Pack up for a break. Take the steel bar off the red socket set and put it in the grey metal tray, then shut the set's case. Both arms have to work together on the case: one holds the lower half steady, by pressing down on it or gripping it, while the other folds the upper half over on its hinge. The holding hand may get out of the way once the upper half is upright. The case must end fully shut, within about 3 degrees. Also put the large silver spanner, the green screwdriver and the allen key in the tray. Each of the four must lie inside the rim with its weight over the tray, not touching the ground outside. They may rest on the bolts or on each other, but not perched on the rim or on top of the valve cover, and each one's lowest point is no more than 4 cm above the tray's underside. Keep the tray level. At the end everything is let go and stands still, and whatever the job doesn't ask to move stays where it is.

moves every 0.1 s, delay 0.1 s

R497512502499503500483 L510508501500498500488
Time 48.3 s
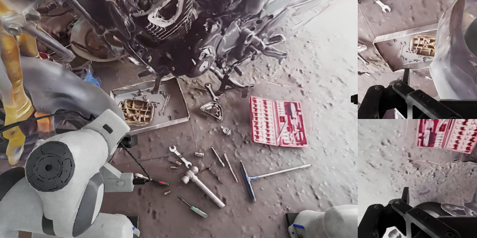C564 R638657346498585552400499497088e626619194 L450662314498588548400499498087e430648173

R493524504497505500483 L520515502500496500488
R490536506496508499471 L532523504501494500478
R489542509495510499482 L539528506501493500487
R489545510495511498473 L542530506502492499476
R491545511495511499479 L542530506502492499486e493484506
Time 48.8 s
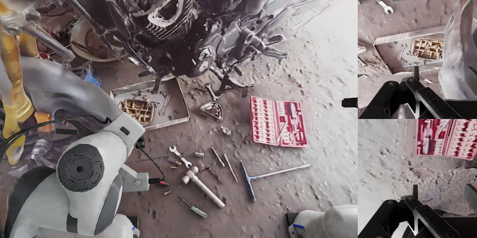C564 R634667346501588548400499503060e624617196 L457668314494588547400497493063e431647173

R491545511495511499476 L542530506502492498476e494479508
R491545511496512499485 L543530505501492498484
R490545511496512499487 L544531504501492498475
R490545511495512500500 L544531504501492498482
R490545511495511500500 L543531504501492498491
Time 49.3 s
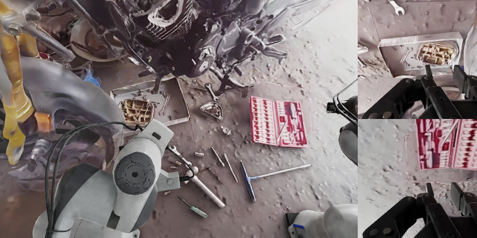C564 R630684349509591541401502516030e620610204 L471679316489587548401497483030e431641175

R490545512495511500500 L544531503500492498500
R489545512495511500500 L545530502500492498500
R488546512495512500500 L546530501500492499500e529475515
R488546512495512500500 L545530502500491499500e534478515
R488547512495511500500 L544530503501491499500
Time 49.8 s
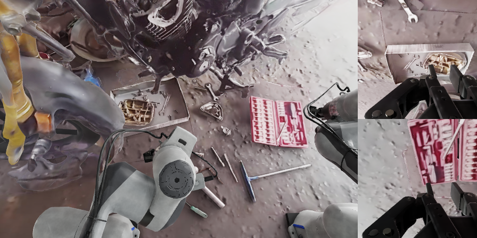C564 R626699351514593534404505527031e616602216 L483690316486587548403498476026e436634179

R488546513495511500500 L543530503501490498500
R487545514495511500500 L543531501501491498500
R487545516495511500500 L543532500500491498500
R486545517495511500500 L543533499500491498500
R487541517495510501500 L543533498501491498500
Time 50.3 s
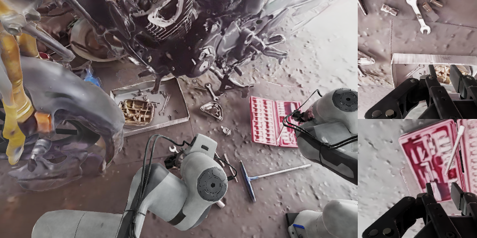C564 R622718352520595525409509540031e612595237 L498703315480586547406497465026e449628184

R487537516495509501500 L543533498501491498500
R488530515496507502500 L542534497501491498500
R489526514497506502500 L541534496501491498500
R489523513498506501500 L541534496501491497500
R490523513498506501500 L541534495501491497500
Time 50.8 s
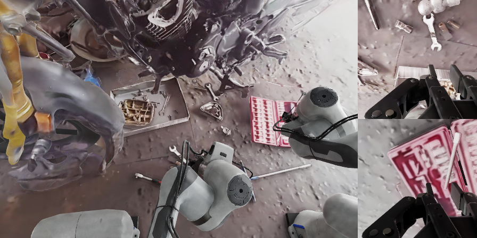C564 R619730355522596517413512548031e613592256 L511716313475586545410497456026e462627189

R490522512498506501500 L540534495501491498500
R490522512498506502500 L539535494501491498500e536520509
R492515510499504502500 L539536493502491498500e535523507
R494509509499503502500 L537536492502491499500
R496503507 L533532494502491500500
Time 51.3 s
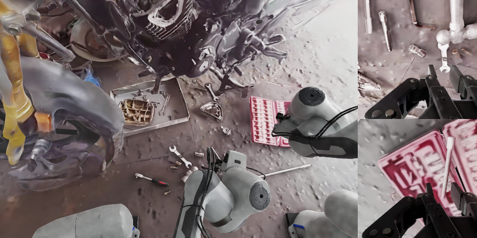C564 R616738356523596513416513552031e617593268 L524729309472586542415498448026e473630193

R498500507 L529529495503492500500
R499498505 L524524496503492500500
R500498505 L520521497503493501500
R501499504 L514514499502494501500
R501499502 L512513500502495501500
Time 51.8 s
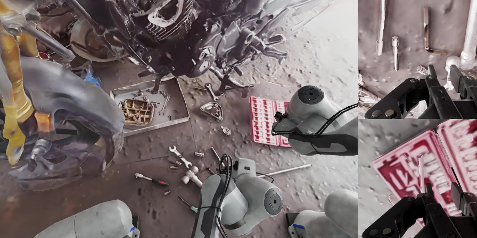C564 R615738358522597513416512553031e619593270 L532738306470586541418499442026e481635195

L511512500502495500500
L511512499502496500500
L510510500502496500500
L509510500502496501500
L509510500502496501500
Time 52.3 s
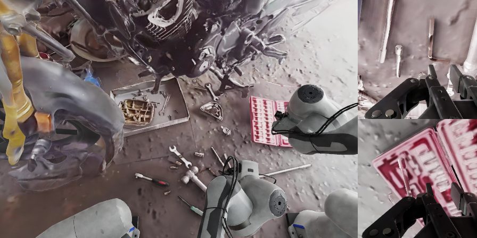C564 R616738358522597513417512554031e619593270 L535742305469586540420499440026e484638196

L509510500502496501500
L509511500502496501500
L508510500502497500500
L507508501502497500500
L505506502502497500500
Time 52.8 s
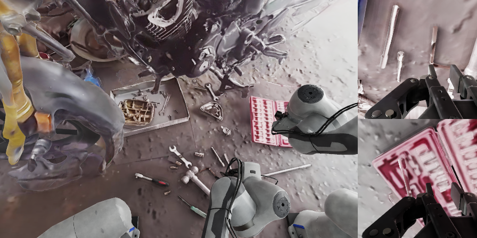C564 R616738358522597513417512554031e619593270 L537744304467586540421499438026e485640196

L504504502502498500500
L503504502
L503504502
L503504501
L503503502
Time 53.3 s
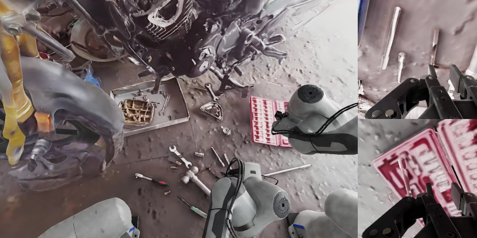C564 R616738358522597513417512554031e619593270 L538745304468586540422500438026e486641196

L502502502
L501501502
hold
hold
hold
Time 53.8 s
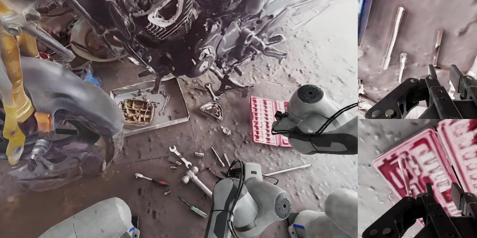C564 R616738358522597513417512554031e619593270 L538746305467585541423500437026e487644195

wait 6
R512503498500496500500 L498506501
R525506497501493499500 L496514504
R538509495501489499500 L495519506
R545511495502486500500 L495522508
R535510495502489501500 L498516508
R526510495501490501500 L500514507
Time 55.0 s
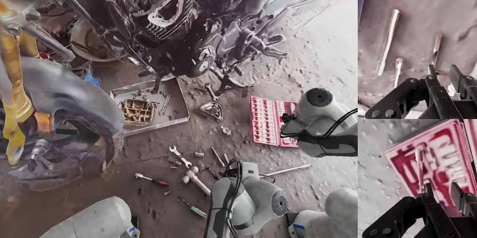C564 R625740357523596514413514547031e621593271 L536750305465585539424499435026e489644197

R519511496501491501500 L502512506
R511514497501492501500 L503513505
R506517498501495502500 L503514505502503500500
R501519498501498503500 L503513506502502500500
R497518501501499504500 L504511507502502500500
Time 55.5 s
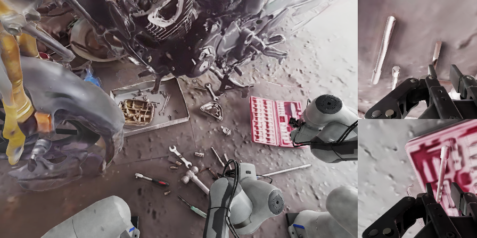C564 R633743355524596516410516540031e626593274 L536755305465586538424498435026e490645198

R496517503501499504500 L504508508503502500500
R496515504501499504500 L504507508503503499500
R497512504501499503500 L504505507503503499500
R498510504501500503500 L503505507503503499500
R498509503 L503504507503503500500
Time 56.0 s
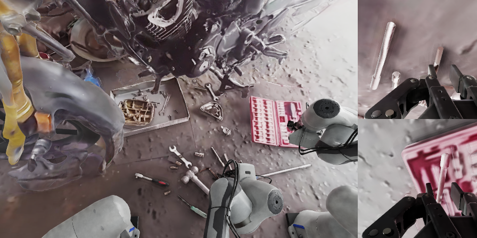C564 R632748355523596517409515539031e632595279 L536757305465586538424498435026e491646198

R499508503 L503505507503502500500
R499507502 L503505507503502500500
R500507502 L503505507503502499500
R500506502 L503506507503502499500
R500506501 L503506507503502499500
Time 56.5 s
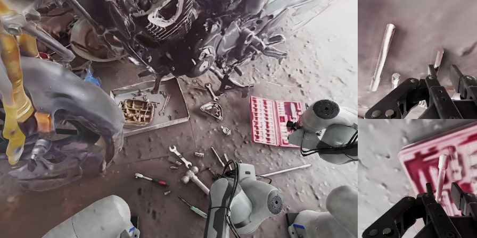C564 R632749355522596517409513540031e634596281 L536757305465586538424498435026e491647198

R500506501 L503506507503502500500
R500506501 L503505507503503500500
R500506501 L503504507503503500500
R500506501 L503504507503502500500
R500506501 L503504507503502500500
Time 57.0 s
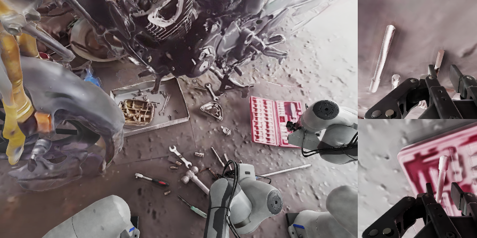C564 R632750356521596517409513540031e635596282 L536758305465586538424498435026e492647198

R500505501 L502504506502502500500
R499505501 L501504504
R499504501 L500504502
R499504501 L499504500
R499503501 L499504500
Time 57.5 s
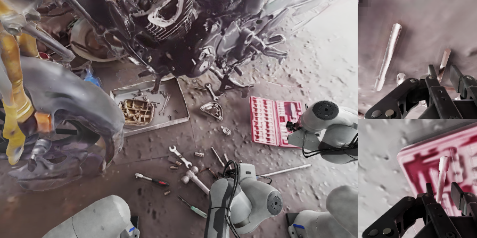C564 R632751356521596518409513540031e636596283 L537758307466585540423500436026e492648198

R499503500 L499504500
R498503499 L499504500
R498503498 L499504500
R498503498 L499504500
R498503498 L499504500
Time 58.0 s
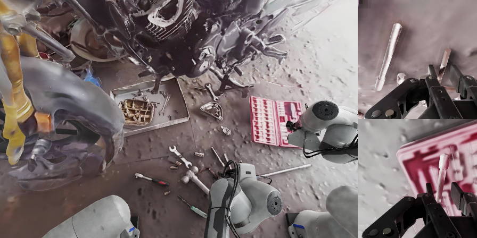C564 R632751356522596518409513539031e637597283 L537758307466585540423500436026e492648198

R498503498 L499504500
R498503498 L499504499
R498503498 L499504499
R498502498499500501470 L499502499500501500474
R498501498499500501470 L499499499500501500474
R498501498499500501473 L499499499500500500476
R500501497499500501483 L499500499500500500486
R501500497499500500492 L499499499500500500493
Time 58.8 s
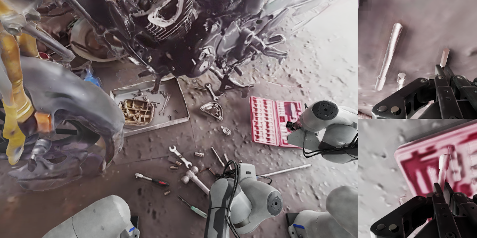C564 R632751357521596518409512539009e637597284 L537758307466585541423500436007e492648198

R501500497499500500492 L499499499499500500493
R501489497499500500492 L502492500499500500493
R501478497 L505485502
R501466497 L505471502
R502455496502498498492 L504457502
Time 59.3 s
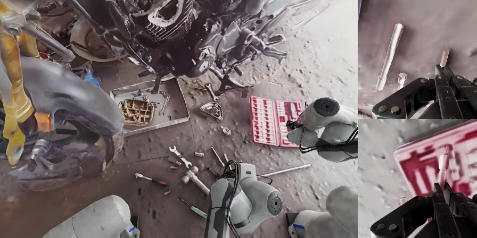C564 R631751357519597516409512540009e636597283 L537758307466585541423500436006e492648198

R506451497504497496492 L501450500
R508450497505497494492 L498449496
R508460497506497494492 L496463492497501502493
R509471496505498494492 L494476491497500502493
R509481496504498495492 L491486492497500502493
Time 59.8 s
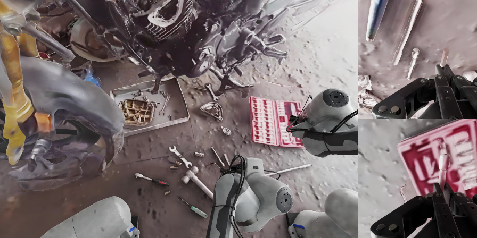C564 R630739357517597515409510540009e622593270 L541745309468585542423503436006e490645197

R509488497502499496492 L489490494497500503493
R508490498502499497492 L489490494498500503493
R506490499502499497492 L489490495498500503493
R505491500502499497492 L492491495
R503492499 L495493495
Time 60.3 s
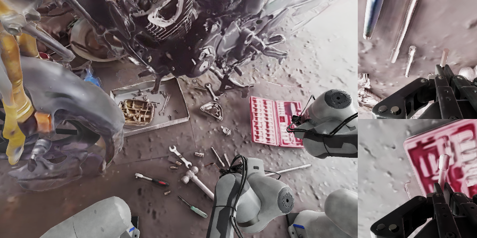C564 R631737356519597516409512539009e619592266 L540743308466584542423501436006e489644197

R502495499 L497496496
R500498499 L499499498
hold
R499502500
R499502501 L501501502
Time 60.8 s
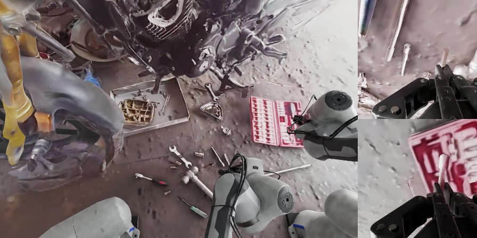C564 R632735356522596518409513539009e617592263 L539741307466585540423499436006e487641197

R499502501 L501501502
R499502501 L501501502
R498502501 L501501502
R498502501 L501501502
R499502501 L501501502
R499502501 L501501502
R499502502 L501501502
R500501502 L501501502
R500500503 L501501502
R500499503 L501501502
R501499503
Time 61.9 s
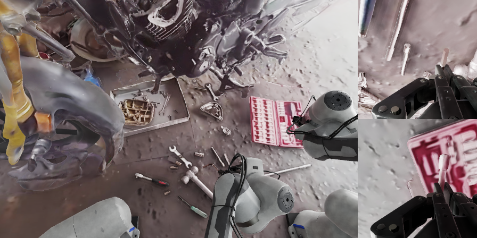C564 R632735355521596517409513539009e617592263 L538741307466585540423499436006e487641197

R501500502
hold
hold
hold
hold
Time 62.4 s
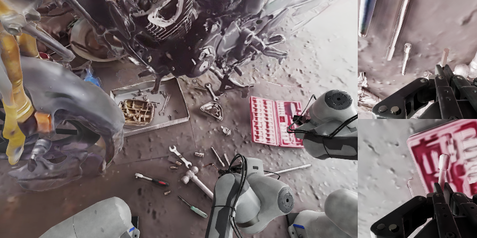C564 R632735356521596517409513539009e618592264 L539742308466585541423499436006e488642197

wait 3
L492499512499502499493
L484498524499504500493
L477498534499506500493
L471498539499507500493
L470498539499507499493
L470498537498507499493
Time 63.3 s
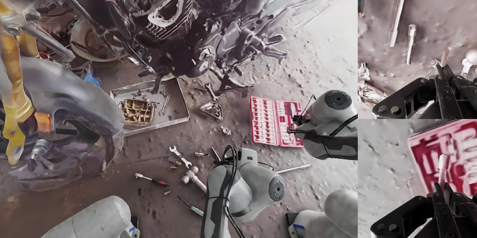C564 R632735356521596517409513539009e618592264 L534741317466584543420499440006e490642199

L478499523497505498493
L479500522497506498493
L479500524497507498493
L475500528497507498493
L479501521497505498493
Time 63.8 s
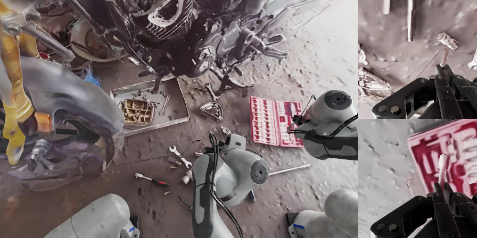C564 R632735356521596517409513539009e618592264 L525739333469582547415497448006e494640205

L479502522496505497493
L479502524496506497493
L476502529497507497493e505480529
L481502521497506497493e503483524
L480502522497506498493
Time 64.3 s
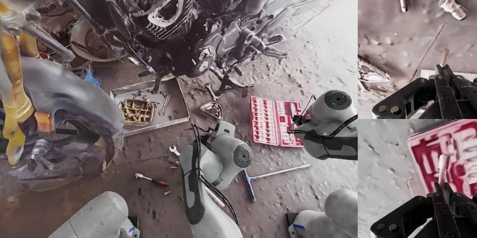C564 R632735356521596517409513539009e618592264 L517738344471583548412496453006e497637213

L480501524497507498493
L478501528498507498493
L482501521497505497493
L481501523497505497493
L481501524497507497493
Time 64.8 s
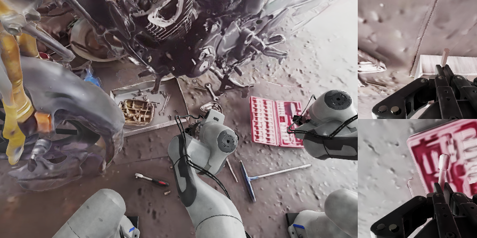C564 R632735356521596517409513539009e618592264 L508738358473582550408494461006e501634225

L479501529498508497493
L484501521497506497493
L483501522497506496493
L485500525498506496493
L484499530498507496493
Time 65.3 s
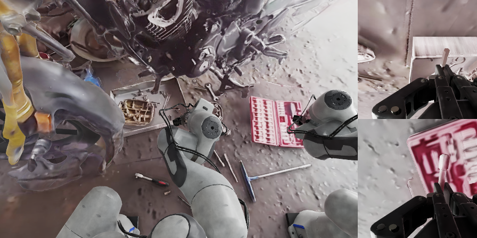C564 R632735356521596517409513539009e618592264 L499737369476582551406492468006e502629238

L489499523498506496493
L490505525498506496493
L491510527498506496493
L489515530498506496493
L491523528499504496493
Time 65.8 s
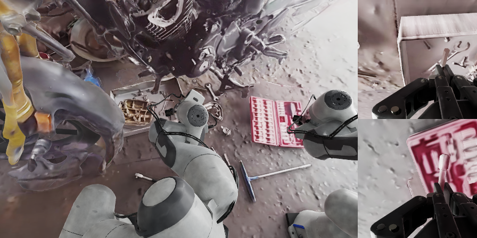C564 R632735356521596517409513539009e618592264 L492739379478583552404491474006e500625253

L496530524500503496493
L502530518500502496493
L506528514500501496493
L507521512501501497493
L506516511
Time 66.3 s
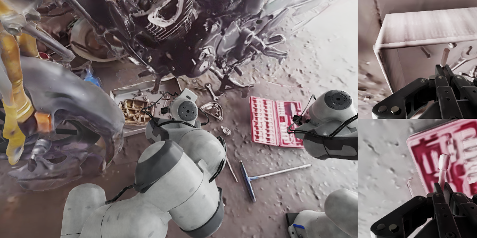C564 R632735356521596517409513539009e618592264 L487751388481584550403492477006e498626272

L505509509
L505503507
L506498505503500499514
L507495504503500499514
L507494503502500499514
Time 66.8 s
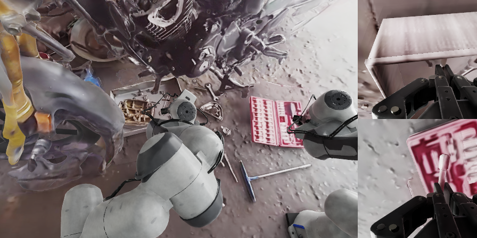C564 R632735356521596517409513539009e618592264 L487756390482585550403493477011e498629277

L506494502502501499505
R485499501502500502492 L506483493
R471499502503499504492 L506471485
R457500502504498505492e500500497 L507461476
R462501499503499505492e501500498 L505468475
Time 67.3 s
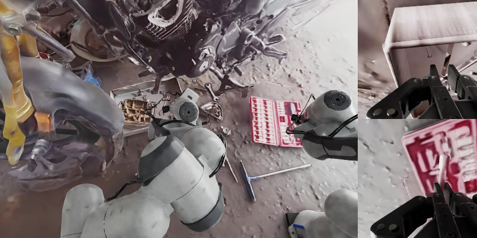C564 R629735357519596520408511538008e617592264 L490751391483582554402493479020e499628273

R459502499503499505492 L505472464497496498500
R459502500503499506492 L503475458496494497500
R453502501503499507492 L503474453496493498500
R461503500502499506492 L501481459496494498500
R458504500502499506492 L501490454496492498517
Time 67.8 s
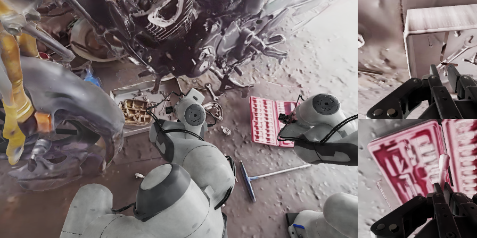C564 R614734359514596526407503536008e617592263 L495739383483582555403494478020e499624257

R456503501503499506492 L499499450496489498517
R450503503503498507492 L499503445497487499514
R459503503502498506492 L497503454498489500505
R459502506502499506492 L496503454500488501500
R458502509503499506492 L494504454500487501500
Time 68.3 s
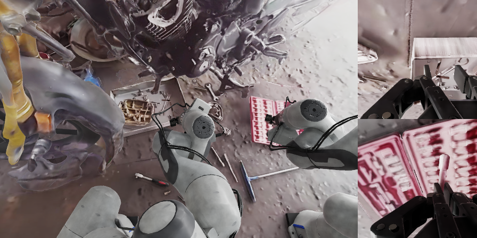C564 R599735359507595531406496534008e616592265 L500738367481584551404497471038e498624240

R452502510503499507492 L495504451500486501500
R459502509502499506492 L493503459500487502500e499523447
R458501510502499507492 L493502458501487502500e496525446
R455501512503499507492 L493502457501486502500
R450500513503499508492 L493502453501485502500
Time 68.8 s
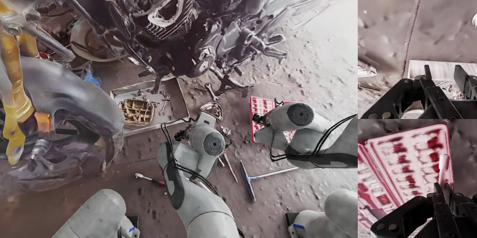C564 R585735361502593536405490531008e617593270 L503739351477584548408497461038e497628223

R458501513502500508492 L492501461501487502500
R458501515502500507492 L492500460502487502500
R456501516502500506492 L491500458502486502500
R449501515503499506492 L492501453501485502500
R456502514502500505492 L490500461501487503500
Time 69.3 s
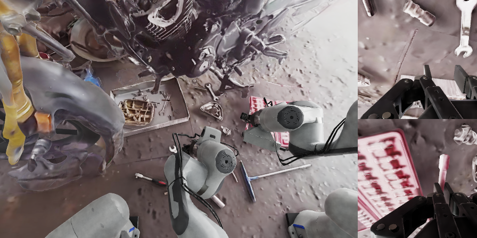C564 R572734363494591540406481528008e623595279 L506741338473585546412498452038e493634209

R456503514503500505492 L490499461502487503500
R456503515503499506492 L490498460502487503500
R452503517504499506492 L491498456502486503500
R459504515503500505492e500516532 L489497463502488503500
R457504516503500505492e497517533 L490497462502487504500
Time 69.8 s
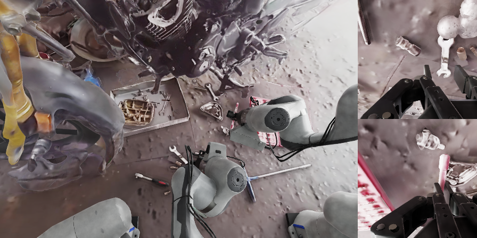C564 R555734367485588545407472524008e626599290 L510743320469585542419499441038e484638196

R455504516503499505492 L489497460502486504500
R451504517504499505492 L491498457502485504500
R458504515503500504492 L492496465503487504500e479513478
R457505515503500504492 L493496464503487504500e479513478
R455506515503500504492 L493496463503487504500
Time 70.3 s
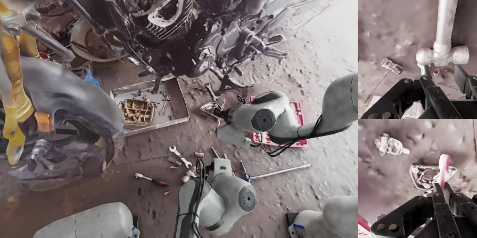C564 R541734371479585549408466521008e625604299 L513744305464585538426499433038e476640188

R451506516504500505492 L494496459503486503500
R458506514503500504492 L493495466503488503500
R457507513502500503492 L494495465503487503500
R456507514502500503492 L494495463503486504500
R452506515 L494495463503486504500
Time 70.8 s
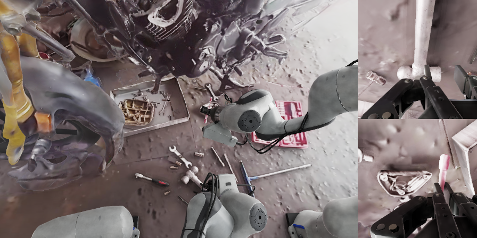C564 R526734374474582552410460517008e623610307 L516746290461586534434499425038e470642183

R448507514502500502492 L495495464503487504500
R447508514 L493494471504488504500
R447509513 L491494476504489504500
R447510513 L490494479504490504500
R448511512e467530518 L490494481504490504500
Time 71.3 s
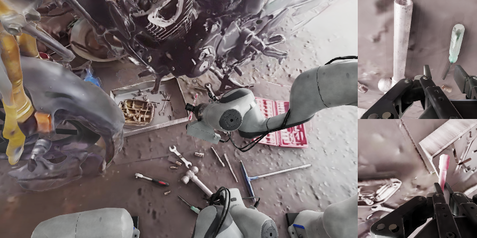C564 R509733378471579554411457516008e617617314 L519747276458586529442499419038e465643181

R448512512e465530516 L490494481504491504500
R449512512 L490494481504491504500
R462511509 L489494488503492504500
R467516510 L487494495503494504500
R473521511 L486494500503495504500e497508496
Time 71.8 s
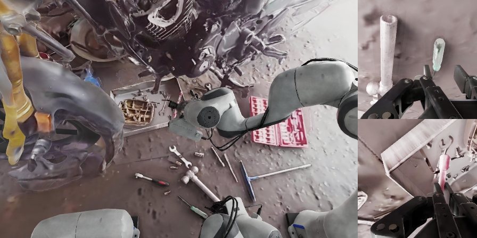C564 R494733381470578554412456516008e608624318 L520747269457586527446500416038e463643180

R475523512499501497492 L485494502503495504500e498508496
R481520509498501497492 L486494503503495504500
R485521507499500497492 L487494503503495504500
R490521507499500497492 L489494503503496503500
R493521507499500497492 L492495502503498502500
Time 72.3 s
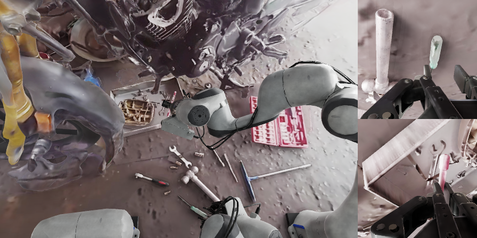C564 R486738384470579554412455516008e603631322 L519747268454585527449499414038e463644180

R493520507 L495496501
R493518506 L497497500
R492517505 L498499500
R492516505
R492516505501499497492 L498500501
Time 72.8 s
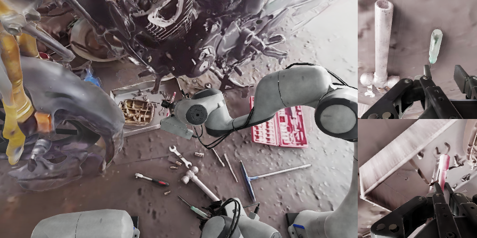C564 R485742386471580553412456518008e602636324 L517745269452583528450501413038e462646179

R494514504501499497492
R495511503501499497492
R496509502501499497492
R496507501501499497492
R496507501501499497492
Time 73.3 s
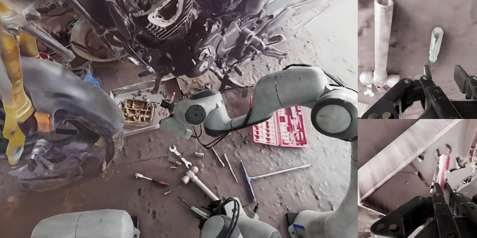C564 R485744387471580553412456518008e601638324 L516745269452583528451501413038e462646179

R496507501501499497492
R497507500
R498505500
R499503500
hold
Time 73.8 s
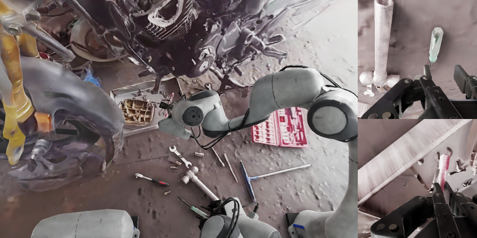C564 R483746387472579554411457516008e599639324 L516745269452583528451501413038e462646179

hold
R502500500
R502500499
hold
hold
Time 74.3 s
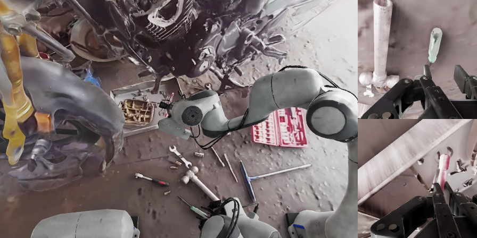C564 R483746387472580554411458516008e599639324 L516745269452583528450501413038e462645179

hold
hold
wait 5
R500507503 L500507502
R498514506 L499513505
R496519509 L499519506
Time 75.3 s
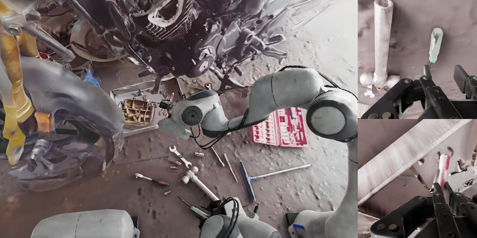C564 R484747387473580554411458517008e599639324 L517745269453583528450501413038e462645179

R493521510 L499523506
R491515509501499501515 L501523504
R490509507501499502515 L502522502
R490504506501499502515 L503520501
R491500505502499502506 L504519500
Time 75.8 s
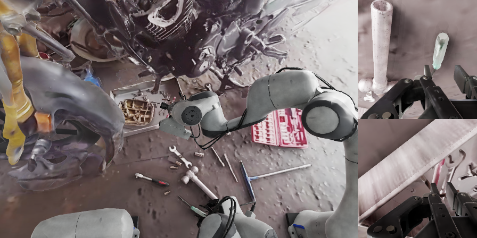C564 R485752389474581553410459518021e598642326 L515751271452583529450501414038e465646179

R495490497 L504518500
R499482490 L505517500
R504471482 L505515501
R511462476 L505513501
R518459469501499500500 L506511501
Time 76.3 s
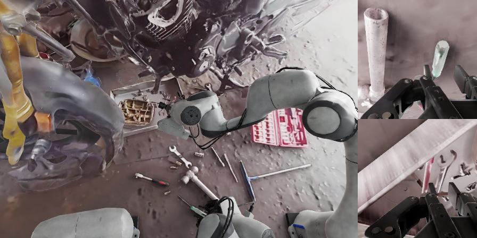C564 R482748387472580553411458516024e598641325 L515754271452583528450500414038e466647180

R525460465501498499500 L506510501
R528471458502493495500 L506510501
R528481453503488493500e514453473 L506511501
R526494450504483491507e510460475 L506510501500500500462
R524501450505480489507 L505508503500500500462
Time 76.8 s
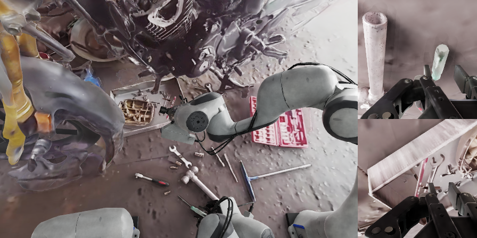C564 R485738375470580552408461507024e602629319 L515755270452583528450500414036e466647180

R523504452506478489505 L504506503500500500465
R521505454507476489500 L504505503500500500475
R519505455507476489500 L503504502501500500484
R519505456507476489500 L502503502501500500485
R518505456507476489500 L502491502501500500485
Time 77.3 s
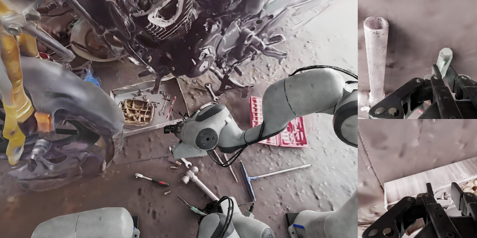C564 R489741359467581548406472481031e603622315 L516756270452584527450499414015e467648180

R516504455508475490500 L502478502
R514502459507478491500 L500464500
R512501464507480492500 L496452496
R511499470506483493500 L485455485
R509498475505486494500 L476464478
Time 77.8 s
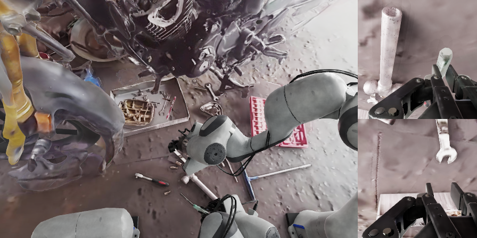C564 R492745344464583543412486454031e603618311 L518750272454584528449501414015e466647180

R508497481504489496500 L473476476
R507497483504490497500 L471485477
R507497485503491497500 L472490480500498502490
R506497486503492498500 L474492483500497502490e474493496
R506496487503493498500 L477492484500496502490e478493497
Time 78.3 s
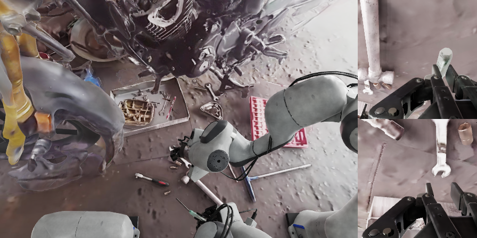C564 R494746337464584541419494442031e602617309 L513742265455584530447501415015e454644176

R505495489503494499500 L481493487499496502490
R505495489502494499500 L485494491499496501490
R505496489502494498500 L488494493499496501490
R505496488503493498500 L489495494499496501490
R505497487503493498500 L490495494499496501490
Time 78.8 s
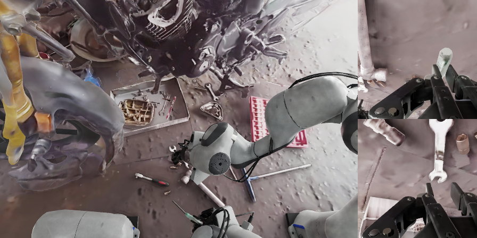C564 R495747334464584540422497437031e602616309 L510741263454584530447501415015e450644175

R505496487502494499500 L490496494499496501490
R504495491502496499500 L492496494500497501490
R504495494502497500500 L494497496
R503494496502498500500 L496498497
R503494496 L498499499
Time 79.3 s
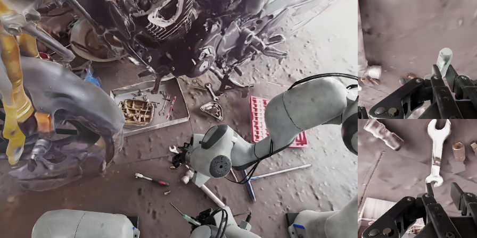C564 R495747332463584540425499434031e601615308 L508740261453584528450500414015e448643176

R503494496
R503495496
R503496498 L501500502
R502498499 L501500502
L501500502
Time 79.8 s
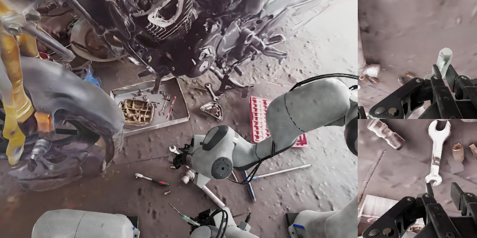C564 R496746331463584540427500432031e602614306 L507740261452583528450500413015e448642176

hold
hold
hold
hold
hold
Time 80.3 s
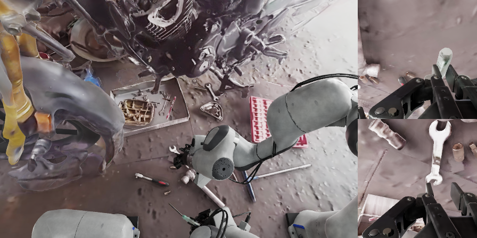C564 R496746331463583541426500433031e602613306 L507740261452583528450500413015e448642176

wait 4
R497508504499498500500
R496515508
R495520509499497500500
R492523509499497501500
R491522506
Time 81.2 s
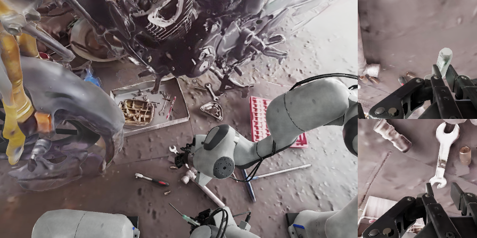C564 R497748332463583541427501431031e601615307 L507740261452583528450500413015e448642176

R490521503
R491518502
R491515502
R492511503
R492509503
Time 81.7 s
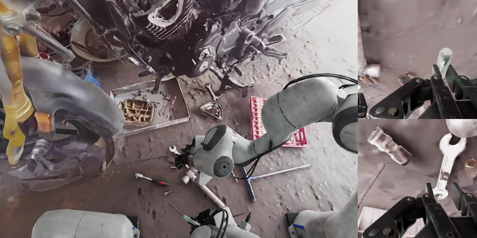C564 R497754332461584539429499430031e600620312 L507740261452583528450500413015e448642176

R493509504
R494508504
R494507505
R494506505
R494506505
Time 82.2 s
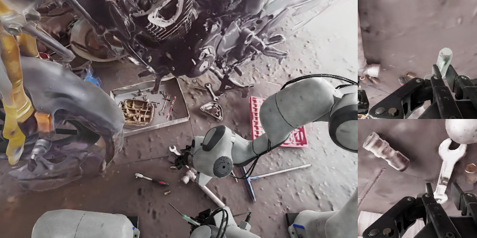C564 R496756332461584538429499429031e600621313 L507740261452583528450500413015e448642176

R494506505
R494506504
R495506504
R495506505
R495505505
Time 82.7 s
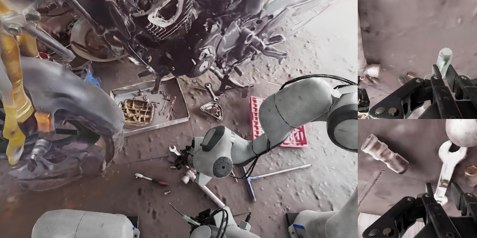C564 R496757332461584538429499429031e599622313 L507740261452583528450500413015e448642176

R495504505
R494504505
R494503505
R495503503
R496503502
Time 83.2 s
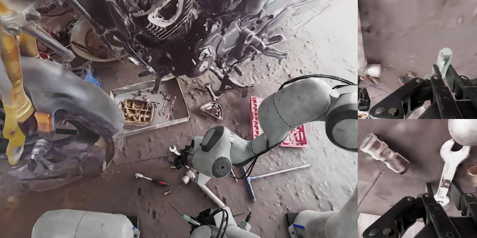C564 R495758333461583539429499430031e599623314 L507740262452583528450501414015e448643176

R498502500
R500502499
R501502498
R501502498
R501502498
R502502498
R502502498
R502502498
R502502498
R502502498
R501501498499500499470
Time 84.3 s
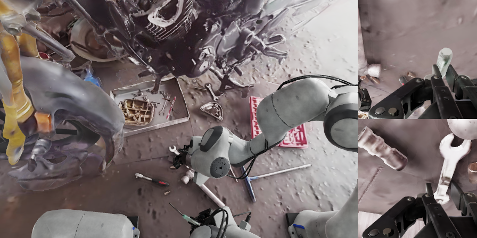C564 R494758334461583540428500430031e599624314 L507740262452583528450501414015e448643176

R501499497499500499470
R501499497499500499473
R502499498499500499483
R502499498499500499488
R502499498499500499488
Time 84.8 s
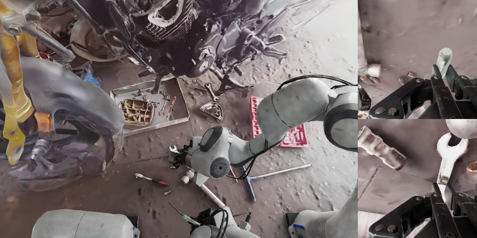C564 R494758334461583540428500430013e599624314 L507740262452583528450501414015e448643176

R500491500499500499488
R497484502
R497470503
R497456504
R498446506
R500441508503498501490
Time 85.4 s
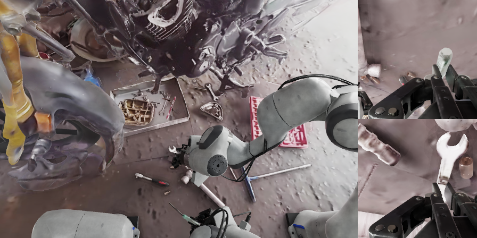C564 R493755333462585537427498431013e599622313 L507740262452583528450501414015e448643176

R503452507504499500490
R507465505504499500490
R508476503503499499490
R508482502
R507483502
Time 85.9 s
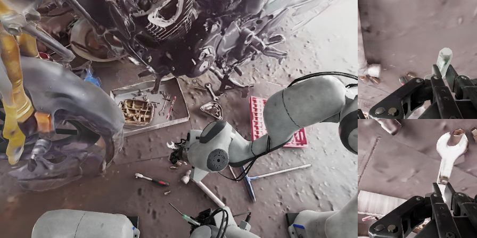C564 R492746334462584538427498431013e601617309 L507740262452583528450501414015e448643176

R506483503
R505483504503499500490
R504485504503499500490
R502489503
R501494502
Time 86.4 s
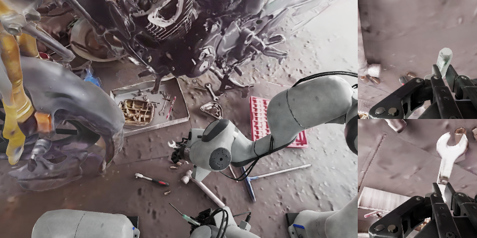C564 R493743334462584538428499430013e602614307 L507740262452583528450501414015e448643176

R500498501
R499501500
R498503500
R498503500
R497503500
R497503500
R497503500
R497503500
R497503500
R497502501
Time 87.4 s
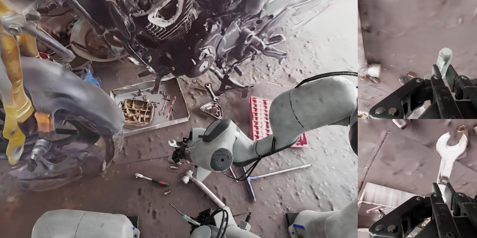C564 R494741334462584539428500430013e603612305 L507740262452583528450501414015e448643176

R497501501
R497500502
R498500502
R498500501
R499500501
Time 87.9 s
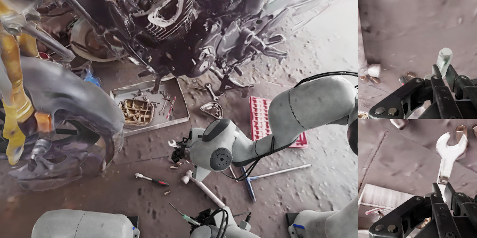C564 R493741334462584538428499430013e603613306 L507740262452583528450501414015e448643176

hold
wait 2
R499498512501504502490
R497496525502508504490
R495494537502513506490
R493494544503516508490
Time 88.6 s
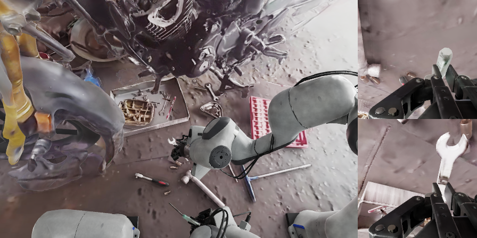C564 R493741338462583540426499433013e603614306 L507740262452583528450501414015e448643176

R492494547503517508490
R492495547503517509490
R491495547502517509490
R491495547502517509490
R491494548502517509490
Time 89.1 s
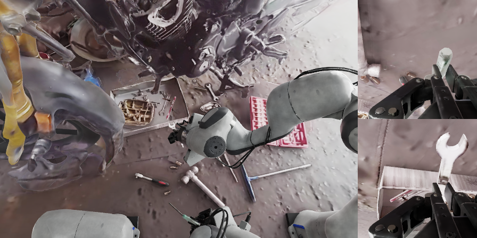C564 R492738355464579550414494449013e602617309 L507740262452583528450501414015e448643176

R490494548503517509490
R490494548503517509490
R490494548503517509490
R489494547503517509490
R488494547504517509490
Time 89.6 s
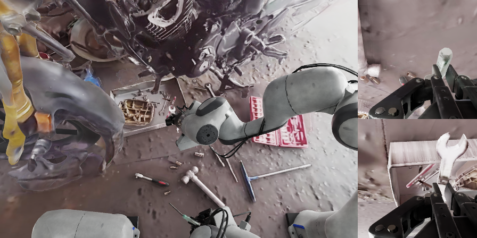C564 R490735373468574559407487467013e602621314 L507740262452583528450501414015e448643176

R488495547504517509490
R488495548504517509490
R488502546503516509490
R488510545503515508490e481528510
R489524536502511506490e479532511
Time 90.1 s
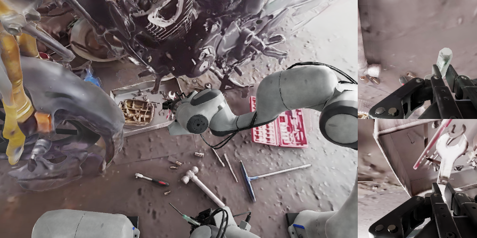C564 R488734390474570567403479485013e599628318 L507740262452583528450501414015e448643176

R489535528502507504490
R489537519502504503490
R490535515502503503490
R491527513502503503490
R492520512502502503490
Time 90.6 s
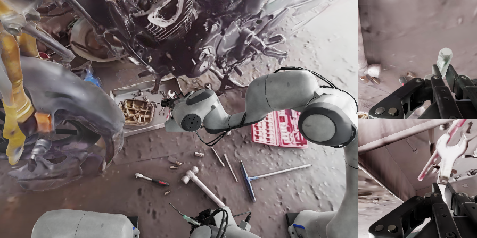C564 R487746398477569568403477491013e593638321 L507740262452583528450501414015e448643176

R493510509502502502490
R494503507502502502490
R495498505503502502515
R497496504503501502515
R498495503503501502515
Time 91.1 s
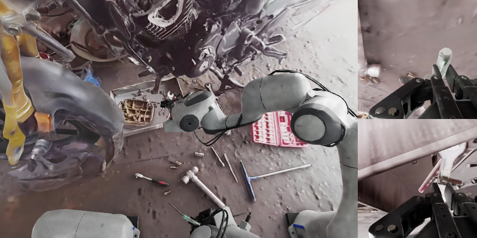C564 R485751400477569568403476491017e592643323 L507740262452583528450501414015e448643176

R499496503502501502507
R503485493
R507475484
R511465476
R523463467498499497500
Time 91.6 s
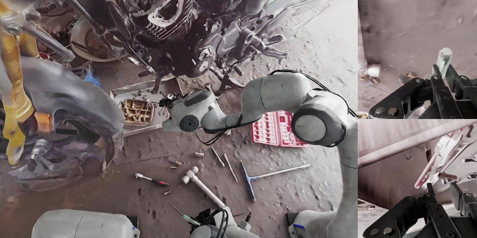C564 R484748399475568569404474491028e592641322 L507740262452583528450501414015e448643176

R535465461495497495500
R545470458492496493500
R553480458490494491473
R558488458488492490473
R559494458487490490475
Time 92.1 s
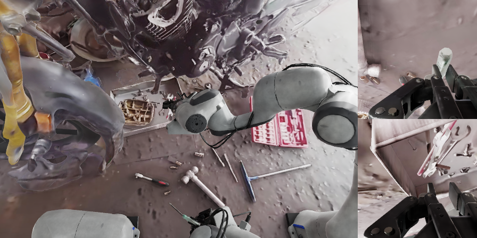C564 R490738389475572565403476490021e598628318 L507740262452583528450501414015e448643176

R548497465489492492485
R547497465489491492495 L497500514499502501490
R546497463488491491500 L493499528498505502490
R548496460487490491500e526467476 L490499541498507503490
R540494466490492492500e521471478 L489499536498507503490
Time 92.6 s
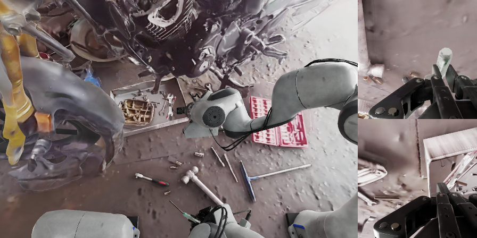C564 R505738380477583551403483484000e608619314 L507740265453584528448500415015e450643176

R542493467490491493500 L487498539498508504490
R543494465490491492500 L486498540498509505490
R547495462488490492500 L484497545498510505490
R542495467490491493500 L486498538499509505490
R543495467490490493500 L485497539498509505490
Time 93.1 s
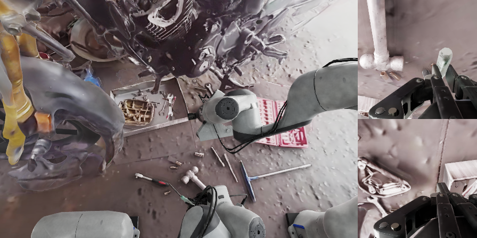C564 R516738371480590539403488478000e614613310 L505740278453583530442497419015e457643178

R544495467490490493500 L485497540498510505490
R547495465489489493500 L484497544498511505490
R541496470492491494500e518478473 L486498536498509505490
R545496472493490493500e517478471 L485499537497509505490
R547497473493489493500 L486499539497509505490
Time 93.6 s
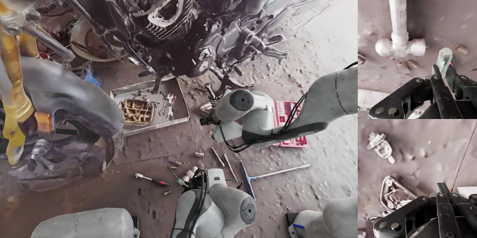C564 R530737362483596523406491468000e624608304 L501740295453582533434493425015e467643182

R551496472493487493500 L485499543497510505490e528498517
R545497477495489493500 L487499535497508504490e523498515
R547498479495488493500 L487499536497508504490
R549499480495487493500 L488499538497509504490
R552499480495486493500e518485470 L488499542497511504490
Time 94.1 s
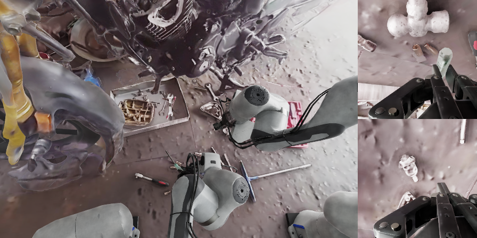C564 R543737355486598513410493457000e631604298 L497739311453581536428489432015e477644187

R545500483496488494500e513486473 L489500534497509504490
R546500485497487495500 L489501535496508504490
R547500486498486495500 L491501536496509504490
R551500487498485495500 L492501540496510503490
R543501489498487496500 L495501533496508502490
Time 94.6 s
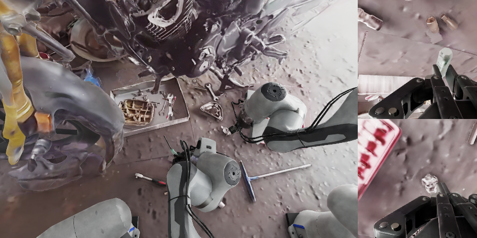C564 R559736352489599506417495444000e640601292 L493738326453579540422484440015e487644195

R543501490498486497500 L494502533495508502490
R542500491498484498500 L495502535495509502490
R545499493498482499500 L495502539495510503490
R546499496499481500500 L494502542495510503490
R545498498499481502500e545509482 L494502544495510503490
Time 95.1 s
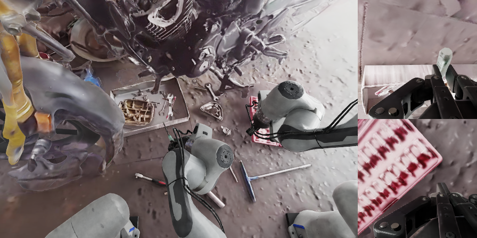C564 R576736351494600503427498431000e649600286 L489738341454578543417479448015e496644206

R543497499500481503500 L494501545494510502490
R543497500501480504500 L494501545494510502490
R542497500501480504500 L495501545494510502490e515487550
R539496500501481504500 L497501542495510502490
R532496499501482504500 L499501537496509501490
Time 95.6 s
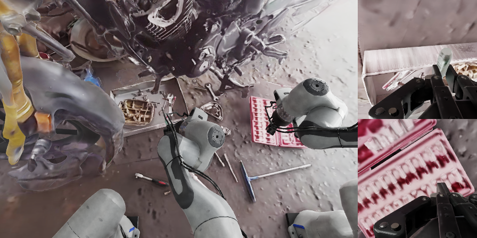C564 R594736354493600503443498418000e662604280 L485738359454577545413473458015e505643222

R526495499501484504500 L501500530496508501490
R515496497501488503500 L503500519497506500490
R510496496501491502500 L505499515497506500490
R507497496501492502500 L505499513497506499490
R507497496501493501500 L504499512497505499490
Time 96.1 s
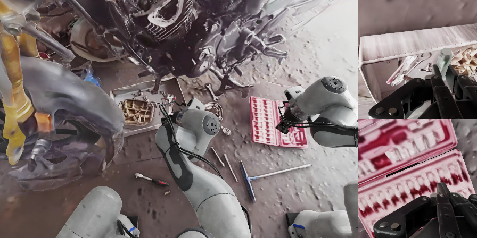C564 R604736355489599502455497411000e672608275 L483739369455577546412470464015e508643233

R507497496501494501500 L503499511498504499490
R507497496501494501500 L503499511498504499490
R506497497501494501500 L504498510498504499490
R506497497501494501500 L504498510498504499490
R506497497501495501500 L504498510498504499490
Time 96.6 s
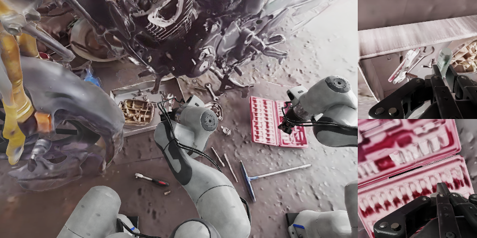C564 R606736355489599502459498409000e674609274 L482739373456577547411469467015e509643237

R505497497501496501500 L505498508498503499490
R503497497501496501500 L506498505498503499490
R502498496501497501500 L506498502498503498490
R501498496501497501500 L506498501498502498490
R501498496501497500500 L506498500498502498490
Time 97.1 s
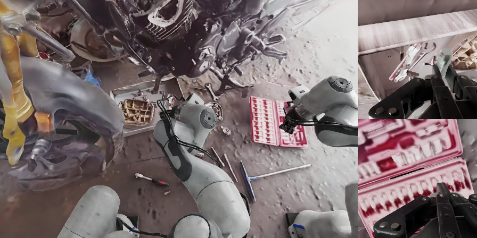C564 R607736355489599502460498408000e675609273 L482739376456577547411468469015e509642239

R501498496501497500500 L506498500498502498490
R500498496 L505498500
R500498497 L503498500
R500498498
hold
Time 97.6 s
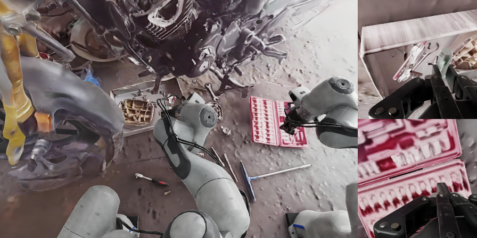C564 R607735354489599503463498407000e675609272 L483738376458578546410469471015e508640241

hold
hold
hold
hold
R507500502500498500500 L493505513501502502490
R513500503500495501500 L488510526500504503490
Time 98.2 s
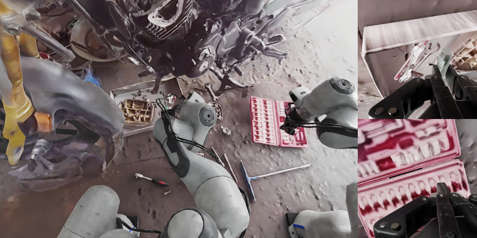C564 R608735354488599503463499407000e676610271 L483738376459579546409469471015e508638242

R519500505500493501500 L482522531500503503490
R522499507501492502500 L480532533
R516499507501495502500 L487527525
R516499507501495502500 L491526520
R516500507501494502500 L494525517
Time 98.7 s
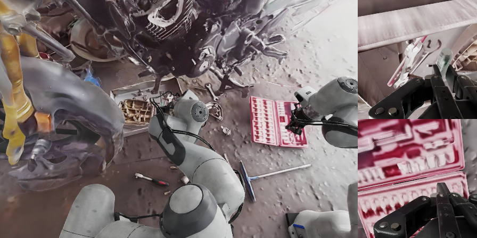C564 R614735354488599503471499404000e679611268 L477746384458578546409467474015e509640254

R522506512500492499500 L495524515
R528512517499491497500 L494523514
R532518522499489494500 L495516512501500500514
R533522526499488493500 L497510509501500500510
R530521526499489492500 L500505507501500500510
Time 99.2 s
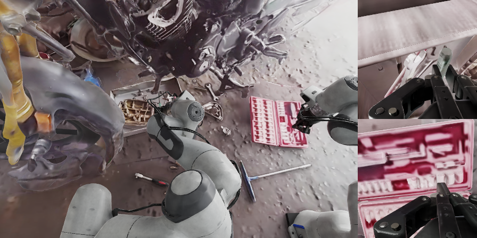C564 R623738357491600502481500402000e681614268 L474752388458578546409467475018e510643261

R527520525499490492500e491502531 L502502505
R521517521499492493500 L508493498
R516515517499494495500 L513483492
R511514513500497496500 L518473485
R508513510500498496500 L520466477
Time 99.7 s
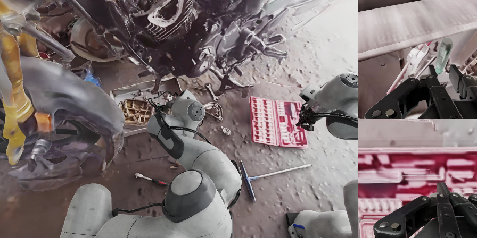C564 R631745362497600499492499400000e682616276 L476750388459578548409467476025e510643259

R505514509500499497500 L522467469500498499500
R503514508 L523471465500498498500
R502512509 L525480461501498497500
R501509509 L526487459501499497500
R499507509 L527493459501499497487
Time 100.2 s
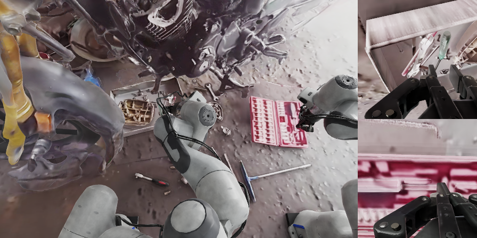C564 R633750362500600498495498400000e681617279 L486739380461577551408468478025e509640244

R498505510 L527497459502499497487
R498504509502502501500 L528498460502499497477
R498504509502502501500 L528498460502499496487
R498504509502502501500 L527497461502499496488
R498505509502502500500e494499509 L527497461503499496500
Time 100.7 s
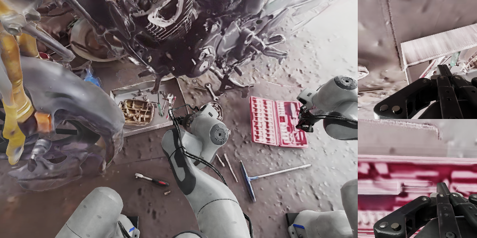C564 R634751362500600498495498400000e681617280 L499738367466577555406472481001e505639229

R497505509502502500500e494499509 L527497462503500496500
R497505509502502500500 L528497462503500496500
R498504509502503500500 L527497463503499496500
R499503509502503500500 L527497463503499496500
R499503509502503500500 L527497464504499496500
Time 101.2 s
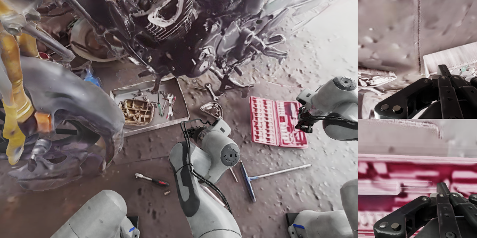C564 R633752362500600498496498400000e681618281 L510738354472576558404476485000e500638217

R499504510502502500500 L527496466504499496500
R499504510502502500500 L527496467505499497500
R499504508 L527496468505499497500e484525460
R499504506 L528497470505499497500
R499504505 L531497472506499496500
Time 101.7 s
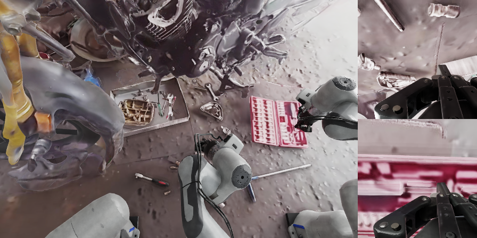C564 R633752363499600498495498400000e681618282 L522738341478576561403481489000e494640206

R499505504 L535498475506499496500
R499506503 L537499477506500496500
R500506503 L540502481506500496500
R500507503 L541504484506500496500
R500507502 L542508488505500496500
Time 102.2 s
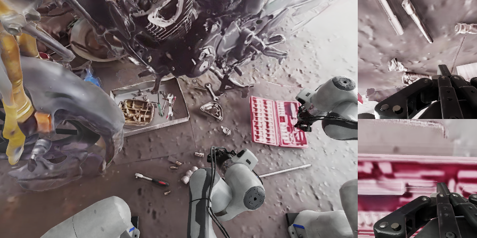C564 R633752364500600499495499400000e681618282 L537738330485574565401487493000e489645197

R500507502 L543510490505500496500
R500507502 L544512494505500496500
R500507502 L545514498505500496500
R500507502 L545516503505499497500
R500507501 L546518507505499497500
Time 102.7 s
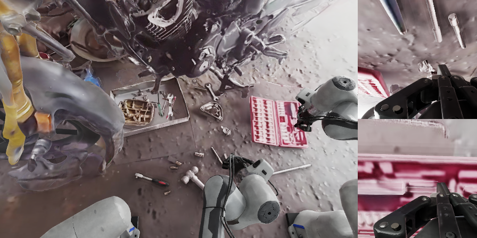C564 R633752364500600499495499400000e681618282 L553740325493572569400492498000e491652195

R500507500 L546519511505499497500
R500507498 L546520514505500496500
R500500500500500500500 L500500500500500500500
L500500500500500500500
L494497496
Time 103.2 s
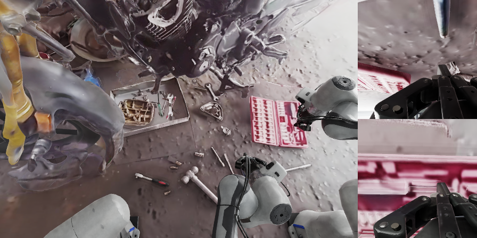C564 R633752365500600500494500400000e681618283 L566744327496569572400494501000e496659199

L500498495
L500498495
L500498496
L499498496
L499498496
L499498497
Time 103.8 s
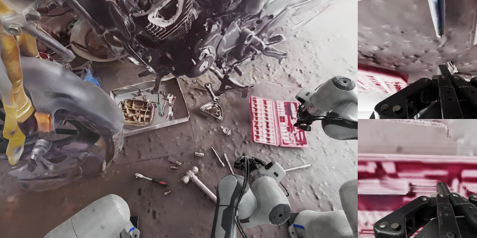C564 R633752365500600500494500400000e681618283 L565743327496569572400494501000e495659198

L498499497
L498500498
L498500499
L498501500
hold
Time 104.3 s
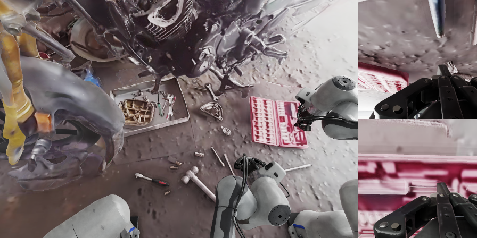C564 R633752365500600500494500400000e681618283 L565743326497570572400495501000e495659197

hold
hold
L509506504501499499500
L518511508502498498500
L526514510503498498500
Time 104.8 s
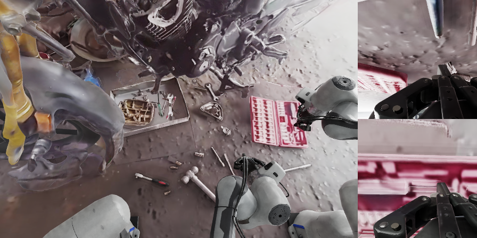C564 R633752365500600500494500400000e681618283 L565743326496570571400494500000e495660198

L532516514504499497500
L532517515505500498500
L529518515505500498500
L521515512504500498500
L519513511504499498500
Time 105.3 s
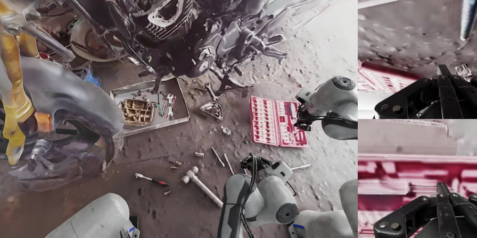C564 R633752365500600500494500400000e681618283 L574746328498569572400496501000e499664201

L518512510503499498500
L518511509503500498500e510511513
L515510508503500498500
L514510508503500498500
L514509508503500498500
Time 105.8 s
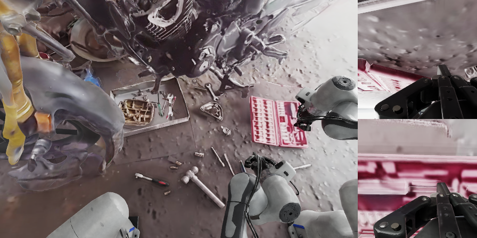C564 R633752365500600500494500400000e681618283 L578748329499568573400497501000e501667203

L515509509504500498500
L516509509504500498500
L514509509504500498500e508507512
L511508509504500499500e507505511
L509507508503500499500
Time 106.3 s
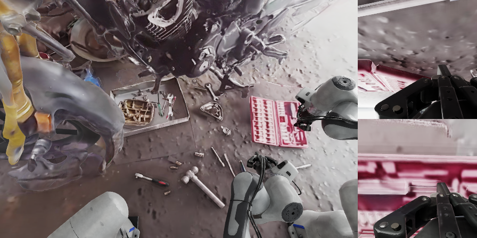C564 R633752365500600500494500400000e681618283 L581748330500568573400498502000e502668205

L508506507503500498500
L508506505502500498500
L508506505502500498500
L507505504
L505503504
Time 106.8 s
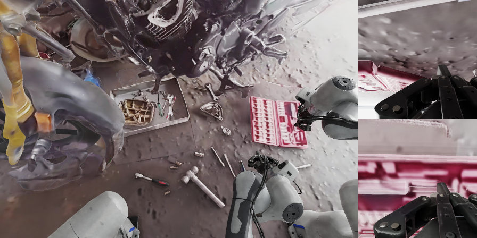C564 R633752365500600500494500400000e681618283 L582750331499567574400498501000e503668206

L503501503
hold
hold
hold
hold
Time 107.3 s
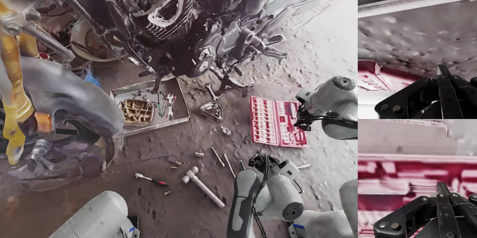C564 R633752365499600500494500400000e681618283 L583751332500566575400499501000e504669208

hold
R500501500 L498506507
L498512513
R500502500 L498516520501501500500
R500503500 L499517525
R500504500 L501513527
R500505500 L502508526e511500523
R500506500 L504502524e510495522
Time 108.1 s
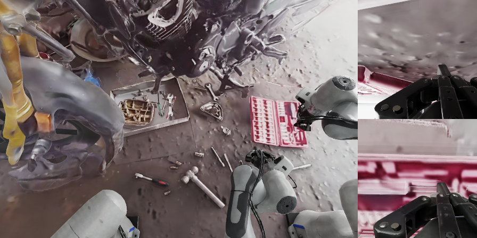C564 R633752365499600500494500400000e681618283 L582755339500565576400499502000e506671212

R500506500 L505498522
R500507500 L506487515
R500508500 L508477509
R500508499 L511468505498502499500
R500508499 L513459505498504499500
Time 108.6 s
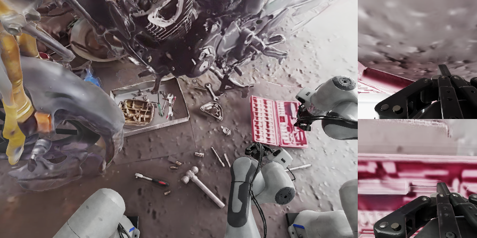C564 R633752365499600500494500400000e681618283 L583755346501564577400499502000e509671218

R500508499 L517454507500507500500
R500508499 L518453508501510500500
R500508499 L521455509502514500500
R500508499 L523459509503517500500
R500508499 L526464507504519500500
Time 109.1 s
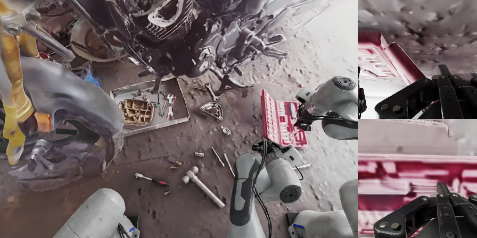C564 R633752365499600500494500400000e681618283 L590743347509562578401500512000e509666219

R500508499 L527469505504520500500
R500508499 L527477501503518500500
R500508499 L526482498502516500500
R500508499 L525486497500512500500
R500508499 L526489496499509500500
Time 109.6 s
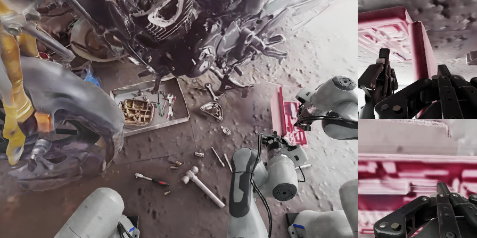C564 R633752365499600500494500400000e681618283 L600735349527555579405500532000e510662223

R500508499 L527491496499507501500
R500508499 L528492496498506501500
R500508499 L527494497498505501500
R500508499 L525495499499504501500
R500508499 L517497501
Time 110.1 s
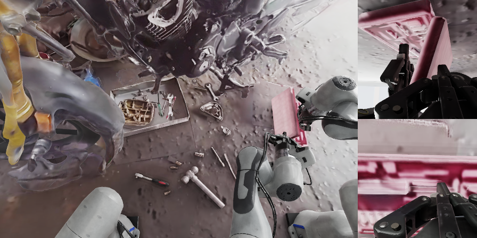C564 R633752365499600500494500400000e681618283 L609732346533554577408500539000e511661225

R500508499 L509499502
R500503499 L504500503
R500499499 L501501503498500503500
R501494499499501501500 L501500503498500503500
R501490499499501503500 L501500502498500503500
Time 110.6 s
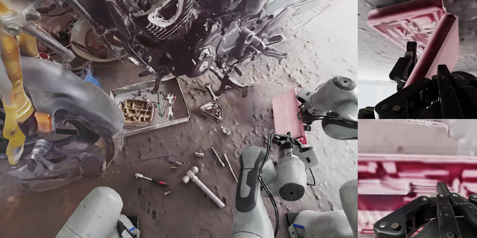C564 R633752365499600500494500400000e681618282 L612732346535554577409501541000e512662227

R503488499500501509500 L489499500
R504486501501501514500 L477499497
R504486501502501520500 L467498491499499500514
R502486502503500525500 L461496485499500499514
R499487503503500527500 L460494478499500499531
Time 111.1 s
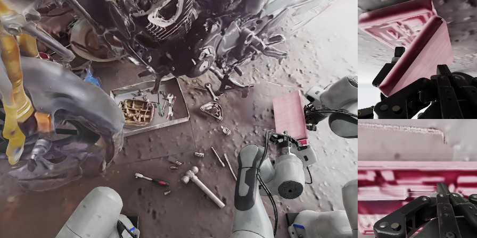C564 R637751364487599498493497400000e686621276 L608732348533555577409498541007e511660226

R497486505504500527500e541545461 L459493474498500499522
R498487507504500528500e539551462 L459492472498500499539
R501488507504500528500 L459492472498500499532
R503491507503500526500 L458492472498500499540
R505493506503499524500 L458492473498500499534
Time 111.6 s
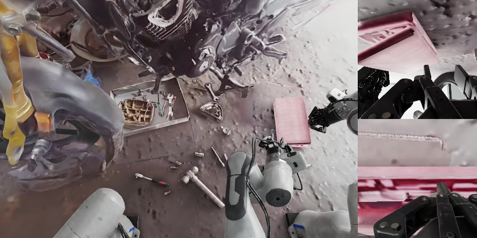C564 R641750363458591501492498400000e698634263 L598731341533555577409498541043e507654219

R505494507503499517500 L460493475498500499540
R505494507503499512500 L462493477499500499530
R506493507502499507500 L471494482499500499522
R508492506501499504500 L478495488499500499513
R514492504 L485495493
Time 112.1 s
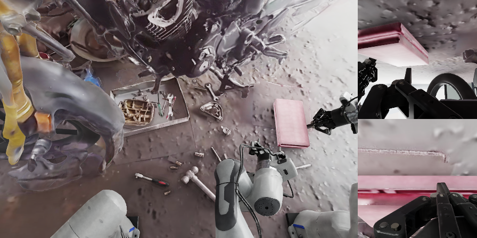C564 R644752363443582503492499400000e704647256 L589730335533556576409498541083e503648214

R520493502 L488494496
R522490500501499500514 L490495496
R522487500501499499510 L491495496
R522479499500499498528e496489489 L492496496
R522472500500499498519e494484489 L494498496
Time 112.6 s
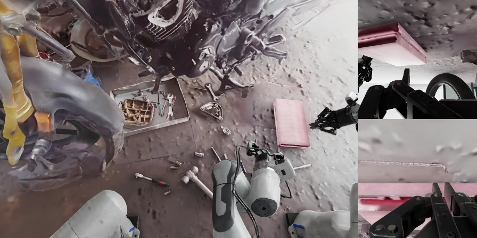C564 R650752364442581504492499400013e705648254 L586729334533556576409499541087e502646213

R523467499500499497539 L497499497
R524466498500498495529
R520473496499498495520
R518475495499498494532
R517478495498498495523
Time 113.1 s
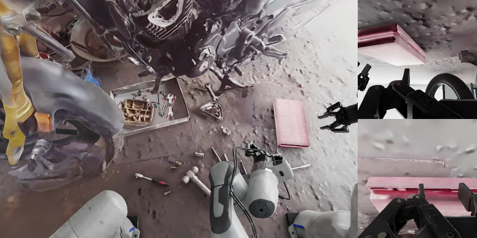C564 R656745365442581505492500400050e704646251 L585729333534556576409500541087e501645212

R516478495498498495521
R516480495498498495513
R515481495499498495519
R514482495499499495515
R513482495499499495513
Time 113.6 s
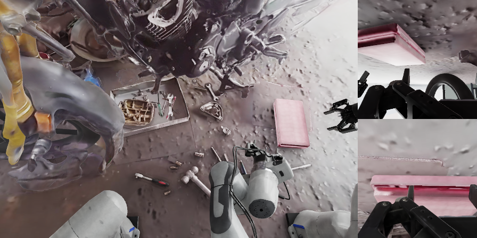C564 R660740365444583505492500400080e703644250 L585729333534556576409500541087e501645212

R513482494498499495500
R513482494498498496500
R511485495498498496500
R509487495499499496500
R508489495499499496500
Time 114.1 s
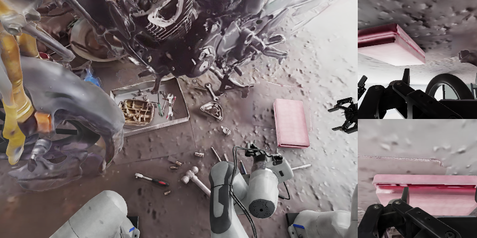C564 R662738364445583505492500400088e702642249 L585729333534556576409500541087e501645212

R507489495499499496500
R507489495499499496500
R506489495499499496500
R506491495499499497500
R504494495
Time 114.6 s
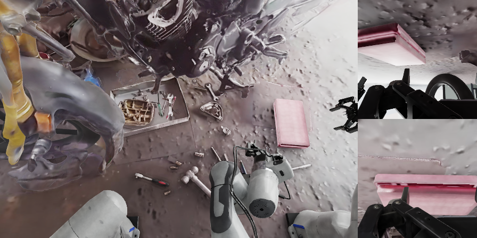C564 R663736364446584505492501400088e702642248 L585729333534556576409500541087e501645212

R501498496
R499501498
R498502499
R498501500
hold
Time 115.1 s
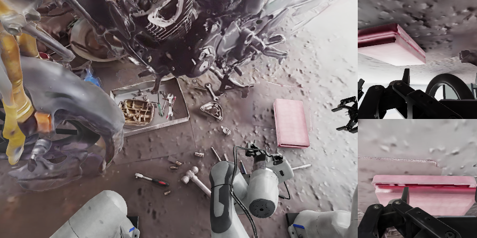C564 R664735363448585503493499400088e700639248 L585729333534556576409500541087e501645212

hold
hold
R499501502
R499501502
R499501502
R499501502
R499501502
R499500502
R499500502
R499500502
R499500502
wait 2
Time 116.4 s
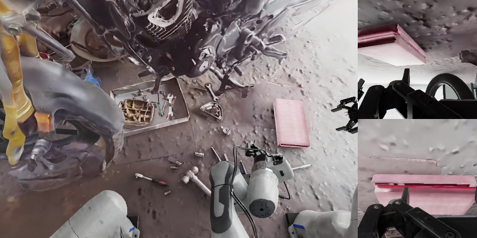C564 R663735363447585503493499400088e701639248 L585729334534556576409499541087e501645212

hold
hold
hold
hold
hold
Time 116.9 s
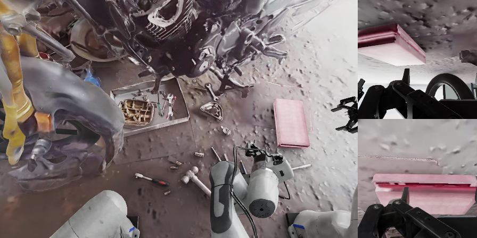C564 R663735363447585504493500400088e701639248 L585729334534556576409499541087e501645212

done
